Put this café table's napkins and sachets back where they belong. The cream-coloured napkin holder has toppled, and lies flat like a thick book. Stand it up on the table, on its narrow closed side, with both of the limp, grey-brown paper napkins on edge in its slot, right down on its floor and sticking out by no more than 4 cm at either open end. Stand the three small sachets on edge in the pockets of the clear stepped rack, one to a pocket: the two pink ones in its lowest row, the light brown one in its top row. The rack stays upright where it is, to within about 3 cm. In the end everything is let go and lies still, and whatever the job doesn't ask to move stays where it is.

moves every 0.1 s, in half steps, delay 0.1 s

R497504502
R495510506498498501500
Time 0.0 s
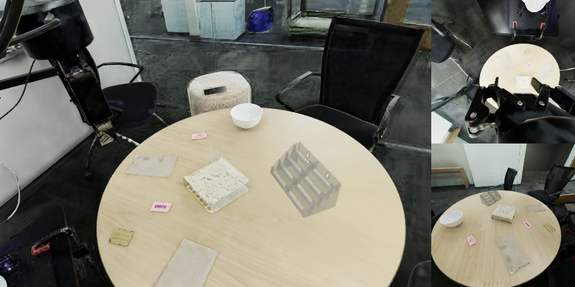C538 R453557332504600499446503584088e334490301

R479534519494492502500
R467558533490486502500
R452592550485478503500
R441618558481472504500
R435638560479468505500
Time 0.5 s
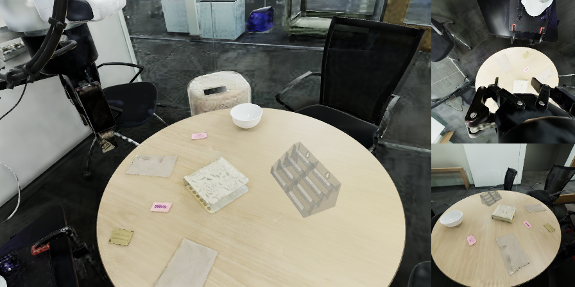C538 R449563336501600497441503581088e334490301

R434648559476468504500
R437652556477468506500
R443654554477468506500
R446656552477470509500
R451658552477470509500
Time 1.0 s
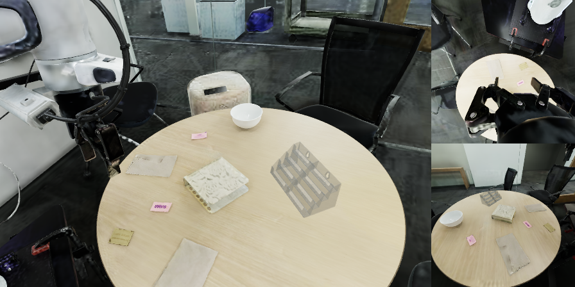C538 R436591349497599484424508565088e337489304

R455662548477470509500
R457664547476470512500
R460666545478470513500
R463668545478472513500
R466672543479472515500
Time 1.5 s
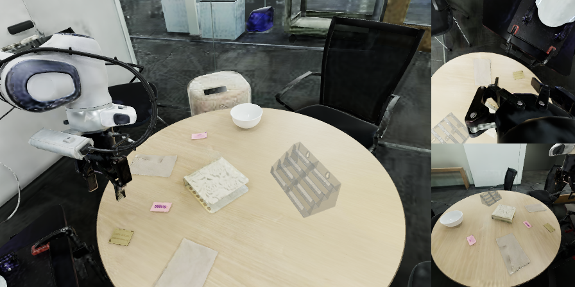C538 R424624359494595469411509544088e356488319

R468674542477472516500
R474672540478472518500
R481670540480474517500
R491652533483480514500
R499634527487486509500
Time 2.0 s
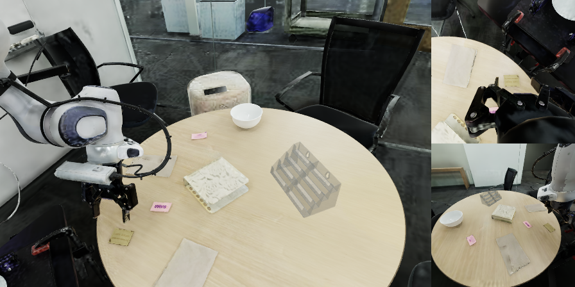C538 R415654364490589456403502525088e379496341

R508600521491492504500
R514572517494496499500
R516542513
R517522510
R517508507
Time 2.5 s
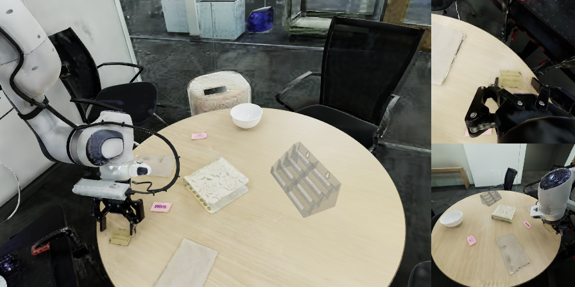C538 R413671366488587451402497520088e391508353

R516502506
R515500504
R514500502
R512500504
R511502502
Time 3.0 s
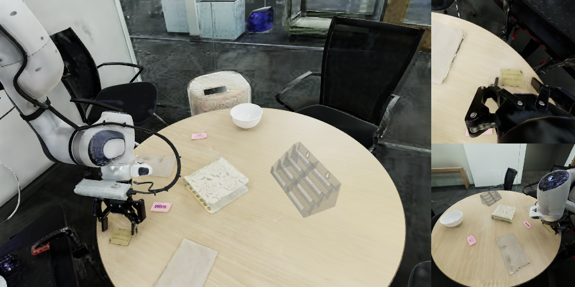C538 R414671366488587451402498520088e392509354

R507502503
R504502502
hold
hold
hold
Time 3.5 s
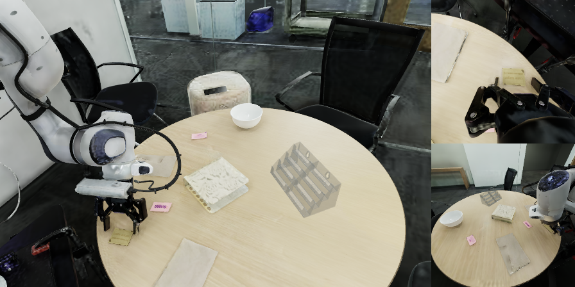C538 R415671367490587451402500521088e392509354

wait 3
R500500500500504500460
R501500502500508500460
R500502503500508503460
R498502501500506503460
R500500500500500500460
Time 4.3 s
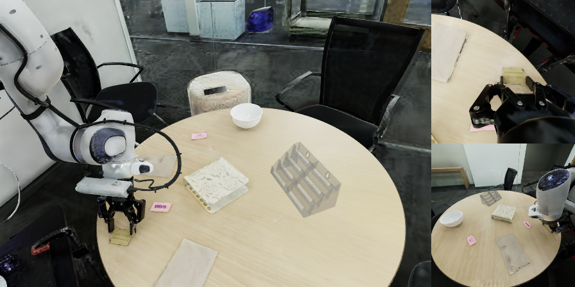C538 R416670368490587451402501521063e392509354

R500500500500500500460
R500500500500500500460
R500500500500500500460
R500498500
R500494500
R509478503502502496490
R519460506503504493490
R553432517509510484490
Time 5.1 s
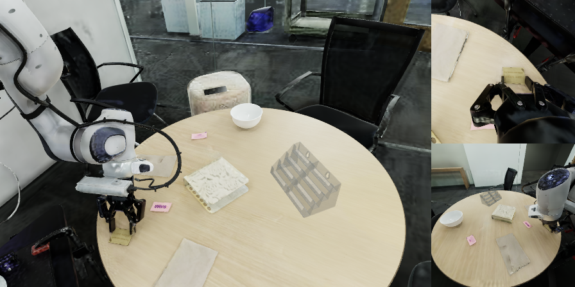C538 R416670368491587452402502522060e391508354

R583408525514514475490
R617394535519520467490
R638390540524524461490
R651400546526526460490
R659414546529526461490
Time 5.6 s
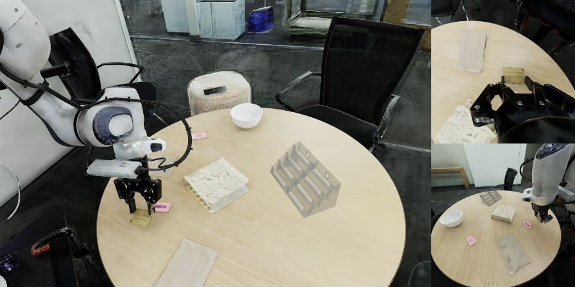C538 R433658374501592460406514531060e387503348

R662428548530528462490
R665438548531528464490
R669446550531528464490
R671454554532528465490
R675466556533530467490
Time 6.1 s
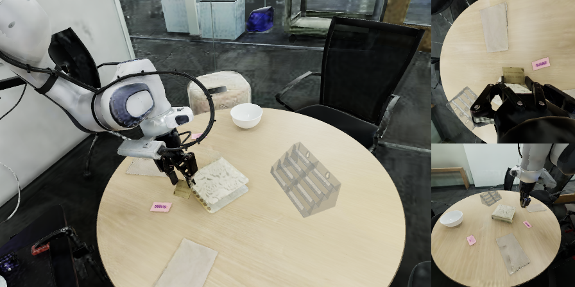C538 R467642386522595479421530553060e387501344

R678474556534530469490
R682480558537528469490
R686484561537528469490
R687488562538528471490
R689492565541528474490
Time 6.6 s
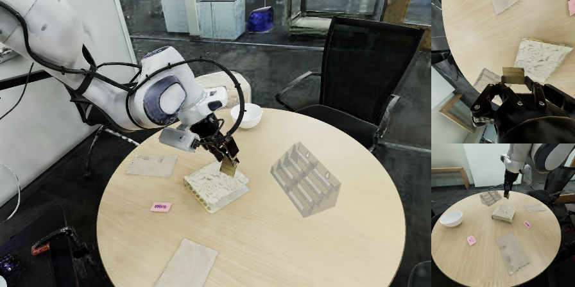C538 R499634396541591496439530573060e396509347

R692498566543528475490
R697502565546528475490
R699512566546526475490
R699520566547526477490
R684530564546522478490
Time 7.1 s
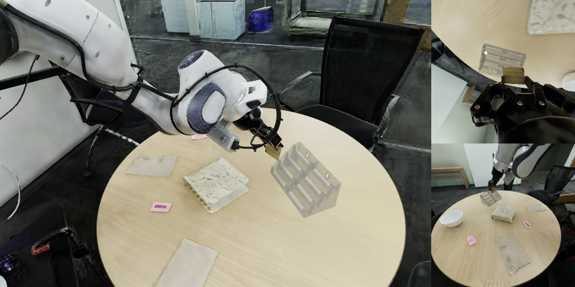C538 R532631407556582511456518588060e409525352

R670536559543520482490
R631534545534516486490
R601526532526512489490
R567514519520508493490
R544504511514506495490
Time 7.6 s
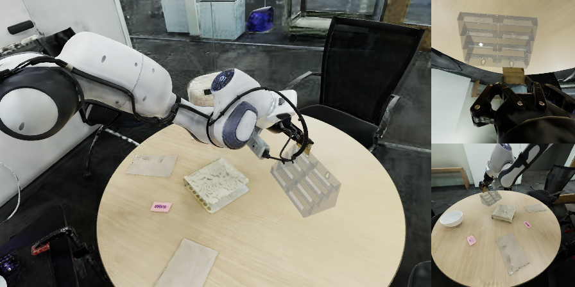C538 R553636415565573520465505594060e420548354

R530498501510504498490
R524496496509504499490
R519496492508504501490
R518498490507504503490
R513502491
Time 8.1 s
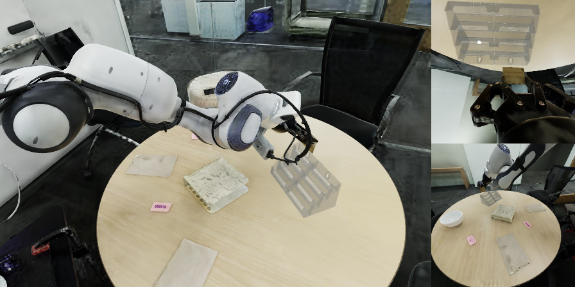C538 R558636418567571522467501594060e422554353

R507504493
R500504497
R498504501
R497502502
hold
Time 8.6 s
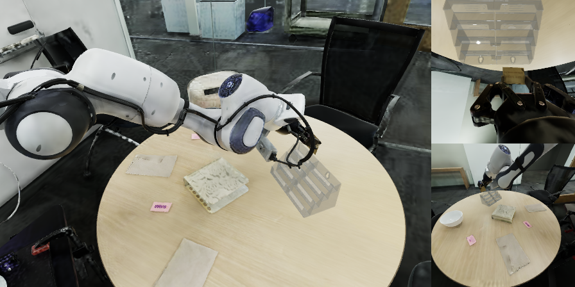C538 R559636417567571523468499595060e423555352

hold
hold
hold
hold
hold
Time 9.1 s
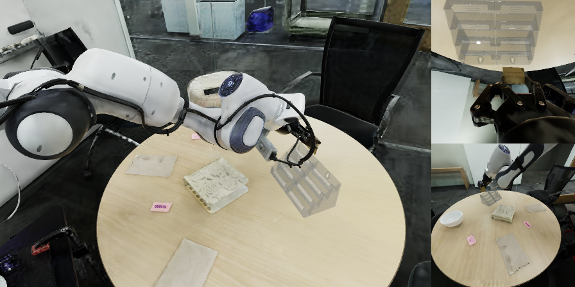C538 R559637417566571523468500595060e423556352

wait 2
R497500500
R495504496
R493510493
R490520490
R486528488
R486536488
R486540488
R489536491
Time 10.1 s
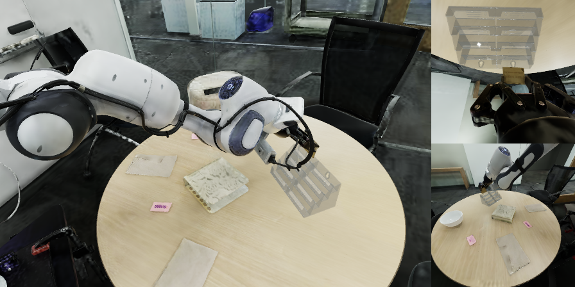C538 R558639416565572522468500595060e423556352

R490532492
R492522496503500493490
R493514497503500493490
R494508499504500495490
R494502499
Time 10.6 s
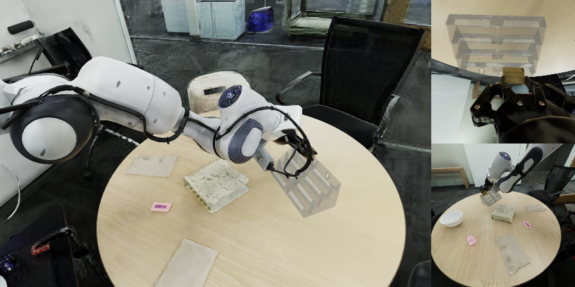C538 R557645415565573522467501595060e423558353

hold
hold
hold
R496502498
R496502498
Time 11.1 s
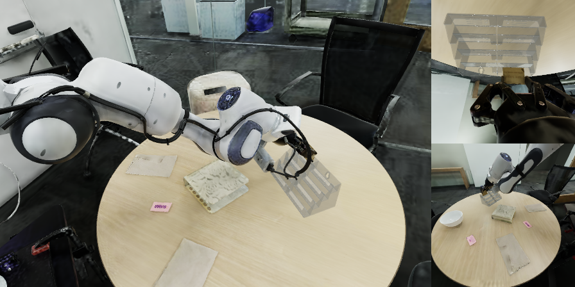C538 R557645415566572523467500594060e423558353

hold
hold
hold
hold
hold
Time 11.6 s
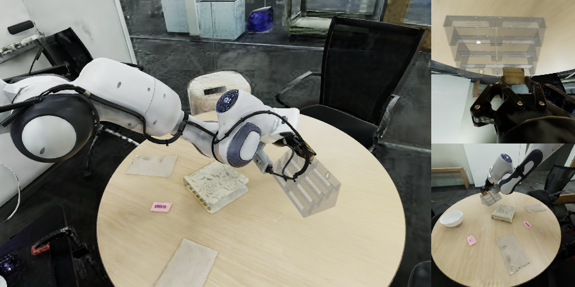C538 R556646415567571523467500595060e423558353

hold
hold
R499498498500500500528
R499498498500500500528
R499498498500500500528
R499498498500500500520
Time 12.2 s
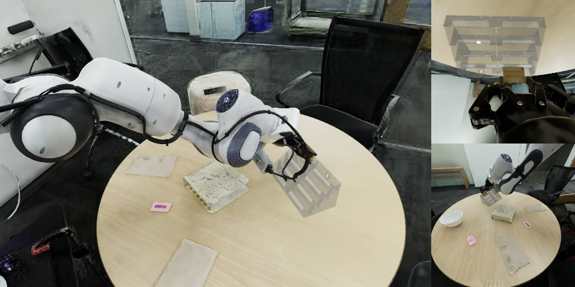C538 R556645415567571523468500595072e423558353

R499500498500500500511
hold
hold
hold
hold
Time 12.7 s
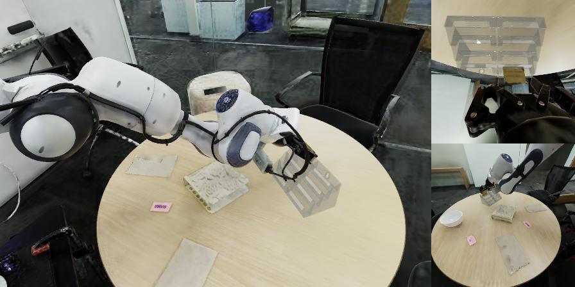C538 R556645414567571523468500595088e423557353

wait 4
R498498501
R497496500
R485482496498500501500
R474470491
R443458484489496505500
R414450477480492509500
R373454469464484518500
R340462463452478526500
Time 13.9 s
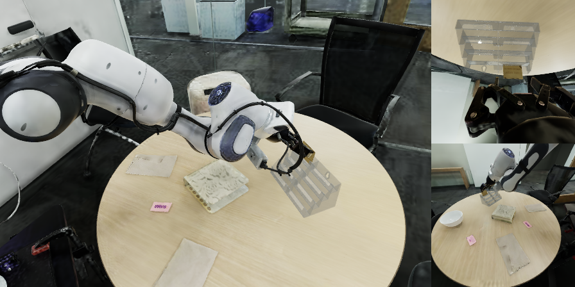C538 R551640413566572521466504594088e419547354

R313480455442472533500
R298490451437468536500
R292502450437464539500
R294510449438460541500
R299518450441458541500
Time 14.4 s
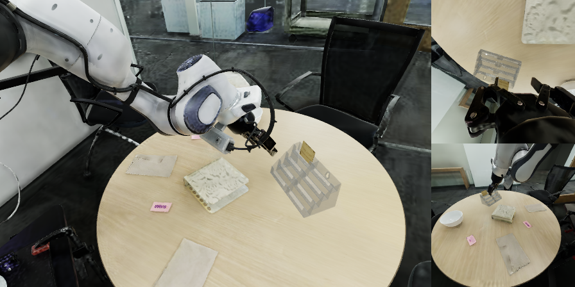C538 R520638408549587504450524583088e406523355

R305522455444456542500
R313528459448454544500
R320530465449454545500
R328536466452454546500
R335540469454452546500
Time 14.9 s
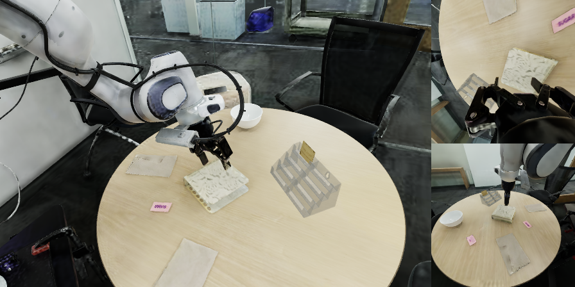C538 R484645399525595482425531559088e396512354

R340548470458454549500
R346556471461454552500
R360566473464458554500
R371576480469460553500
R405582490476468546500
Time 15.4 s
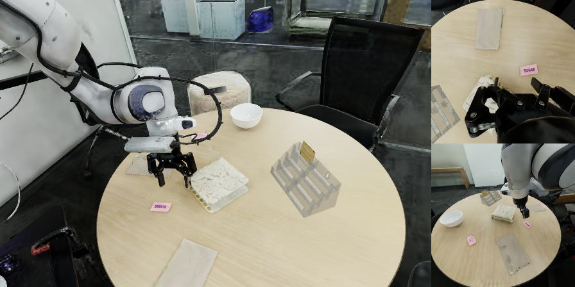C538 R453656391504591460406517531088e393511356

R431584499483474539500
R464570508489482527500
R488554518494488519500
R506534525499492513500
R512520531500494510500
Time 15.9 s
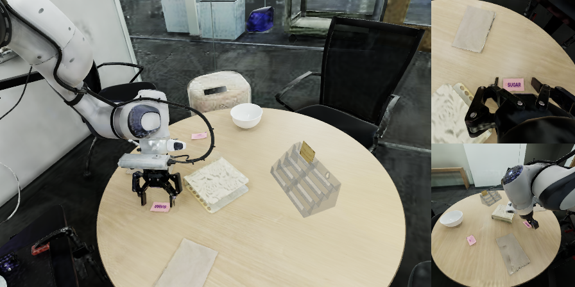C538 R439669386494587450402504519088e397518361

R513510532501496509500
R513506532502496506500
R512504531500496507500
R511504529500496507500
R511504529500496507500
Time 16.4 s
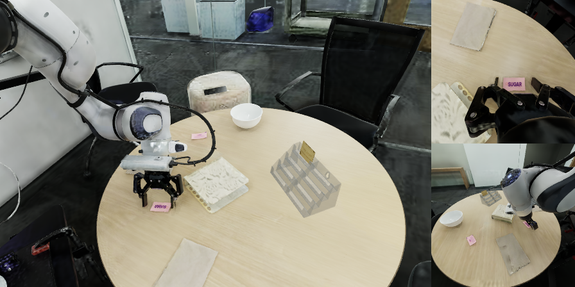C538 R440670386493586450402503518088e398520362

R511504526502496506500
R512502524
R510500515
R507498507
R506498501
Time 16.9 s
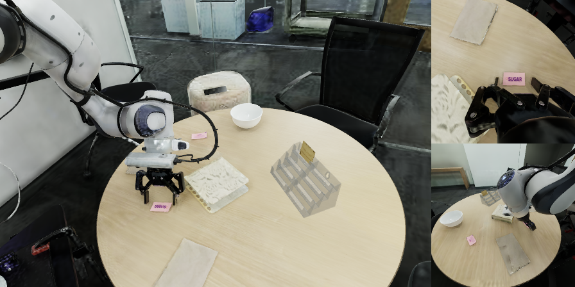C538 R440671389492586450401500516088e399522363

hold
hold
hold
hold
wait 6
R496498498500502500460
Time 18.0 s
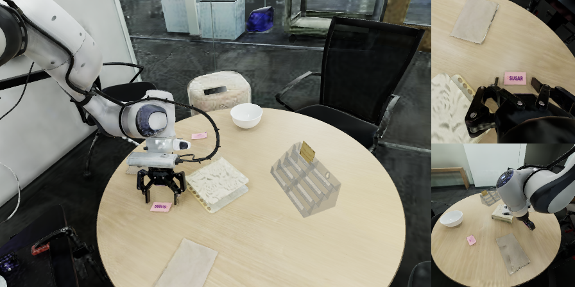C538 R441671390491586450401500517088e399522363

R495498496500502500460
R495498496500502500460
R496498498500502500460
R493502497500502500460
R492504496500502500460
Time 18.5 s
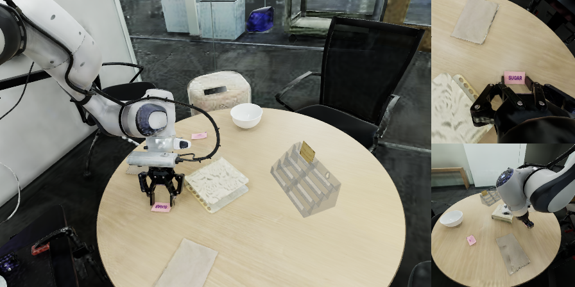C538 R442671390491587451401500517060e399522362

R492504496500502500460
R492504496500502500460
R492500496
R495498496
R505480497502504496490
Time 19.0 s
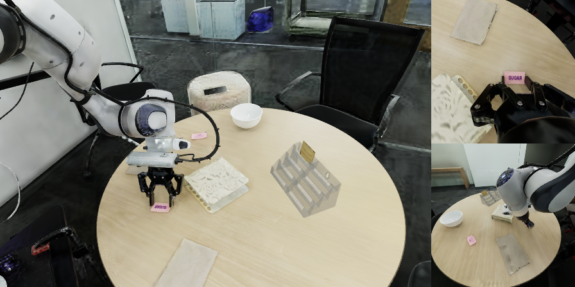C538 R441670390491586451401499517059e399521362

R516464499505506489490
R552436498513514476490
R588412497521520464490
R629402493531528449490
R655400487538534442490
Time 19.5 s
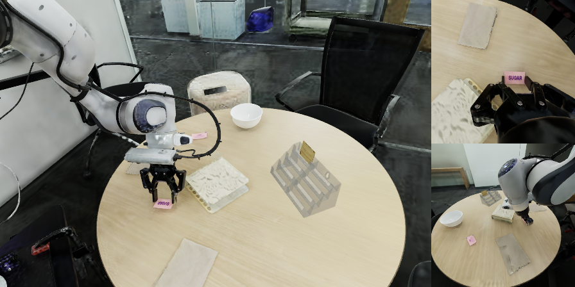C538 R447664390495589456403507525059e397517359

R671414483541536440490
R677428481543538439490
R679444485545538442490
R680458489546538444490
R684468494551538447490
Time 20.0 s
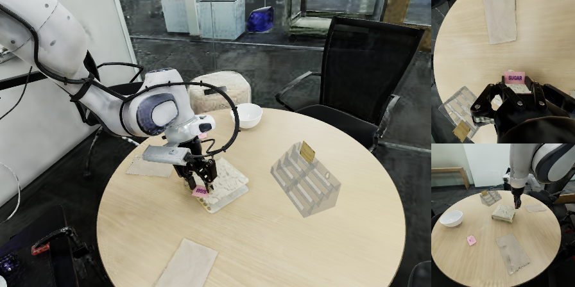C538 R475652387517596476418527551059e396510351

R686478497552536449490
R694492502554536452490
R702504506556534454490
R706518512557534456490
R710528517561532458490
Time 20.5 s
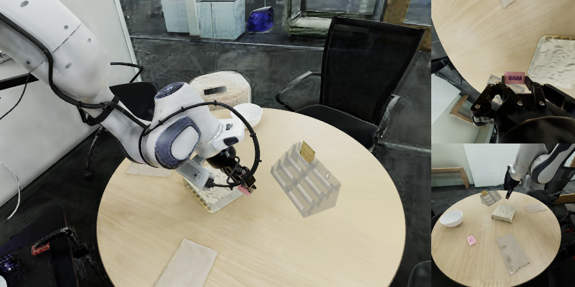C538 R507646383543590501444526579058e403515348

R692538524557528463490
R677544530555524467490
R636538534541516474490
R603528536530510479490
R568512535519504485490
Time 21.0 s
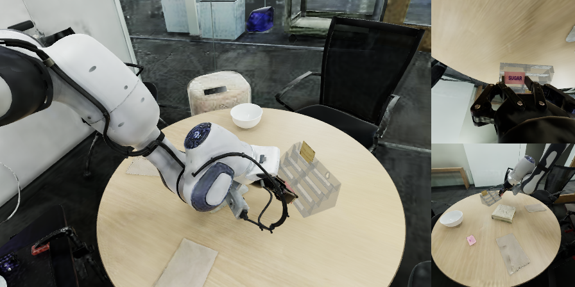C538 R537653381562576518467505594058e420536345

R547500536512500489490
R533492530509498491490
R527488525506496491490
R523490518504496492490
R521494517503496493490
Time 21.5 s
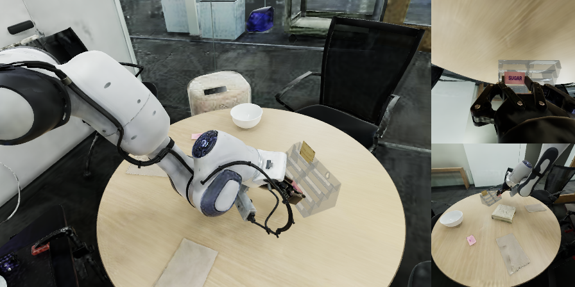C538 R542654383565573521469501595058e423543345

R516498513504496495490
R512500511
R506502505
hold
hold
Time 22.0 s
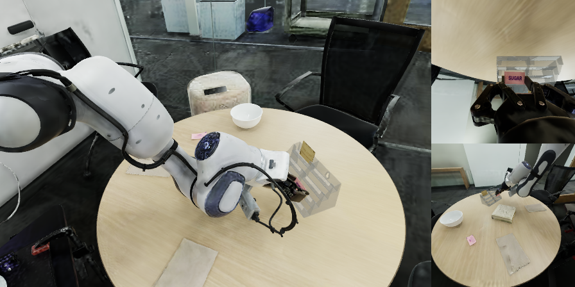C538 R545654385567571523468499595058e424545344

R497498502
R496496501
R497498500
R496498498
R496498498
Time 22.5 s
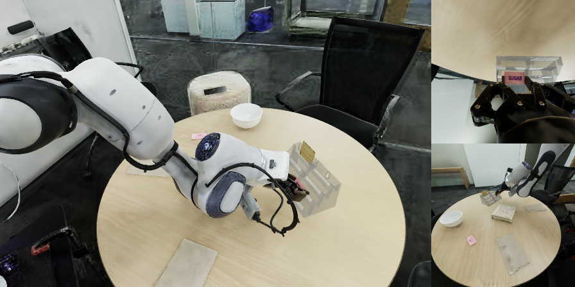C538 R545654385567571523467500594058e424546344

R496498498
R497498500
R496498498
R497500500
hold
R499508498
R500516500
R500530500
R503542500
R506548501
R509548503
R513536505
R516526506
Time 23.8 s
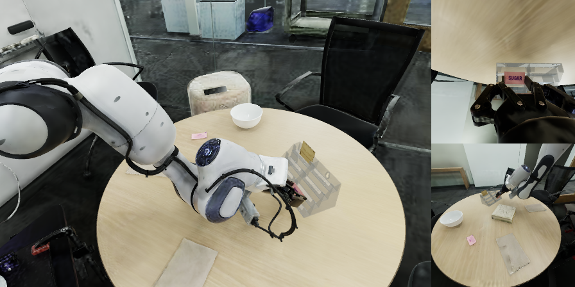C538 R543660385565572523467500594058e425548344

R516516506
R515510504
R515508504
R512508504
R511508502
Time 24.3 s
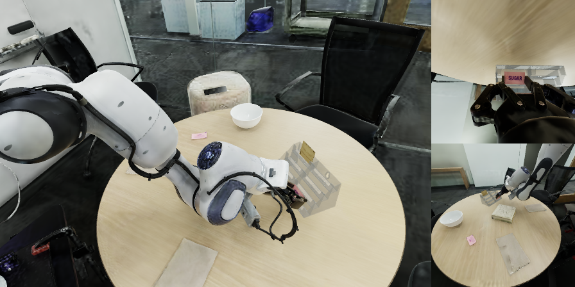C538 R544661385566572523467500594058e425551345

R508506501
R506504501
hold
hold
hold
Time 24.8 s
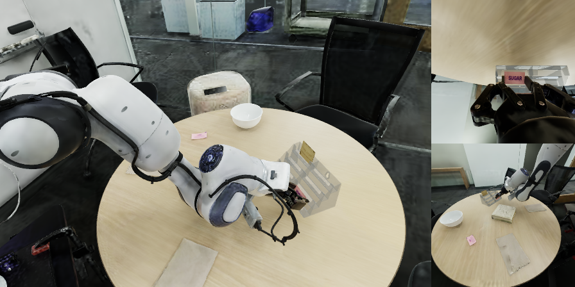C538 R545663385567571523467499595058e426553345

hold
hold
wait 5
R497498500498500501530
R497498500498500501530
R497498500498500501530
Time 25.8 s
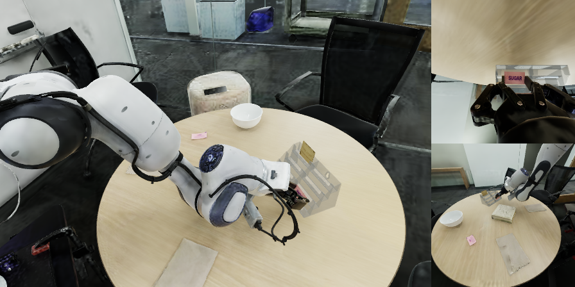C538 R546662386567571523468499595063e426553345

R497498500498500501521
R497498500498500501511
hold
hold
R498500497
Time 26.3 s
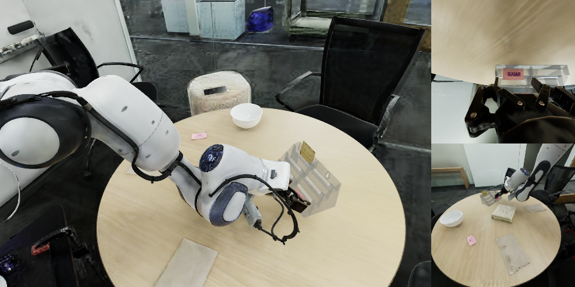C538 R546662386567570524467499595088e426553345

R498500497
R495502496
R495502496
R495502496
R498502497
R496498498
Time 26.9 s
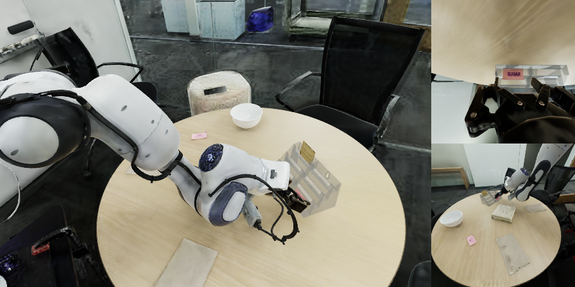C538 R545662386567571523467499595088e426553345

R496496498
R485482496
R475470496501502502500
R450452508509508509500
R427438521519514516500
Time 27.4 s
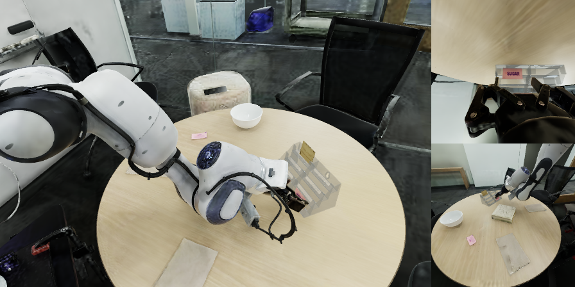C538 R544661385566571523468499595088e425551345

R398436554532528529500
R376440581544540542500
R363454608550548551500
R360462622553552555500
R367474627550556558500
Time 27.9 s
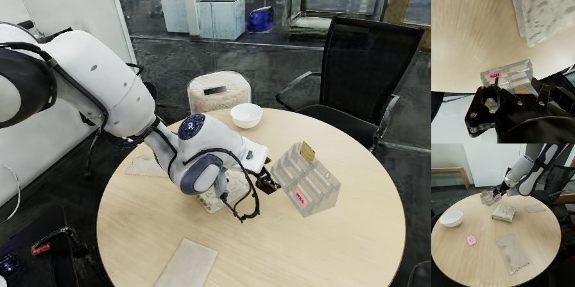C538 R526651399555579527489474596088e418534346

R377484627548560559500
R388492629544564560500
R397498632544566560500
R405504637540568560500
R414508638538568561500
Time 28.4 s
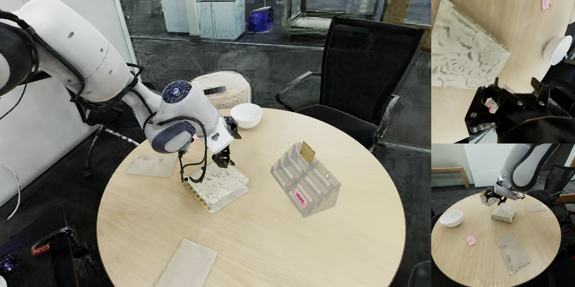C538 R499650426534587535536454581088e410525351

R424514643533570562500
R433518649532570563500
R441532653527572564500
R447548659526572565500
R457566652520570564500
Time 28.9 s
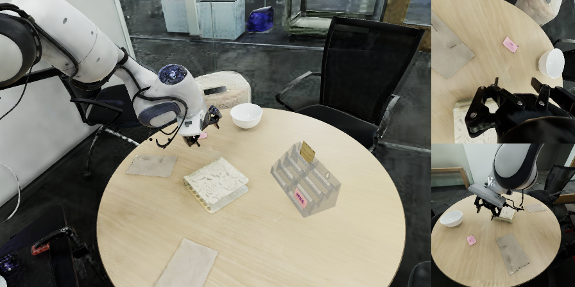C538 R476652451511590542580467551088e405527361

R465580646517570563500
R487588618512560552500
R505590594509550540500
R526578562507536524500
R539566539505526514500
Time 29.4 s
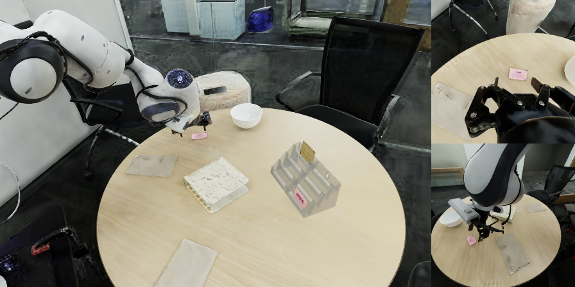C538 R462663473494588547598496521088e404540371

R544546525505520507500
R544530518503516505500
R541518517502514503500
R539512514502514503500
R538510513503512500500
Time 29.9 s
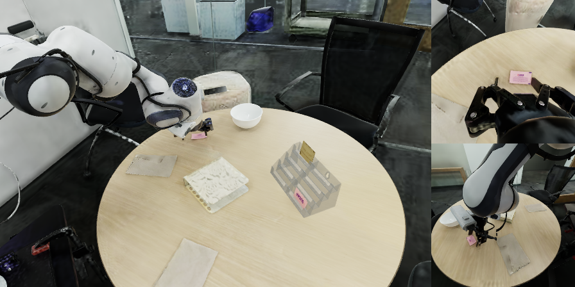C538 R462670475492587548599500516088e405547373

R537512508503512500500
R536514506501512502500
R535512508503510500500
R532504507502508499500
R524496510
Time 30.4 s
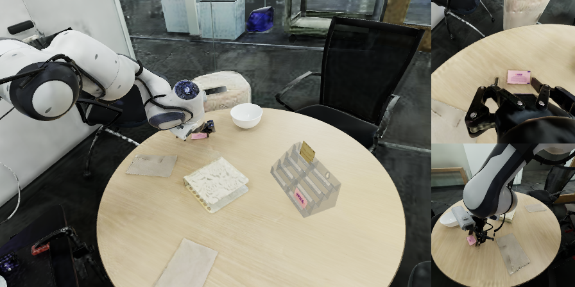C538 R465672476493587549599501512088e406550373

R516490509
R506490505
R500494500
R496498498
R495500496
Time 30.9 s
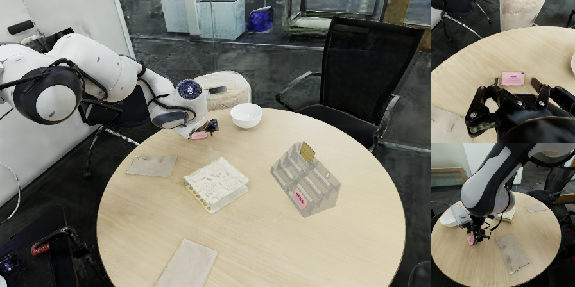C538 R468671477495586550600500510088e406552373

R495500496
R495500496
R495500496
R497500495
R497500495
R497500495
R497498495
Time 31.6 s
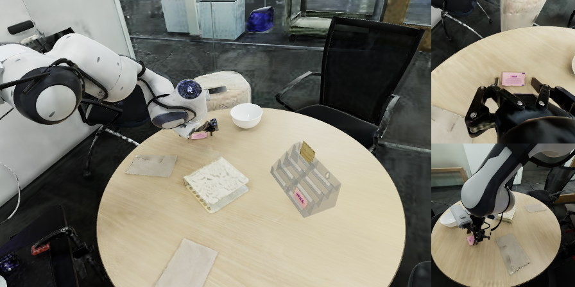C538 R468671477495587550599500511088e406552373

R494500495500502500460
R493502493500502500460
R494500495500502500460
R495498496500502500460
R493496493500502500460
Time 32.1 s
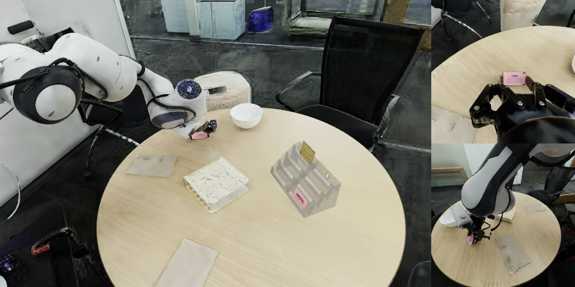C538 R467671477495587550599500510064e406552373

R493498493500502500460
R493498493500502500460
R493498493500502500460
R493496493
R494492495
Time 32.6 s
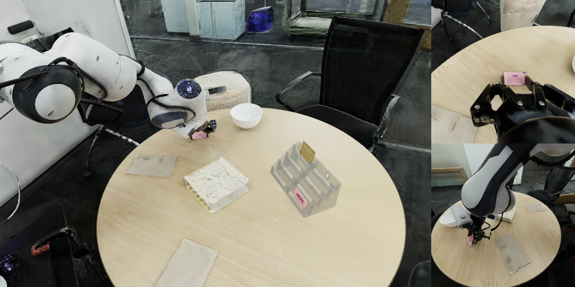C538 R467671477494587549599501510060e406551373

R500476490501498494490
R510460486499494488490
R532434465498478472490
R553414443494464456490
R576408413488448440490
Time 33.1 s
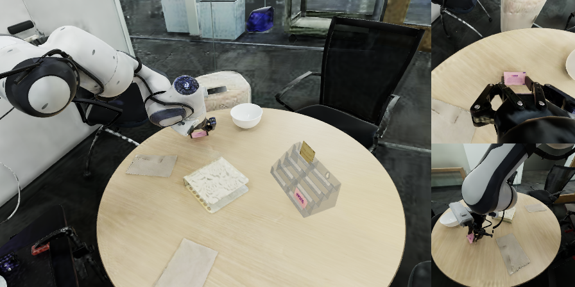C538 R469666474498588548599494514060e406546372

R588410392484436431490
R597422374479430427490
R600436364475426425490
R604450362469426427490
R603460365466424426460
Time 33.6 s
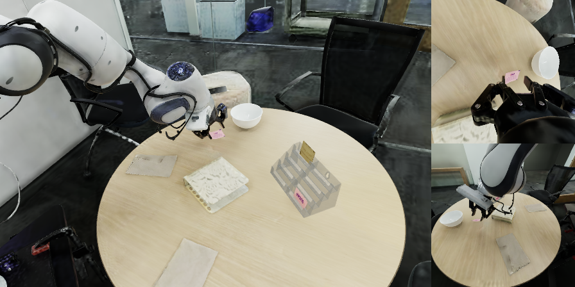C538 R488652455520589540576460551052e405533365

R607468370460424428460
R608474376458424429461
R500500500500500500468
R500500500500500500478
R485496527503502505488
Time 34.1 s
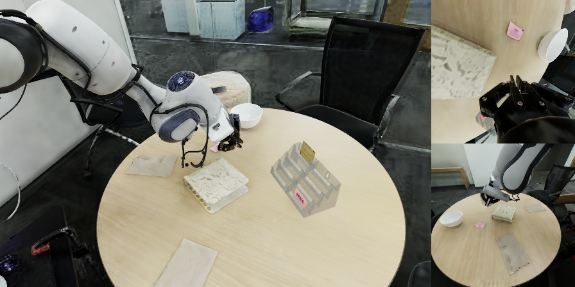C538 R505649433537587532542453578008e408529359

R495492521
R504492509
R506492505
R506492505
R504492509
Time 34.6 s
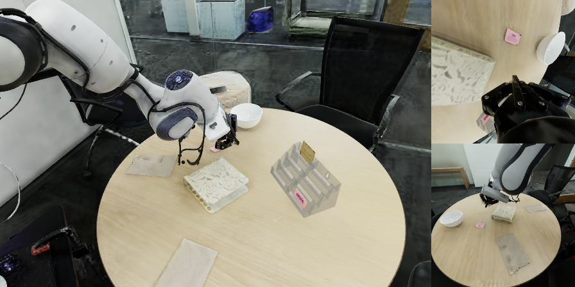C538 R503650435536587533542453578001e407529360

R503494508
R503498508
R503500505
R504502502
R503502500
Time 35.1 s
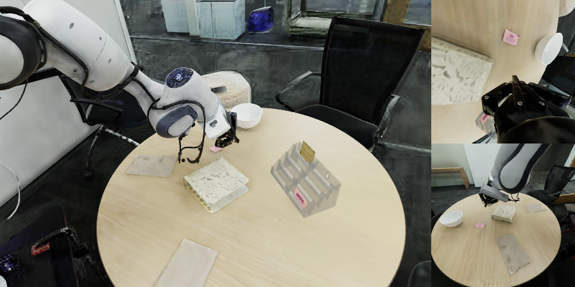C538 R503648436536587533542453578001e407529360

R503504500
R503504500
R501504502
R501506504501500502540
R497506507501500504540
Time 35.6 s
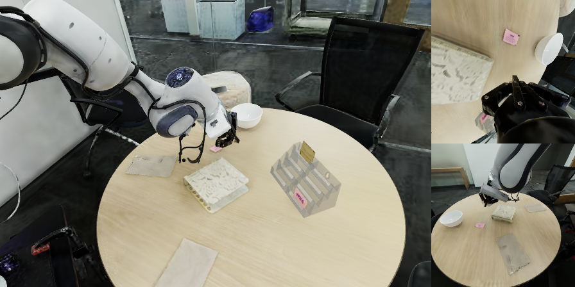C538 R503648436536587533542453578002e407529360

R486514522503502518540
R476520536505504531540
R462530558507508549540
R457536574509510562540
R457548579509514572540
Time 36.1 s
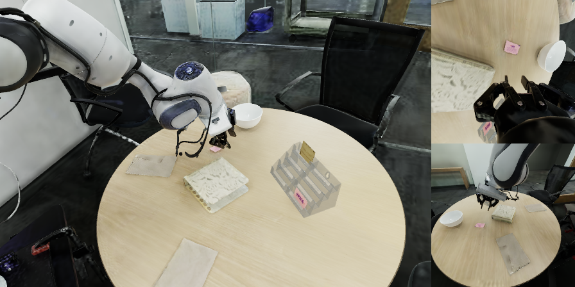C538 R497651440520593532549462578047e408531361

R464558581508518575536
R474570574505520574527
R481582571503520571517
R496586557503520557508
R517582549503520542500
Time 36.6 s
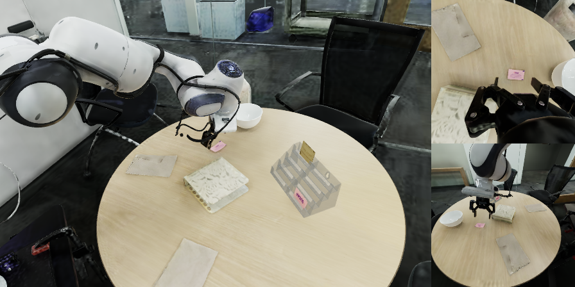C538 R482661451475592531564492576088e414547362

R541556542506518523500
R563524539509518506500
R500500500500500500500
R500500500500500500500
R495508493
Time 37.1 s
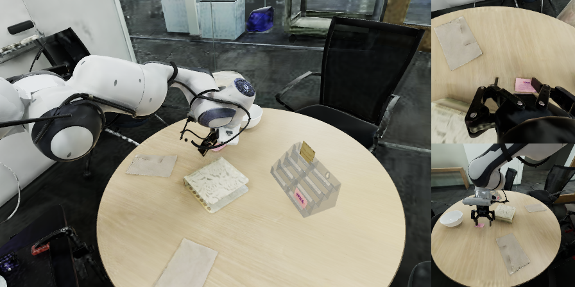C538 R477670454460587530564503577088e417565364

R501508492
R505508489
R505508487
R505508487
R506508488498506501500
R508508487498506501500
R513504491498512501500
R518500497500518500500
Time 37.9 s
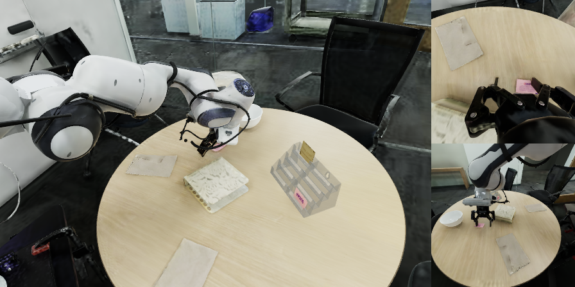C538 R476670454460587530564503577088e417565364

R523494506500526497500
R527490511500532497500
R528488512499530496500
R528484509498526497500
R528486509499520498500
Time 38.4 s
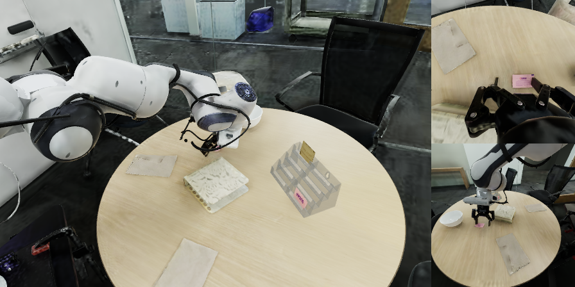C538 R481671454464586536573502568088e417564363

R530490508499514498500
R531496510499510498500
R532500512498508497500
R526510513499506498500
R520518511
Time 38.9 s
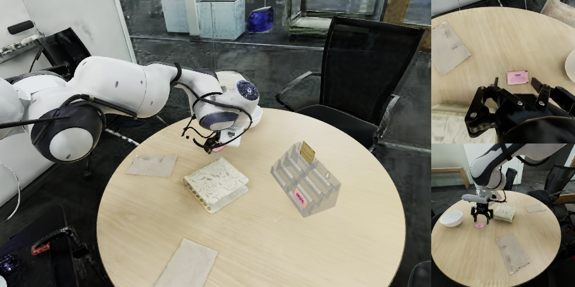C538 R485669455467586538577501564088e418565363

R514522510
R510522508
R510516508
R509510509
R509504509
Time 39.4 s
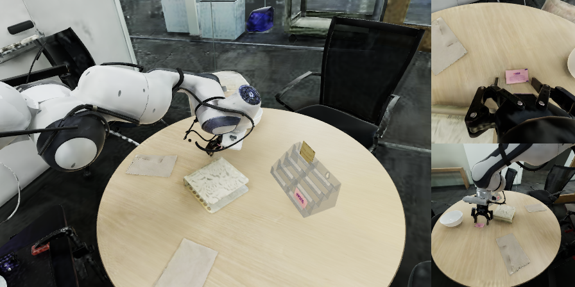C538 R486672455467586539577501564088e418570363

R507502507
R506502508
R506502508
R505502507
R505502504
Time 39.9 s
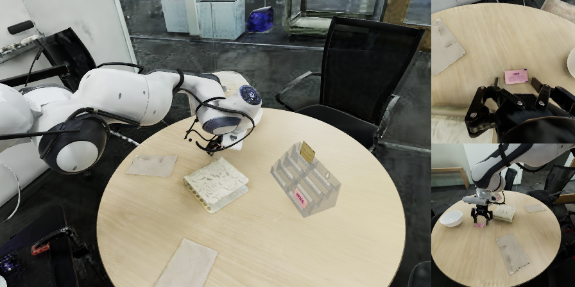C538 R486672456467586539578501563088e418571363

R506502498
R505502497
R504500495
hold
hold
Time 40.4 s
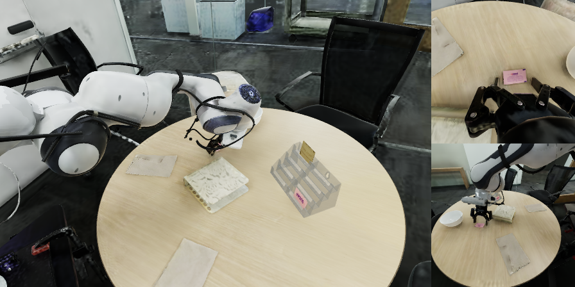C538 R487673456468587538578501563088e417573364

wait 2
R497498500
hold
R497498502
R493496505
R493494507
R490492510500498500500
R492492510
R493492507
R496492505
R498492504
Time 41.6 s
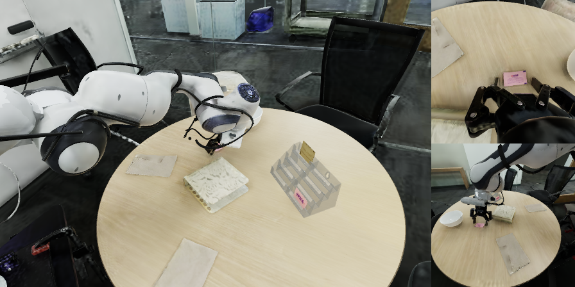C538 R486673457468587538578501563088e417573364

R498492504
R498492504
R498492504
R498492501
R498494501
R497496500
hold
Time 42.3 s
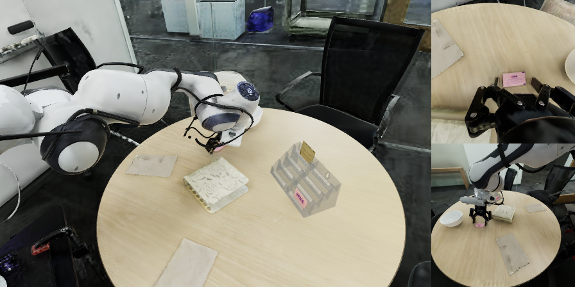C538 R486672458468587538578501563088e417573364

hold
hold
hold
hold
hold
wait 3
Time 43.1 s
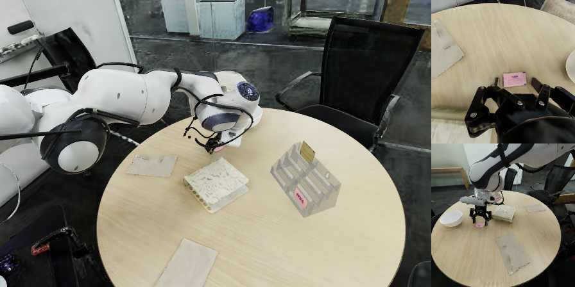C538 R486672458468587538577501563088e417573364

hold
hold
hold
hold
hold
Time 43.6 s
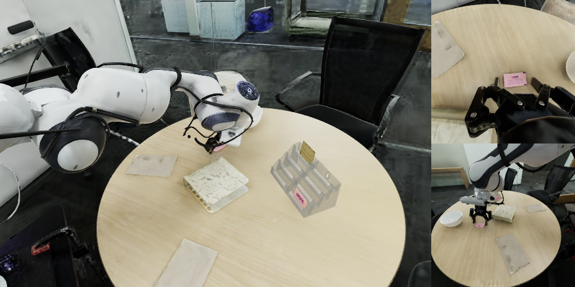C538 R485672458467587538577502563088e417572364

R503502500502500499460
R503504500502500499460
R503504500502500499460
R503504500502500499460
R500508500502500499460
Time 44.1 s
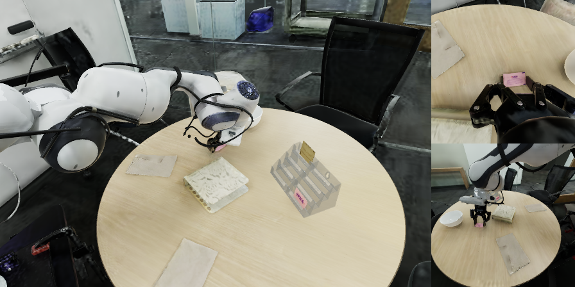C538 R486671458468587538577501563064e417572364

R499508498502500499460
R499508498500500500460
R499508498500498500460
R499508498
R499508498
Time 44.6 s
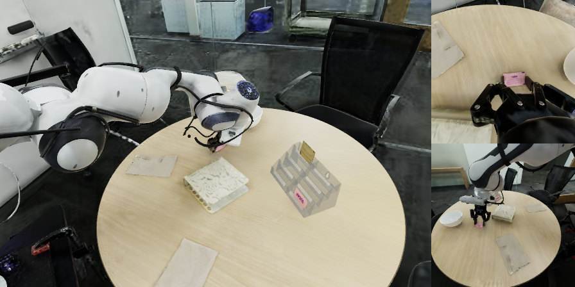C538 R486671458468587538578501563060e417571364

R499508498
R499508498
R499508498
R499508498
R499508498
R499504498
R499500498
R501490494500498497490
R504480492500496493490
R513464484501490484490
R521450474501486477490
R533432460500480466490
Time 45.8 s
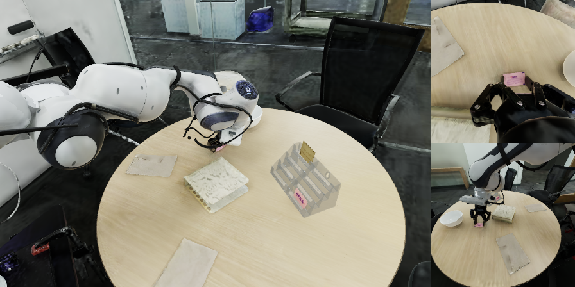C538 R486671458470587538576497565060e417568364

R539414448500476458490
R550404429499468447490
R556400412497462439490
R564404392492456430490
R569412379488452423490
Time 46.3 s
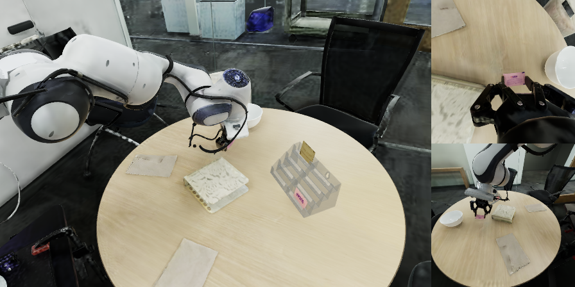C538 R498662450492593537557474578060e416551361

R573422371482450422490
R577432369480448422490
R582442372475448422490
R590450377471448423490
R595464385466450424490
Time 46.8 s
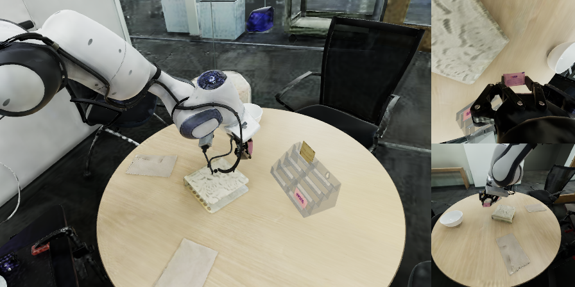C538 R515654428529591530512466593060e414537356

R600474396463452423490
R598486417464458430490
R595498441465464436490
R575500472475472449490
R561494497484480463490
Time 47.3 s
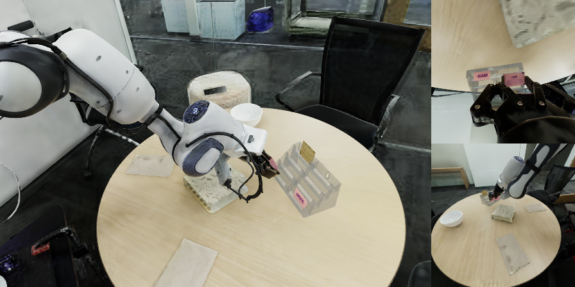C538 R530655407558578522476491597060e416540357

R547482516492488474490
R542470522496492483490
R536464524498496487490
R535462522500496490490
R533464519500498490490
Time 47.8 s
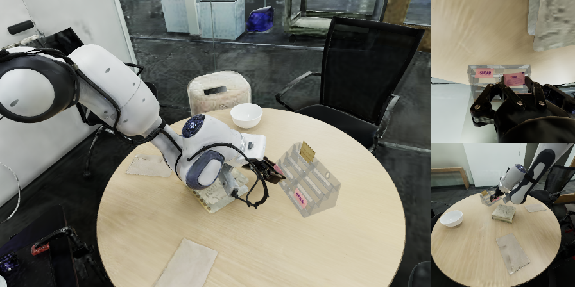C538 R533658406564574521469499595060e416546360

R530468515501498492490
R524474513500498493490
R514486510
R506496505
hold
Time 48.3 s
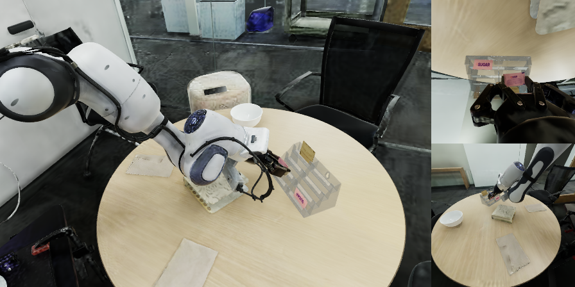C538 R537654408567571522468501595060e416546360

hold
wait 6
R499500498
R500508500
R500516500503502500490
R501528502
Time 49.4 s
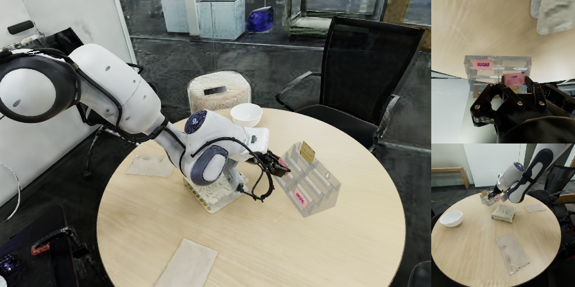C538 R537654408567571522467501594060e416547361

R504538502
R505542504
R508540504
R509530503504502499490
R511520502506504498490
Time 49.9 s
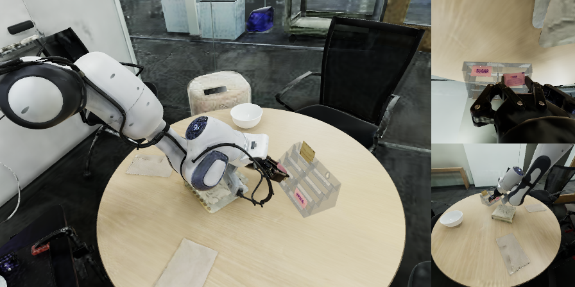C538 R536660408566572522466502594060e416551361

R511510502506504498490
R510504500506504498490
R510502500506504498490
R509502499506504498490
R509502499507504500490
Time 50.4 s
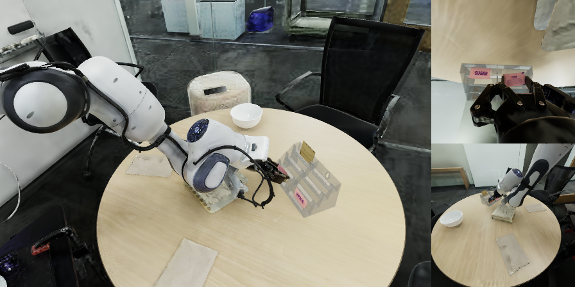C538 R537662408566572522466502594060e417553362

R506502498506504498490
hold
R500502503
R497502507
R498500504
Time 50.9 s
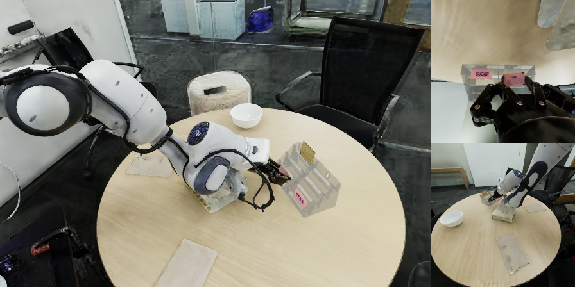C538 R538662408567571522468500595060e417554361

hold
hold
hold
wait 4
R498498501498500501514
R498498501498500501512
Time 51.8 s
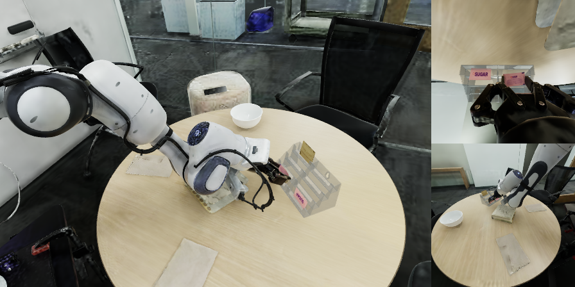C538 R538662408567571523468500595060e417555361

R497498500498500501512
hold
hold
hold
hold
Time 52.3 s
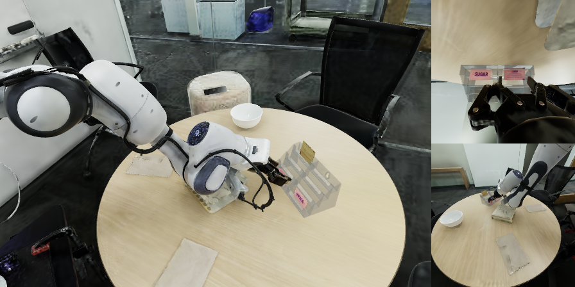C538 R538662408567571523468499595071e417555361

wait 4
R496500498
R495498496
R484486491500498503500
R476474487
R459460480502494513500
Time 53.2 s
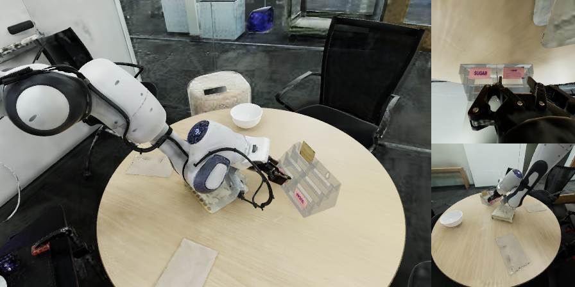C538 R538662409567571523468499595071e417554361

R445452477505488521500
R437456469510480535500
R450460467509482530500
R451462458512478535500
R462472466508482526500
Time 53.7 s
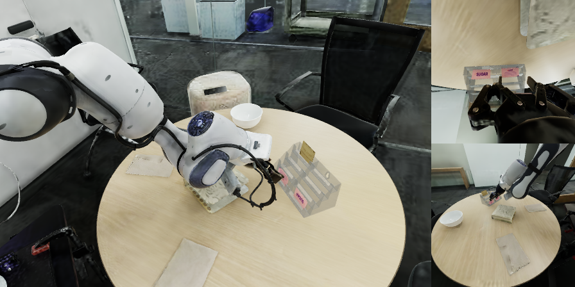C538 R531656407556578529465490593071e421542348

R452484470514476534500
R462490477511480526500
R458488471517476535500
R456492462524472542500
R454494454530468550500
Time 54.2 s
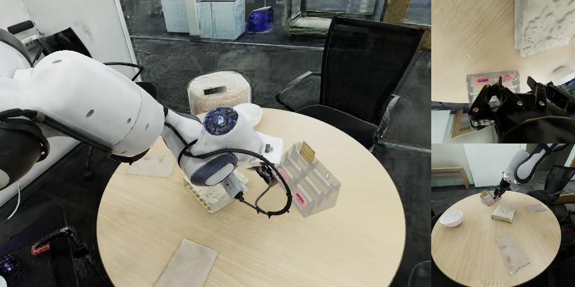C538 R521652401529586541457473586071e426537320

R461498447537470553500
R469502448542472554500
R476510458547474553500
R479516466549476553500
R482524474549478553500
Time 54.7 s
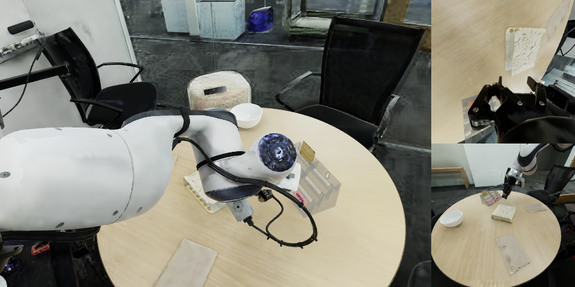C538 R507650391485579559455441567071e427546296

R484530474549480553500
R491536480546484548500
R497542482540488543500
R510544490529494531500
R519542496519498521500
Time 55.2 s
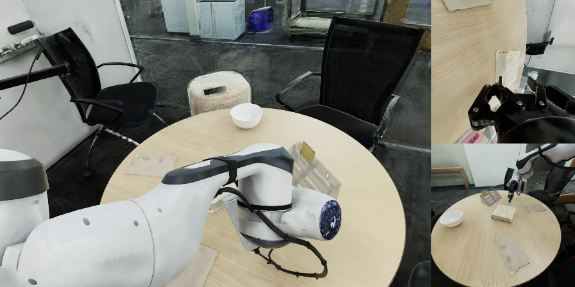C538 R497651386452552571468415542071e430565294

R526536499510504510500
R528528495502506506500e504540541
R529522489498508501500e503522529
R527522483496506501500
R524526478493506500500
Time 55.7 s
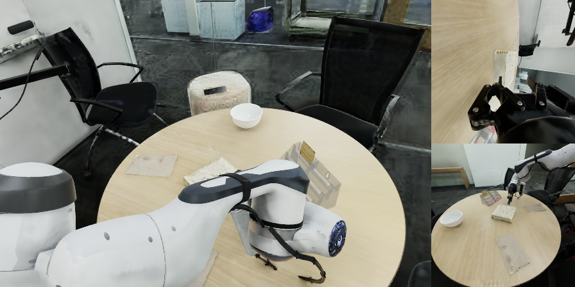C538 R496653389446539574476408531071e431576300

R523530477493504500500
R519526482493504500500
R515518490
R509512496
R504506499
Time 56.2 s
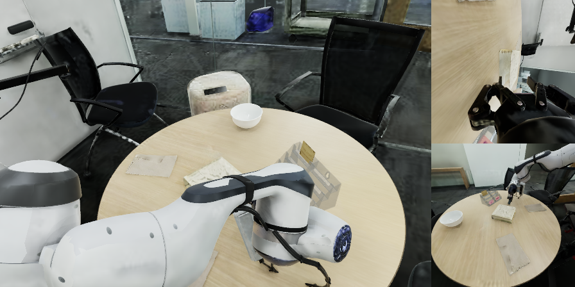C538 R499656386447542574476409534071e431577302

hold
hold
hold
hold
hold
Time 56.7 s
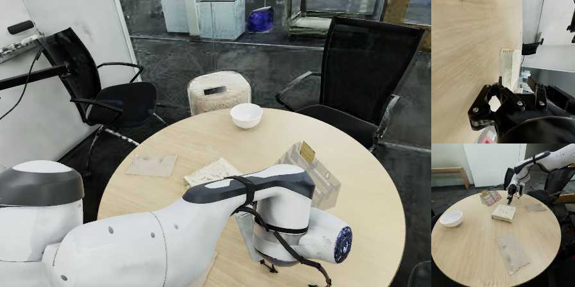C538 R499657386447542574476409534071e431578303

hold
R497498502500502500460
R497498502500502500460
R490502510500502500463
R484506516500502500473
R475512527500502500483
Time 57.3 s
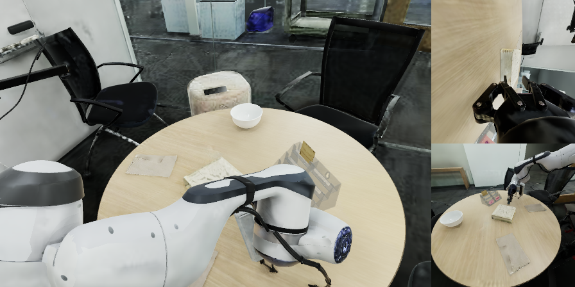C538 R499657386447542574476409534042e431578303

R471516535500504500493e501468487
R468520542e502464489
R466524538
R468522532494500495500
R471518528493500493500
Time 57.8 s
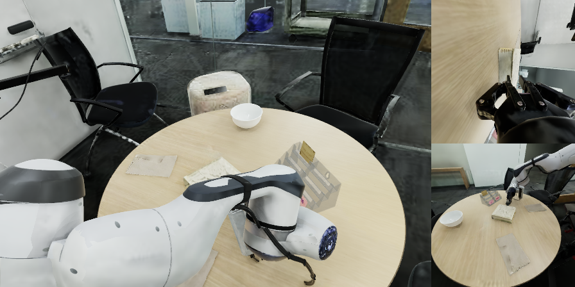C538 R495659393447538576479408532030e431578303

R477512519494500492500
R481508511495500493500
R487504502495500493500e502464496
R492502499495500493500e502466496
R495502496495500493500
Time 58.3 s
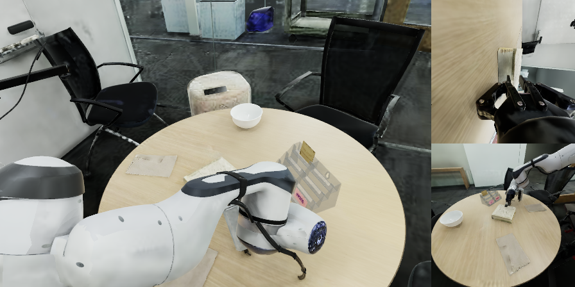C538 R492662397447538576479408532030e431577304

R493502497494500495500
R493502500494498495500
R488502501495498496500
R487500502
R486502505
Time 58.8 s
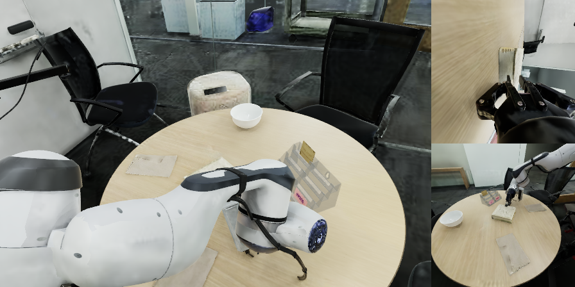C538 R493662396449541575477409534030e432574303

R490502502
R494502502
hold
hold
R504498499
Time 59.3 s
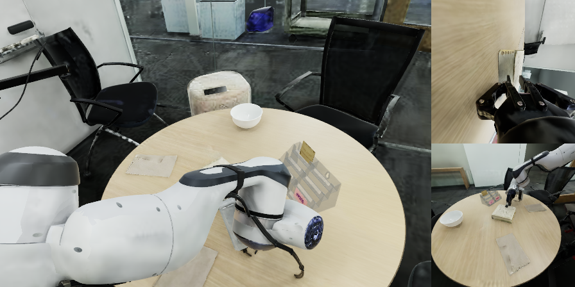C538 R491662397448542574477409535030e432573303

R504498499
R503498500
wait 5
R502498503502500499470
R502498503502500499470
R501498502500500500474
R503500500500500500484
R502504499500500500485
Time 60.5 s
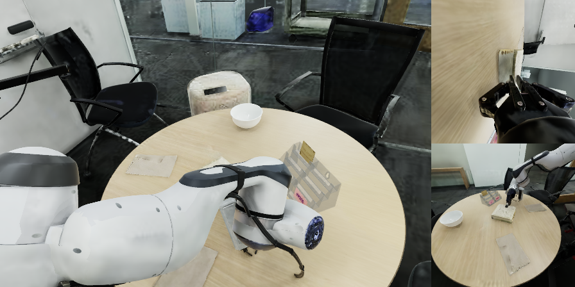C538 R491661397448542575477409534015e432573303

R500506497498500501486
R500506497498500501486
R500506497
R500506497
R500506497
R500506497
R500506497
R500506497
R499504498
R497500500
R493482505
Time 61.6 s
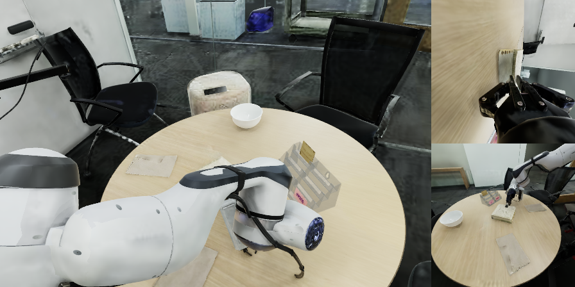C538 R491661397448541575477409534015e432572303

R488464511
R480436521
R475412530496500498490
R468394535484500491488
R464388535474500484491e482334491
R458394531457500474494e468298510
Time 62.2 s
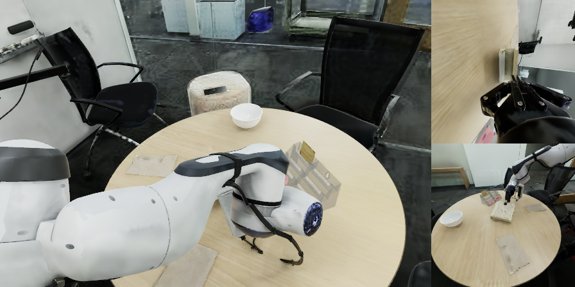C538 R490651402449541575476409534005e431566302

R456402524443500467500
R445414519432500462500
R441428514426500457500
R440446508422500454497
R442456504421500453497
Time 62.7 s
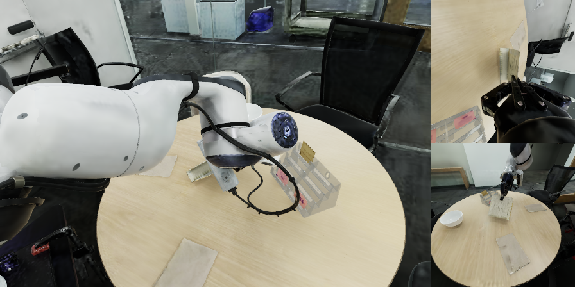C538 R488637411461571558459430558004e426539309

R447468501422502452497
R453474503427504451497
R460482501432504452497
R466488500439504455497
R474496494453504464497
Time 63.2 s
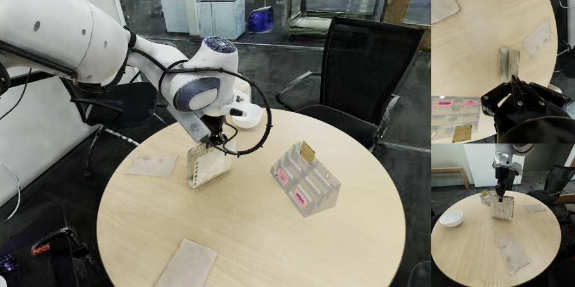C538 R481635417482596522445472578004e415520328

R482502488467504474497
R488506479481504484497
R493506473490504490497
R496502473495504493497
R495498479497504495497
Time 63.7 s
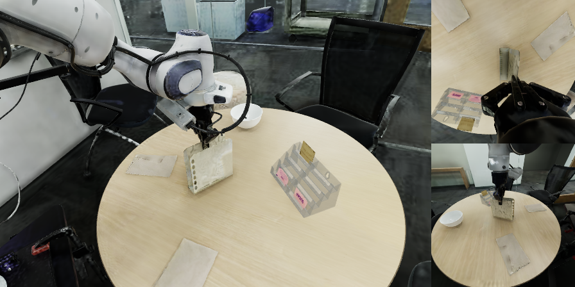C538 R478638419497600501442497582004e410517339

R490496485
R489498488
R488500489
R488500489
R488502489
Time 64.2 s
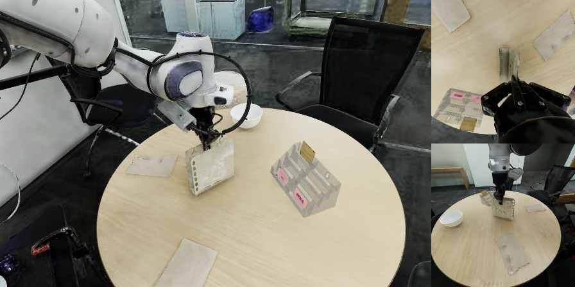C538 R479639418497600501443498582004e410517339

R488502489
R488502489
R488502489
R488502489
R488502489
R489500488
R490500490
R491498491
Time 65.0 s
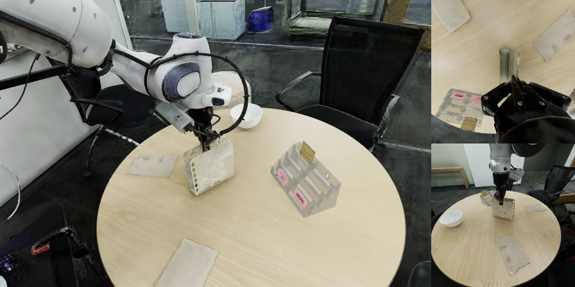C538 R478639417499600501444499583004e409516339

R497496495
R498494497
R500494500
R501494502
R501494502
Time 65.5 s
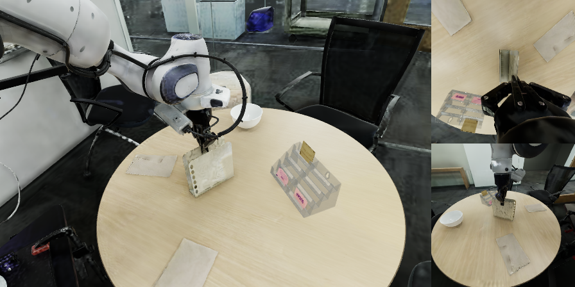C538 R477640416499600500444500583004e409516339

R501494502
R501494502
R501494502
R501494502
R501494502
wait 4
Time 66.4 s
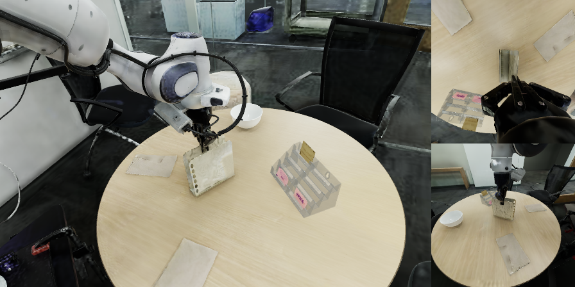C538 R478639416499600500444500583004e408515339

hold
hold
hold
hold
R501500504502500499540
R501500502502500499540
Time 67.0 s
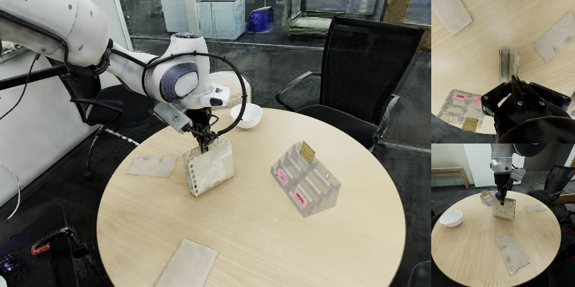C538 R477639416499600500444500583005e408515339

R501500502500500500540
R500506500501500502532
R497512500501500502523
R497514500501500502513
R497514500
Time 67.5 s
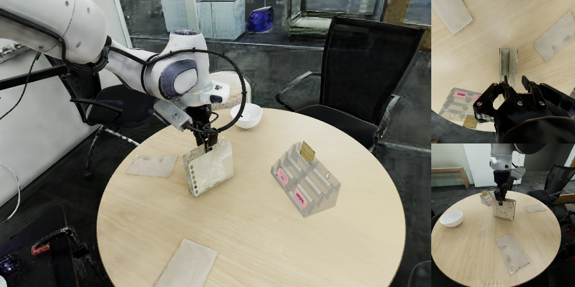C538 R478637416500600500444500583047e408515339

R497514500
R497512500
R500506500
hold
hold
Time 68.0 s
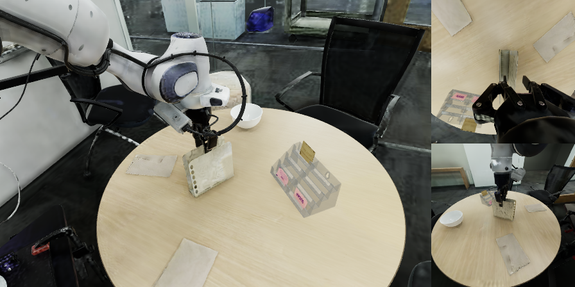C538 R477639416499600499444500583049e408515339

R502498503
R502498503
R502496503
R502492503
R500476503
R498458501
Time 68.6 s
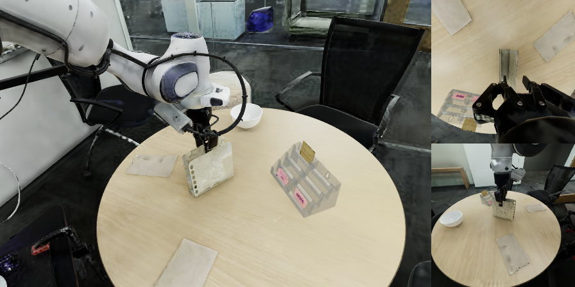C538 R478639416499600500444500583049e409515339

R482436505500494500500
R467420508498490501500
R422428518497478502500
R384442522495468503500
R347478529494460502500
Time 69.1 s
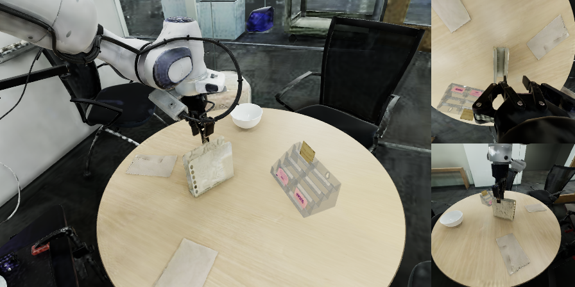C538 R474630422500600503440498580049e405511338

R330506528494456502500
R326534531494454499500
R336552534496452498500
R346566534497450495500
R356574535498450494500e476502546
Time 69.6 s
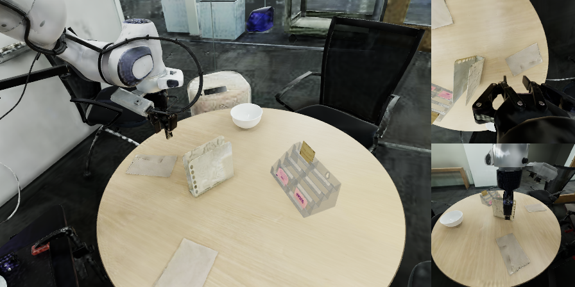C538 R442634432497600501421497562049e398507341

R363586537499450496500e486516554
R369598540499450496500
R387612537499452496500
R401622537499454496500
R428618530499464496500
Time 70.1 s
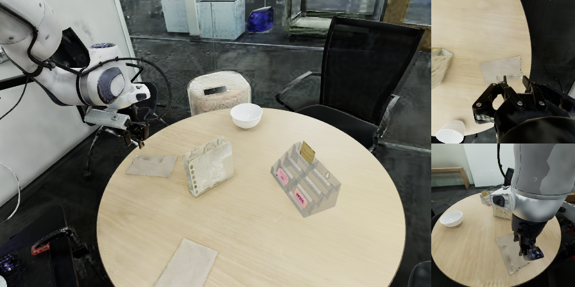C538 R416648439498600500408498538049e396509350

R451610524500472497500
R479586519499484496500
R503564518499492496500
R514540517501496494500
R519524516501498494500
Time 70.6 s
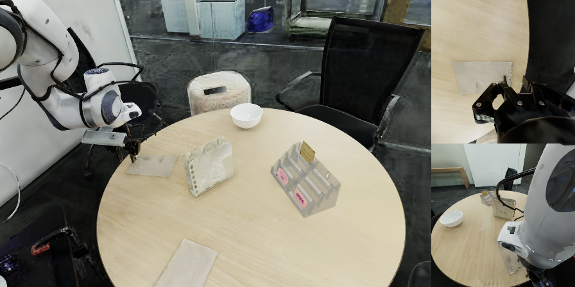C538 R404667442497600500402497521049e399519360

R516514513500498493500
R515510511500498493500
R512508511500498493500
R511508509500500493500
R511508509500500493500
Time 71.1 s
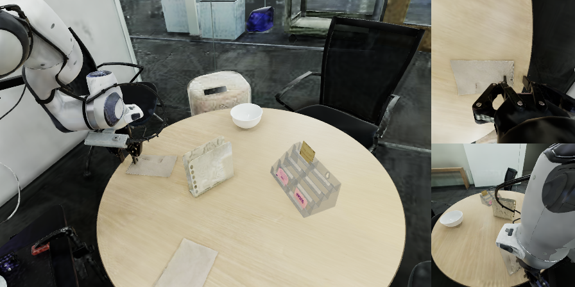C538 R404668443497600500402497520049e400521361

R512508506500500493500
R509506506
R505504507
R502502503
hold
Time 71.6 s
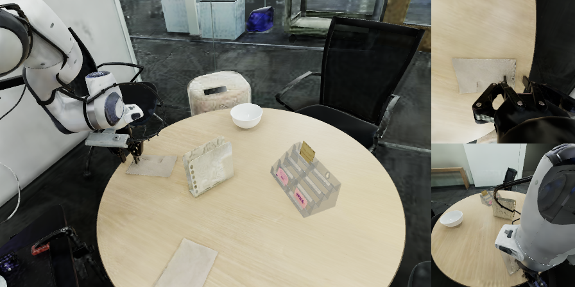C538 R405669443500600500402500520049e399522362

hold
hold
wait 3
R498502497500500503460
R498504494500500503460
R498504494500500503460
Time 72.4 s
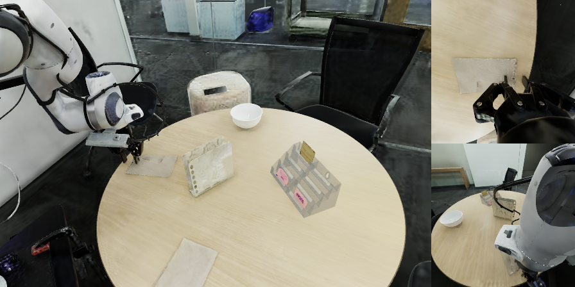C538 R406669444500600500402500520040e399522362

R498502494498500501465
R499500496498500501475
R500500497500500500485
R500500497500500500492
R500500497500500500492
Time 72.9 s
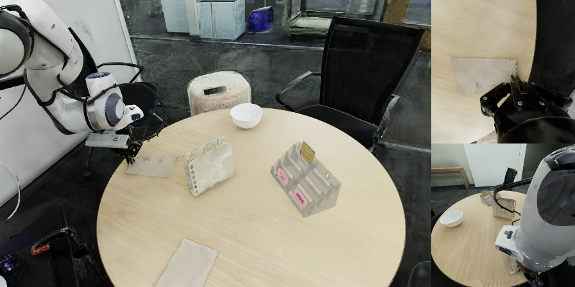C538 R405670443500600500402500520009e399522362

R500496497500500500492
R500494497
R502482496
R505470497
R511448495
R515426494
R524402486
R529386475495496503492
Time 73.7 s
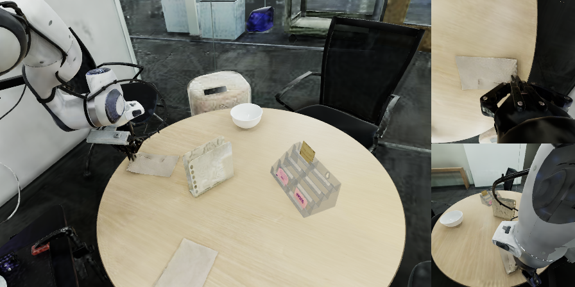C538 R408665445501600502402500522008e399520360

R541378464494496502492
R551374457492494503492
R563386451492494503492
R569396449492494503492
R581412451493494505492
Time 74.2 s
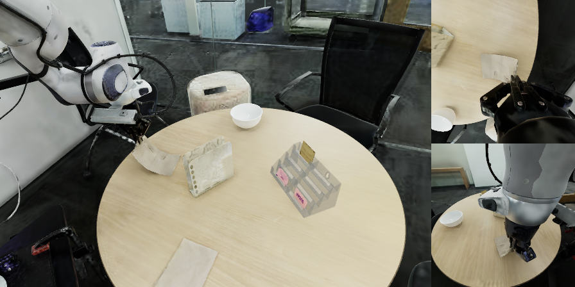C538 R420646444501600502403501522008e397511351

R586424455493494505492
R584430463495494506492
R576432469496494508492
R559426476496494508492
R545420481497494507492
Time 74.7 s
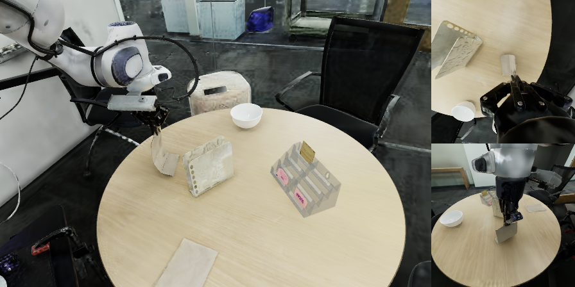C538 R439634437502600501403502523008e397507343

R526406484497494507492
R512394486497494507492
R503382483496500508492
R501372480496504508492
R508370470497514507492e437456480
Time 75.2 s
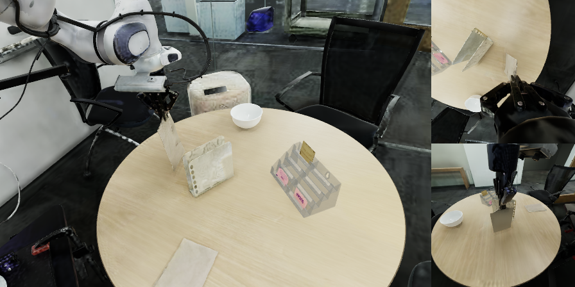C538 R448621436502600502403502524008e395504340

R520370462497524507492e440460481
R543378446497536507492
R560384436497548507492
R576400427499560508492
R586416423499568508492
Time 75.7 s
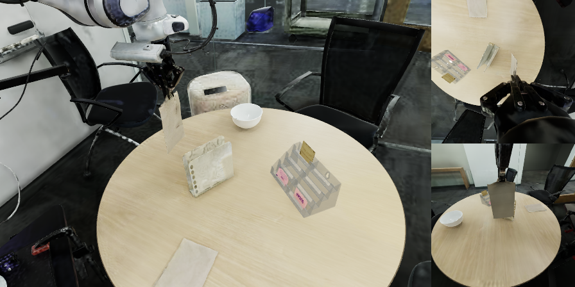C538 R457599430503600501409502541008e387498337

R583436427500566510492
R576450435501562509492
R556466451502550510492
R542478466502540510492
R520490483504526512492
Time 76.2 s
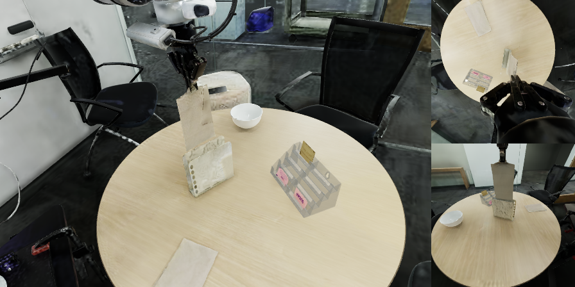C538 R477586415505600499435504576008e388498334

R507494493504518512492
R494498502502510513492
R486496505501504512492
R483496507502502510492
R483496507502500510492
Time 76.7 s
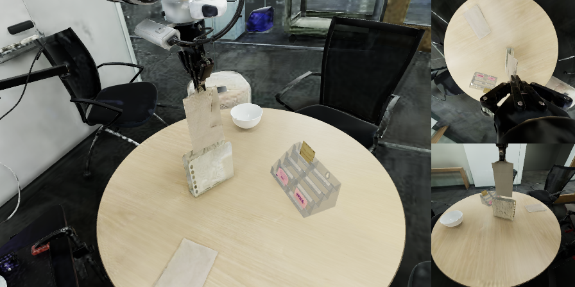C538 R482585412504600499443503582008e390499333

R482496505502500510492
R482496505502500510492
R485496506501500509492
R490496507502498506492
R495498506
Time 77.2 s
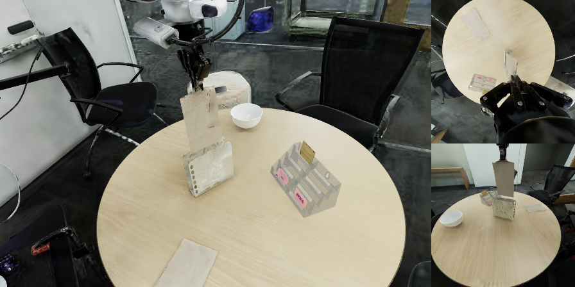C538 R480585412500600500444501583008e391499333

R496500505
hold
hold
hold
hold
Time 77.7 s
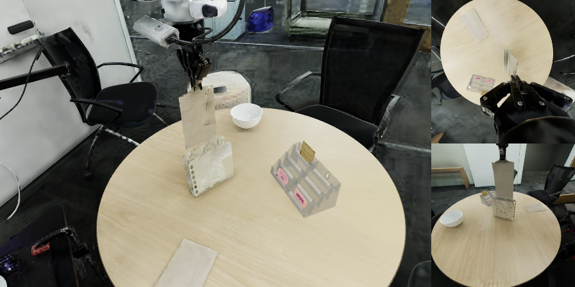C538 R479585413499600500444499583008e391500333

hold
hold
hold
hold
hold
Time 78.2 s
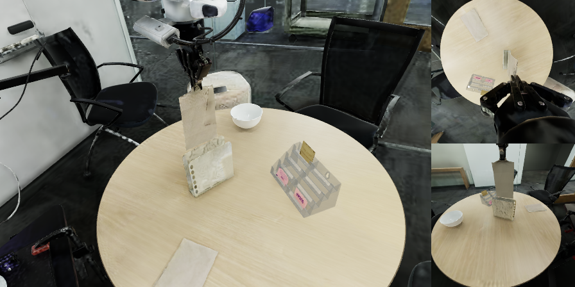C538 R479585413499600500443499582008e391500333

hold
hold
hold
hold
hold
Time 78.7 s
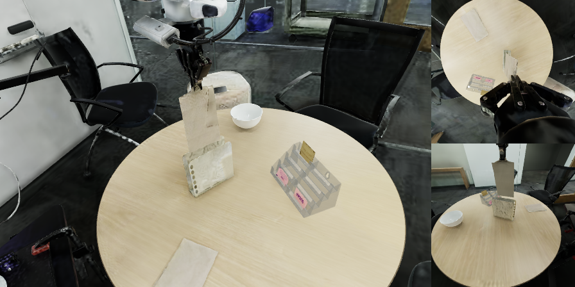C538 R479585413499600500443499582008e391500333

hold
hold
hold
hold
hold
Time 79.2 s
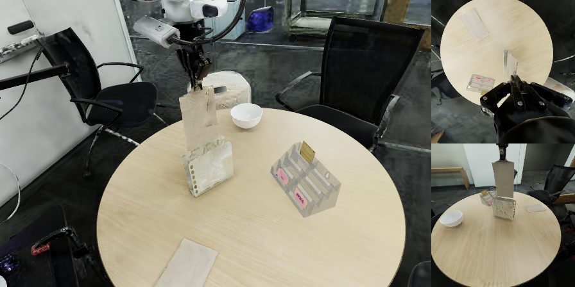C538 R479585413499600500443499582008e391500333

hold
hold
hold
hold
hold
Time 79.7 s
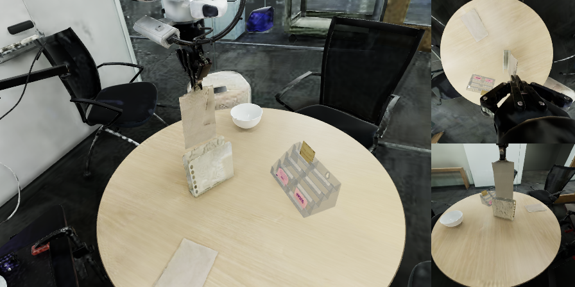C538 R479585413499600500443499582008e391500333

hold
hold
hold
hold
hold
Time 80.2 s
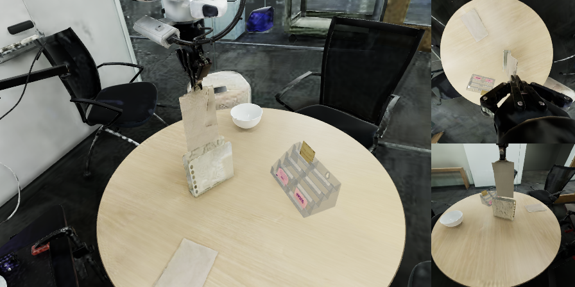C538 R479585413499600500443499582008e391500333

hold
hold
hold
hold
hold
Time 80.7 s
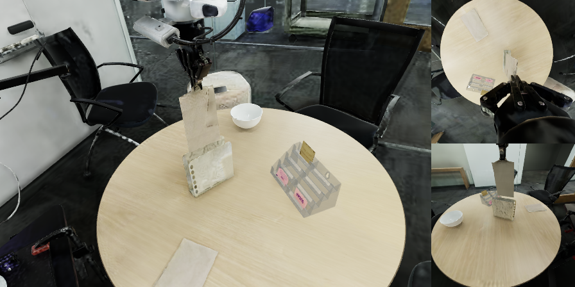C538 R479585413499600500443499582008e391500333

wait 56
R502504499
R502506499
R502526499
R502544499
R502574499
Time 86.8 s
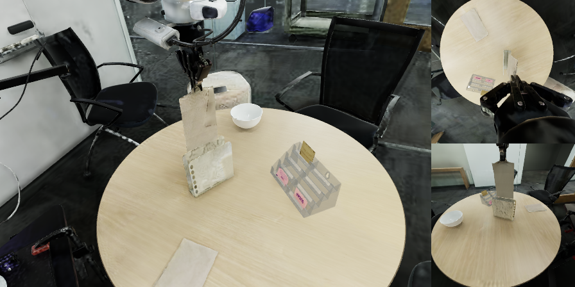C538 R479586413499600500443499582008e391500333

R503598500
R506616501
R506626501
R508624501
R508620504495502496492
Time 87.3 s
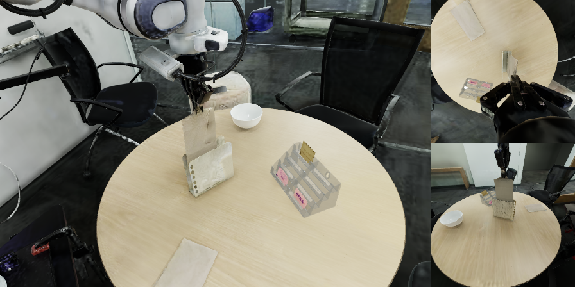C538 R478602413498600502443497582008e394501333

R508602504495504496492
R509586506495504496492
R509564506495504496492
R509548506494502495492
R509532506494502495492
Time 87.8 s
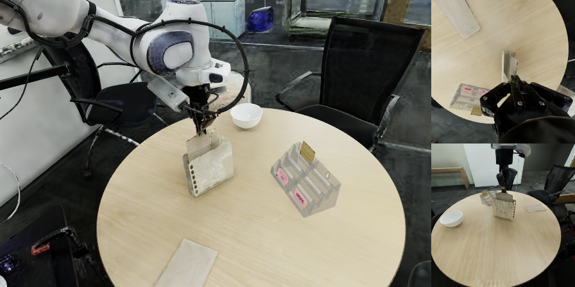C538 R478621413497600503443496582008e401507335

R509522506494502495492
R509516506494502495492
R511512505494502495492
R509510503494502495492
R509510503495502496492
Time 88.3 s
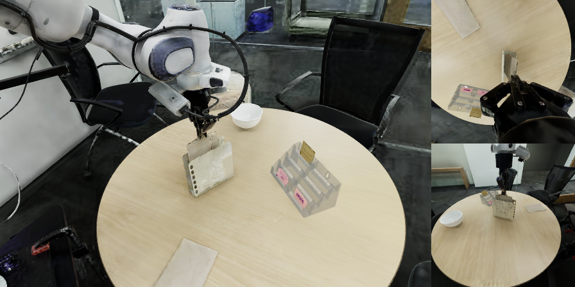C538 R478623413497600502443497582008e402507335

R508510504495502496492
R508510504495502496492
R508510504495502496492
R507506507
R506502505
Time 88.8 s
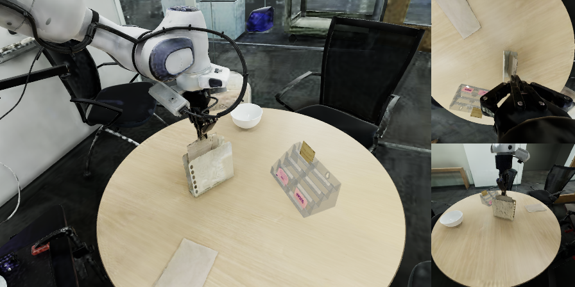C538 R478624413499600500443499582008e402508336

R508498504
R507498503
R506498501
hold
hold
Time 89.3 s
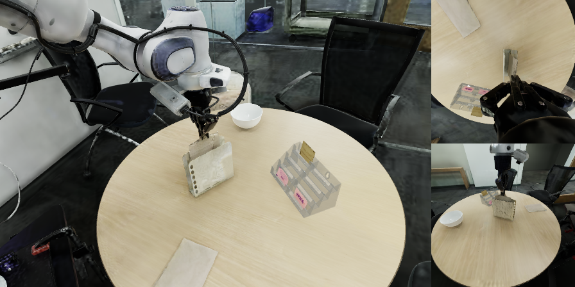C538 R479624414500600500444500583008e402508337

hold
R496500498
R496498498
R496498498
R496498498
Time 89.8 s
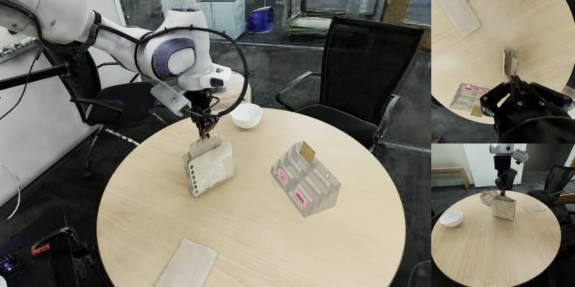C538 R479625414500600500444500583008e403509337

R496498498
R496498498
hold
hold
hold
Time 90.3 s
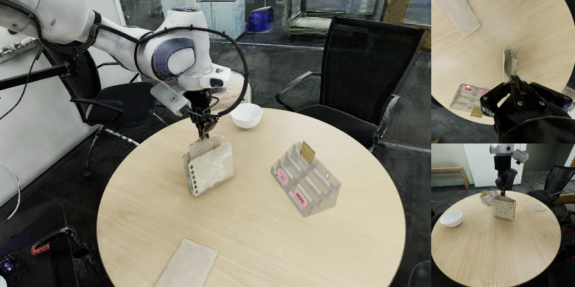C538 R479625414499600500444500583008e403509337

hold
hold
hold
hold
hold
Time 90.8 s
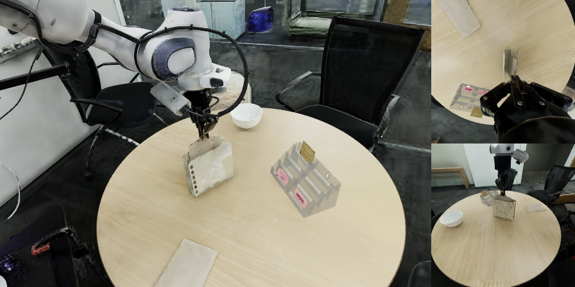C538 R479625414499600500444500583008e403509337

hold
hold
hold
hold
hold
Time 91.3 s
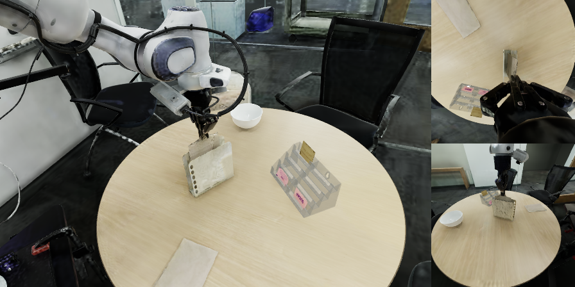C538 R479625414499600500443500582008e403509337

hold
hold
hold
hold
hold
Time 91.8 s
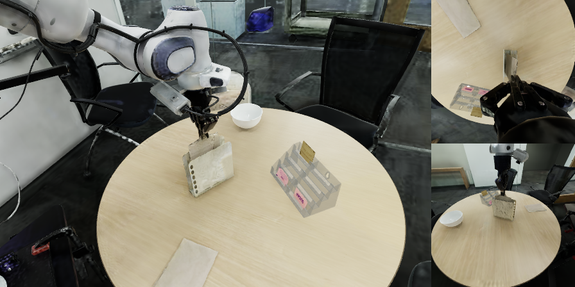C538 R479624414499600500443500582008e402509337

hold
hold
hold
hold
hold
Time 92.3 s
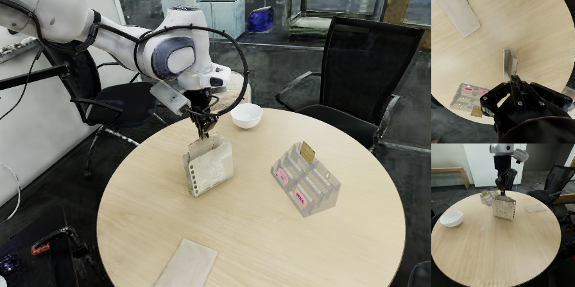C538 R479624414499600500443500582008e402509337

hold
hold
hold
hold
hold
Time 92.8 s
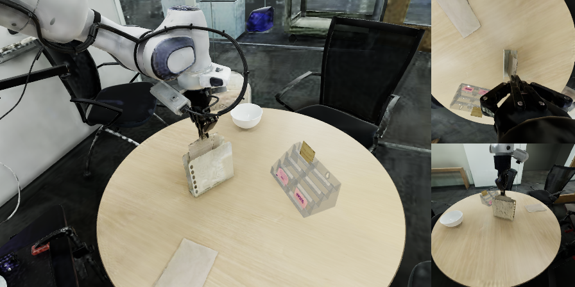C538 R479624414499600500443500582008e402509337

hold
hold
hold
hold
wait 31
R500500500500500500540
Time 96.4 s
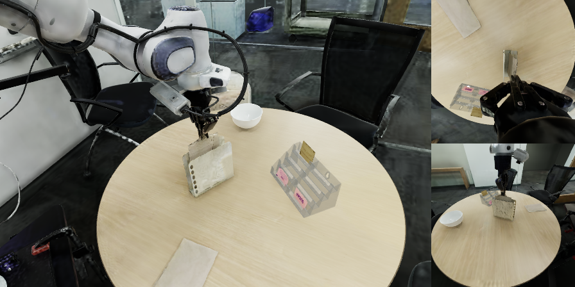C538 R479624413499600500443500582008e402509337

R500500500500500500540
R500500500500500500538
R500500500500500500528
R500500500500500500518
R500500500500500500509
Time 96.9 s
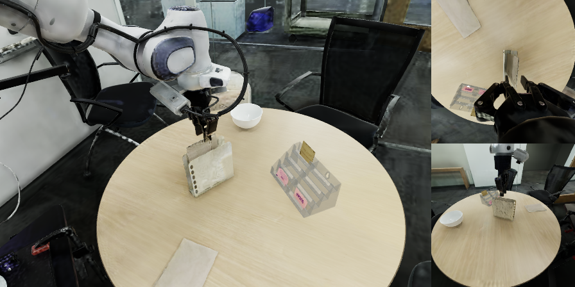C538 R479624413499600500443500582044e402509337

hold
hold
hold
hold
hold
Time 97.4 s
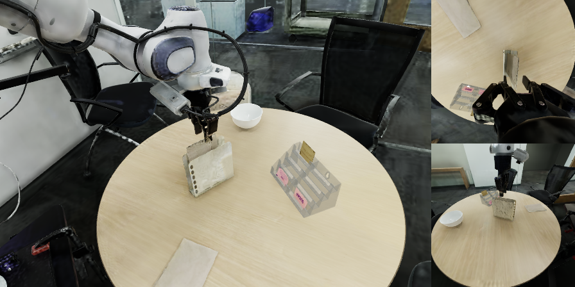C538 R479624413499600500443500582049e402508337

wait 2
R500498500
R500494500
R499478496500502500500
R498462490
R489452459500512500500
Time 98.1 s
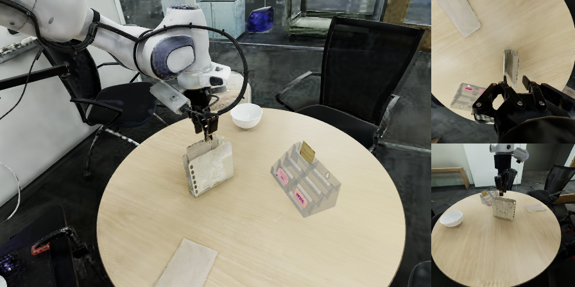C538 R479623413500600500443500582049e401508336

R479448427500520503500
R464468381500532503500
R452488348498540504500
R445518331498548501500
R445538326499552498500
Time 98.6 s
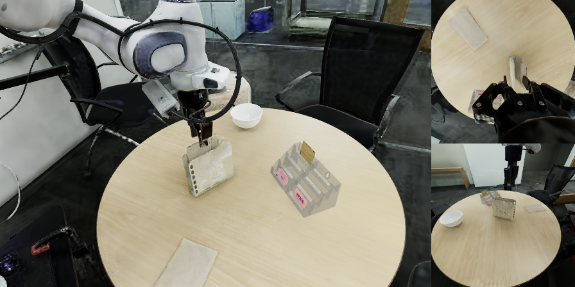C538 R477617400498600500454499589049e394501331

R445556326499554496500
R445564331499556496500
R448570339499556496500
R452572343499556496500
R456578350499556496500
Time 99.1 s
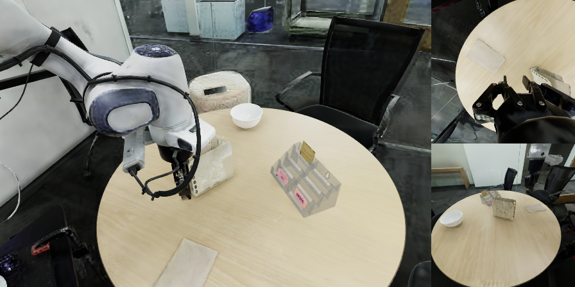C538 R467630363498600500486500599049e384494323

R460582355501556494500
R463590360502554496500
R467598365500554497500
R473610377500552497500
R480622387499550498500
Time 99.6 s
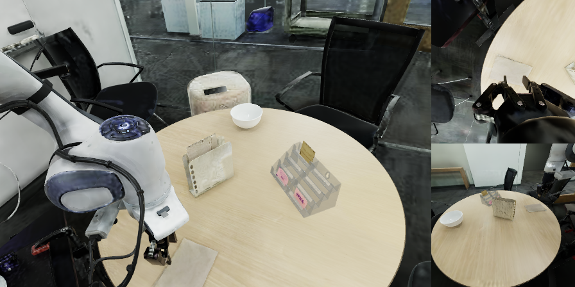C538 R458646333499600500519500598049e385495317

R487622414499542498500
R495616437500534500500
R504594468500522500500
R514574488499514498500e572552506
R523550501499508498500e552540512
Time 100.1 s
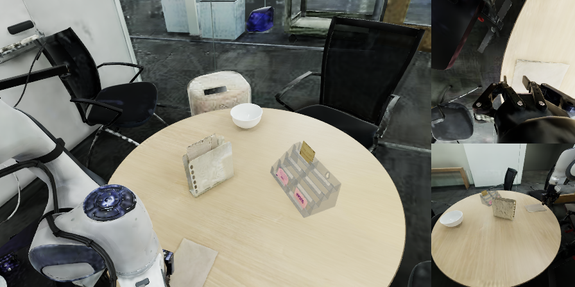C538 R452664317499600501540500592049e398502312

R527534508
R528522509
R526516506
R525514504
R522514504
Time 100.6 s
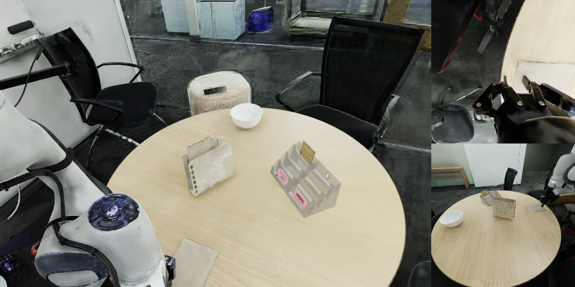C538 R453668317499600501541500591049e402505313

R522514504
R522514504
R518512505
R513510505
R507508503
hold
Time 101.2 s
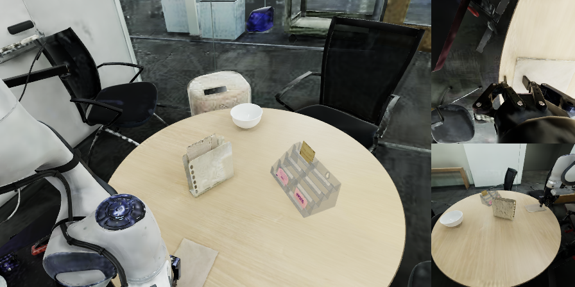C538 R455670318499600500542500591049e404506313

hold
hold
hold
R497502502500504500460
R492502506500510500460
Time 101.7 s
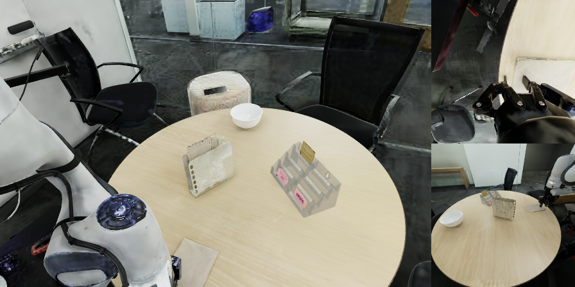C538 R455670318499600500542500591049e404506314

R489502505500508500460
R485504496500506503466
R482506488500504503476
R479508495501502504486
R481508501501500504492
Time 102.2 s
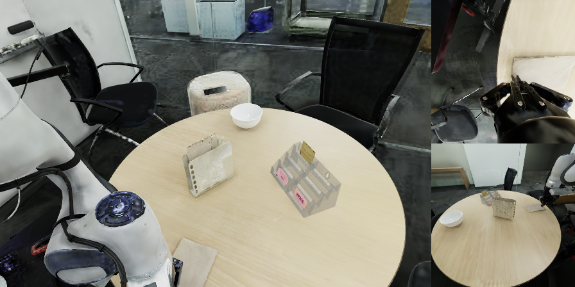C538 R457669318501600500546500589009e404506315

R481508501501500504492
R482504503501500504492
R482502503
R483490504
R485478506
R486454512
R490432517
R498400528
R505374535
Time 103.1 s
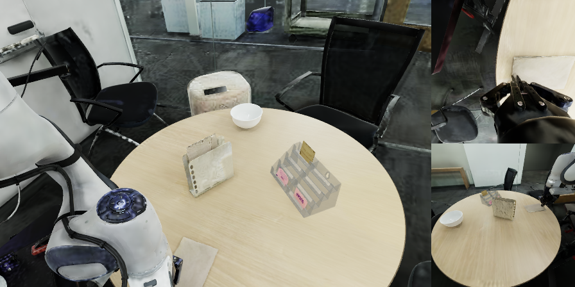C538 R457667320500600500546500589009e402505315

R512358545
R517352552
R523362564
R528374575
R535394588
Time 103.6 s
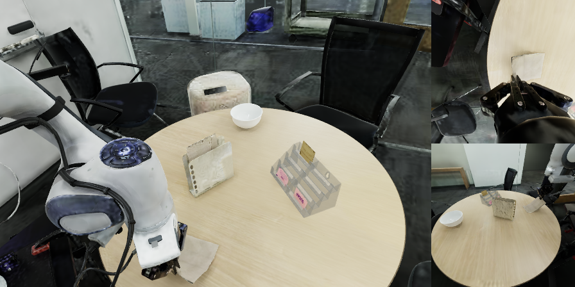C538 R462648330500600501546499589009e388496318

R538408593
R537418589
R537420581
R533414565
R527408552
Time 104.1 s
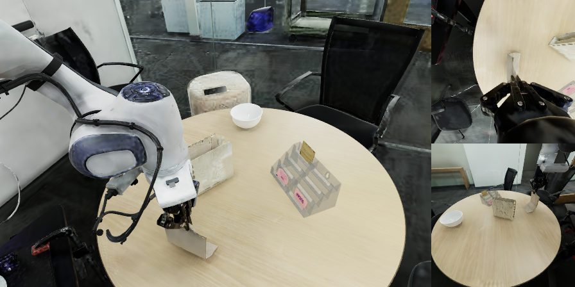C538 R470635348501600501546499589009e383494321

R517394535
R508382521
R501366516497492502492
R494356516497486502492
R493350532498472501492
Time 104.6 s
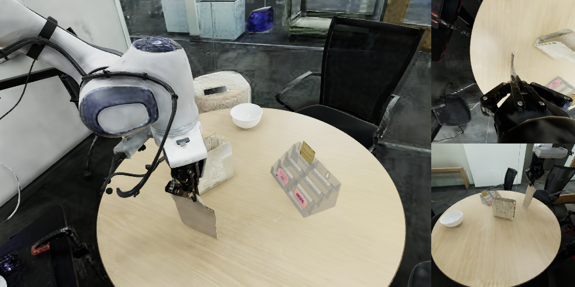C538 R475620356500600501546499589009e379492323

R493352546498458501492
R498360570498444501492
R500368588498432501492
R507382612498422501492
R512394628500414503492
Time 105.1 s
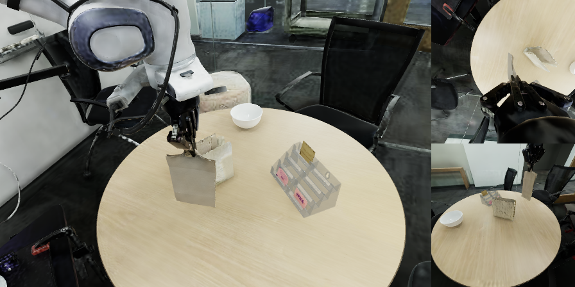C538 R476599367501600501524499597009e372490323

R518414638498412504492
R526430643498410504492
R532450626495418503492
R536462611494426502492
R535472585493440500492
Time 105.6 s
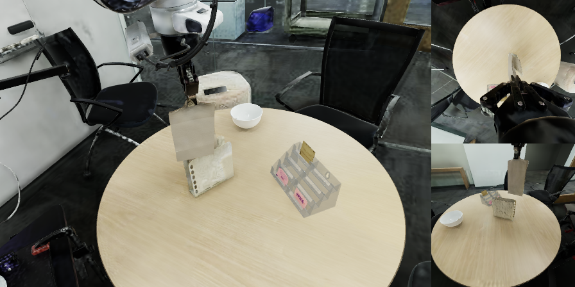C538 R478584397500600503469497595009e379493329

R531474566493450500492
R526474538493462500492
R521474520493472500492
R517472500494482499492
R512472489493488497492
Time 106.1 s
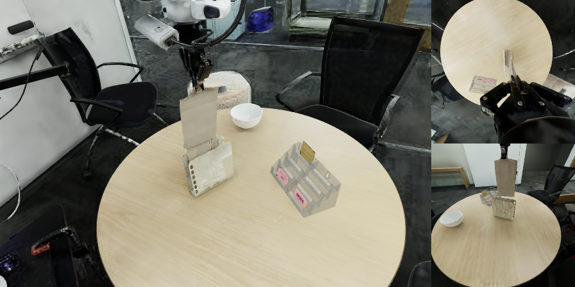C538 R481584411498600503448497585009e389498334

R509472484493490497492
R505472482493490497492
R505474482493490497492
R503474483493492497492
R502478486493494497492
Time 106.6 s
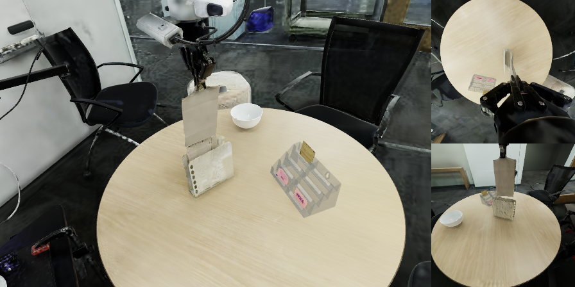C538 R482583411499600502445497584009e390499335

R502484489
R499490491
R498496494
R498500494
R497500495
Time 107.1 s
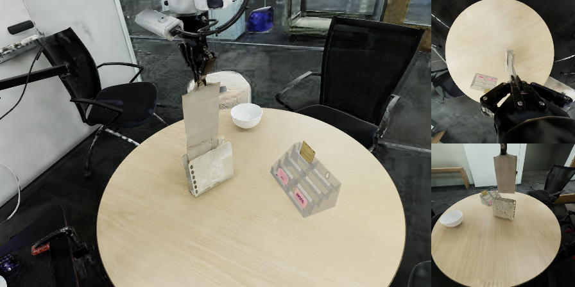C538 R483581410499600500443500582009e390499335

R498500497
R496500498
R496500498
R496500498
R496500498
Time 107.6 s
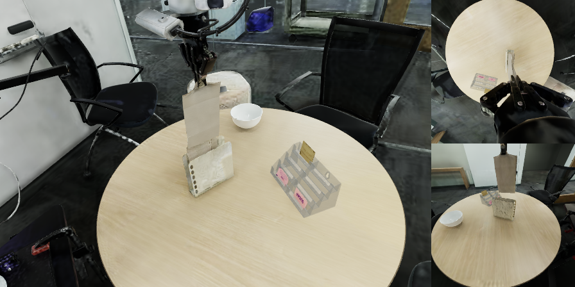C538 R483580410499600500443500582009e390499334

R496502498
R496502498
R496502498
R499502498
hold
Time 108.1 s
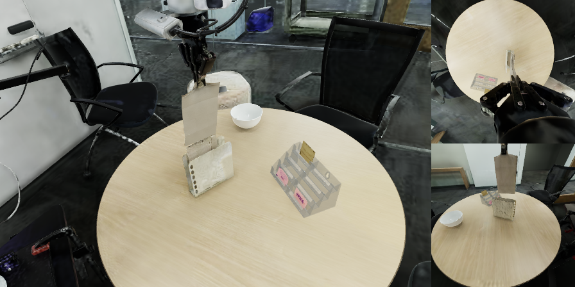C538 R482580409499600499443500582009e389499334

hold
hold
hold
hold
hold
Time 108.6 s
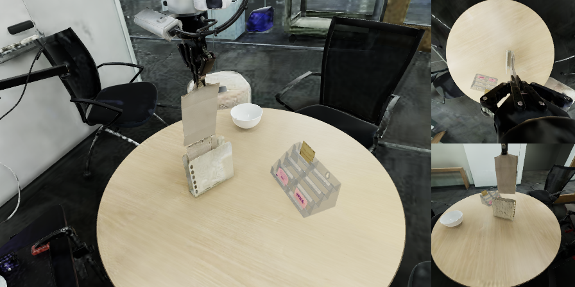C538 R482580409499600499443500582009e389499334

hold
hold
hold
hold
hold
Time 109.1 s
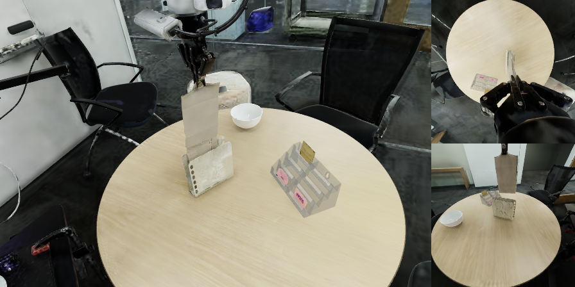C538 R482580409499600499443500582009e389499334

hold
hold
hold
hold
hold
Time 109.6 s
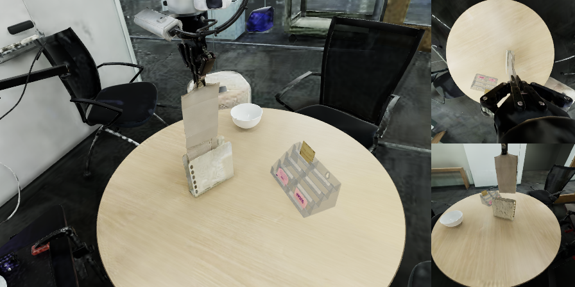C538 R482580409499600499443500582009e389499334

hold
hold
hold
hold
hold
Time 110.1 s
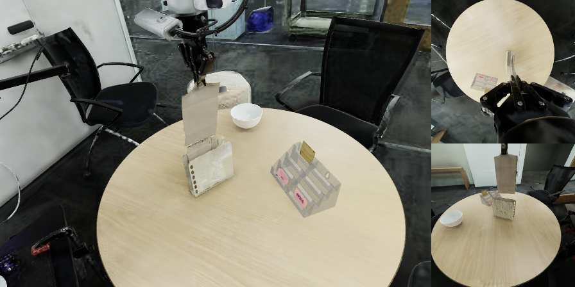C538 R482580409500600500443500582009e389499334

hold
hold
hold
hold
hold
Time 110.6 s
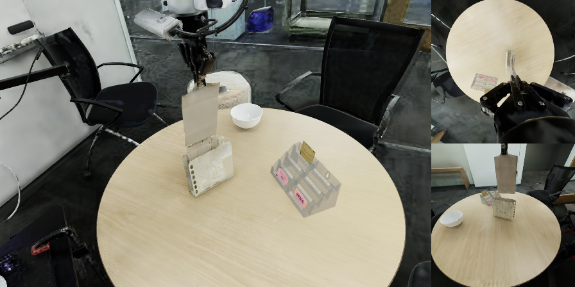C538 R482580409500600500443500582009e389499334

hold
hold
hold
hold
hold
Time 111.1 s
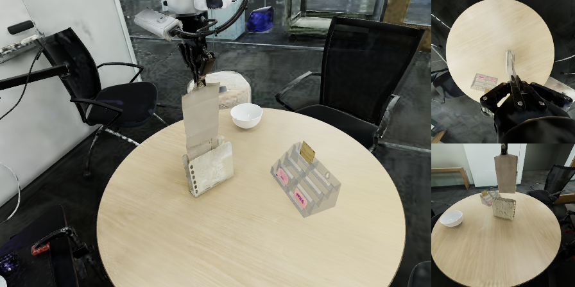C538 R482580409500600500443500582009e389499334

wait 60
R500504500
R500506500
R500528500
R500548500
R499582498
R499606498
R498624497
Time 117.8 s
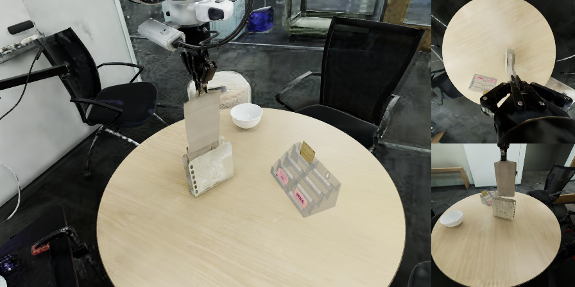C538 R482588410499600501443499582009e391500335

R498630494
R500628493
R501622492
R501606492
R503590493
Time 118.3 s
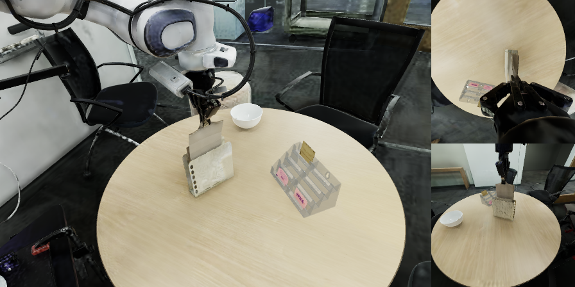C538 R482612410498600502444497583009e397504336

R503566493
R503546493
R504526495
R504512495497500495492
R504504495497500495492
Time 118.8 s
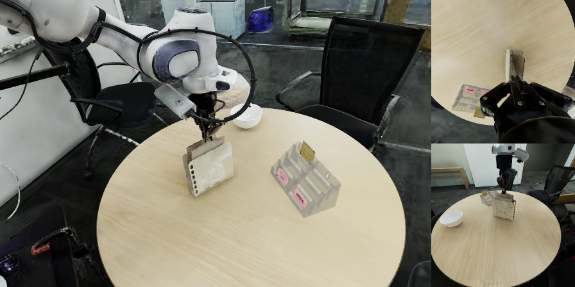C538 R482624410497600502444497583009e401508338

R503500493495498496492
R501500492495498496492
R501500492495498496492
R501500494
R499498496
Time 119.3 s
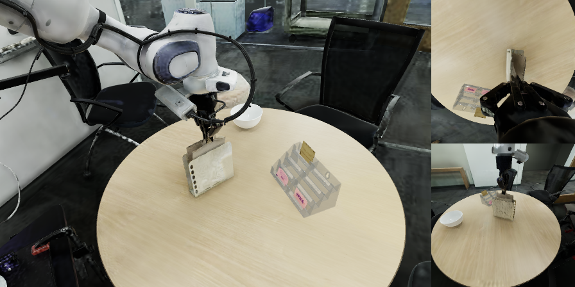C538 R482625410499600501444499583009e401508338

hold
hold
hold
hold
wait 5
R499498498500500500540
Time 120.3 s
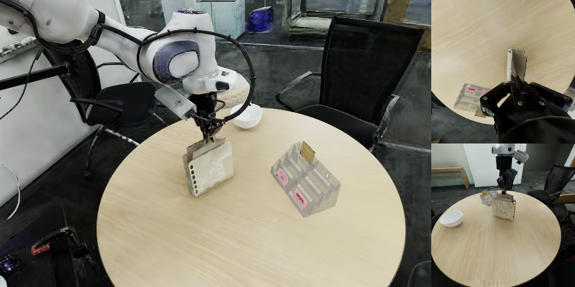C538 R482625409499600500444500583009e401508338

R499498498500500500540
R499498498500500500538
R499500498500500500528
R499500498500500500518
R500500500500500500509
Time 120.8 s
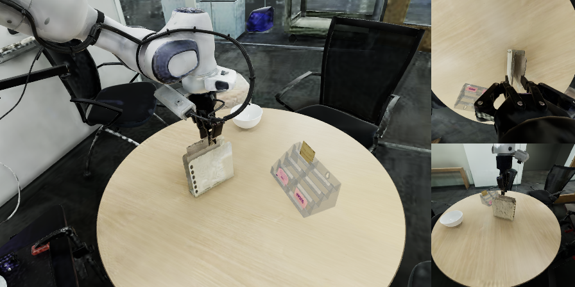C538 R482625409500600500444500583044e401508338

hold
hold
hold
hold
hold
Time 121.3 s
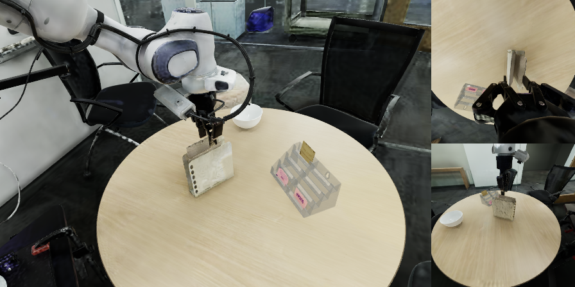C538 R482625409500600500444500583049e401508338

hold
hold
R500498500
R500496500
R500482500
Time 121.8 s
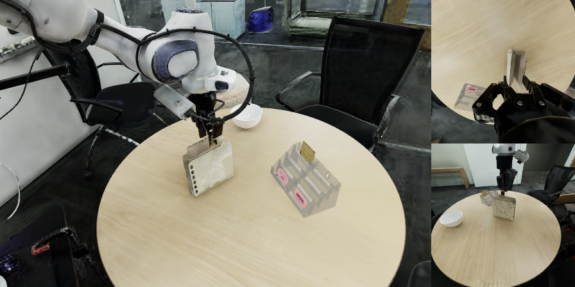C538 R482625409500600500444500583049e401508338

R500470500
R491450494
R483436490
R465422478
R449416469
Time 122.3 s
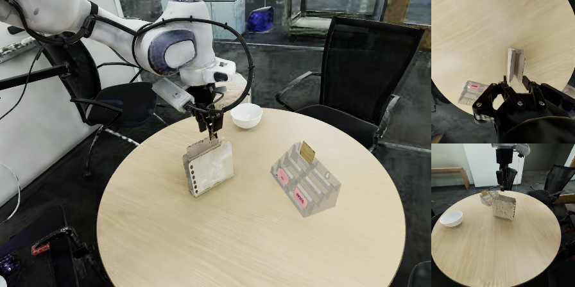C538 R483618409502600500444501583049e398505337

R440422466502500506500
R437428466502500506500
R446448472502498506500
R458466478503496508500
R469484487503494508500
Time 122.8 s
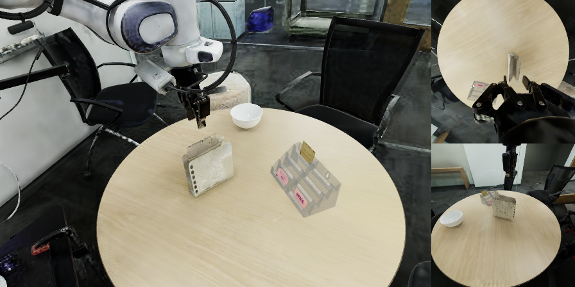C538 R476605404503600499446503584049e388498333

R478496493503494508500
R483500497504494509500
R487500502504494509500
R488498504504494509500
R488496504503494508500
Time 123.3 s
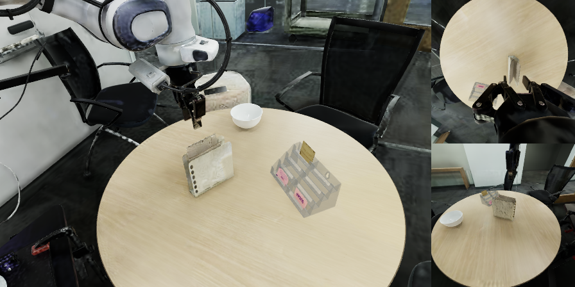C538 R474604402502600498446503584049e385496332

R491496504503496505500
R495496503
R498496501
hold
hold
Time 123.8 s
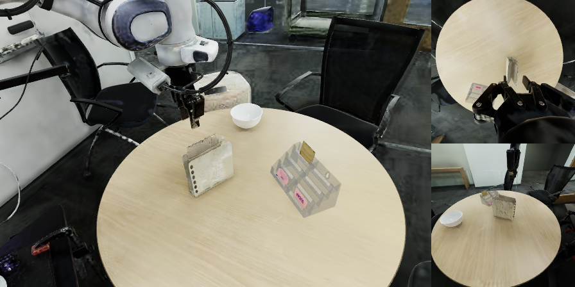C538 R473604402500600500444500583049e385496332

hold
hold
hold
hold
hold
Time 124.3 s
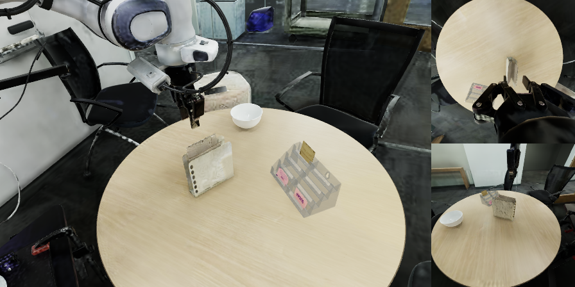C538 R473603402500600500444500583049e385496332

hold
hold
hold
hold
hold
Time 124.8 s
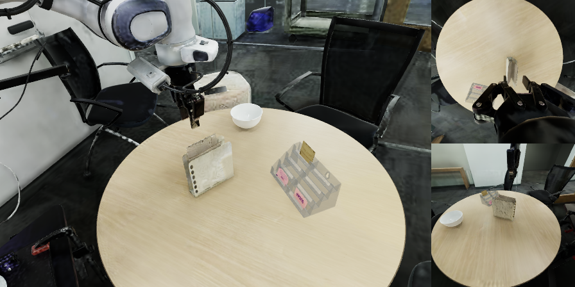C538 R473603402500600500444500583049e385496332

hold
hold
hold
hold
hold
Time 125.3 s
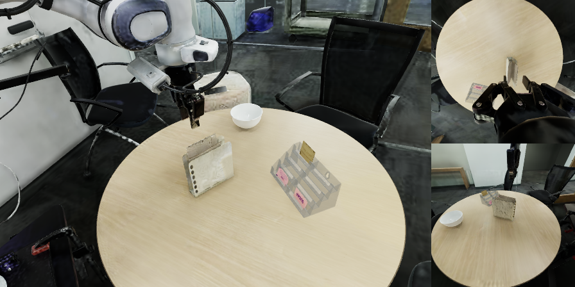C538 R473603402500600500444500583049e385496332

done
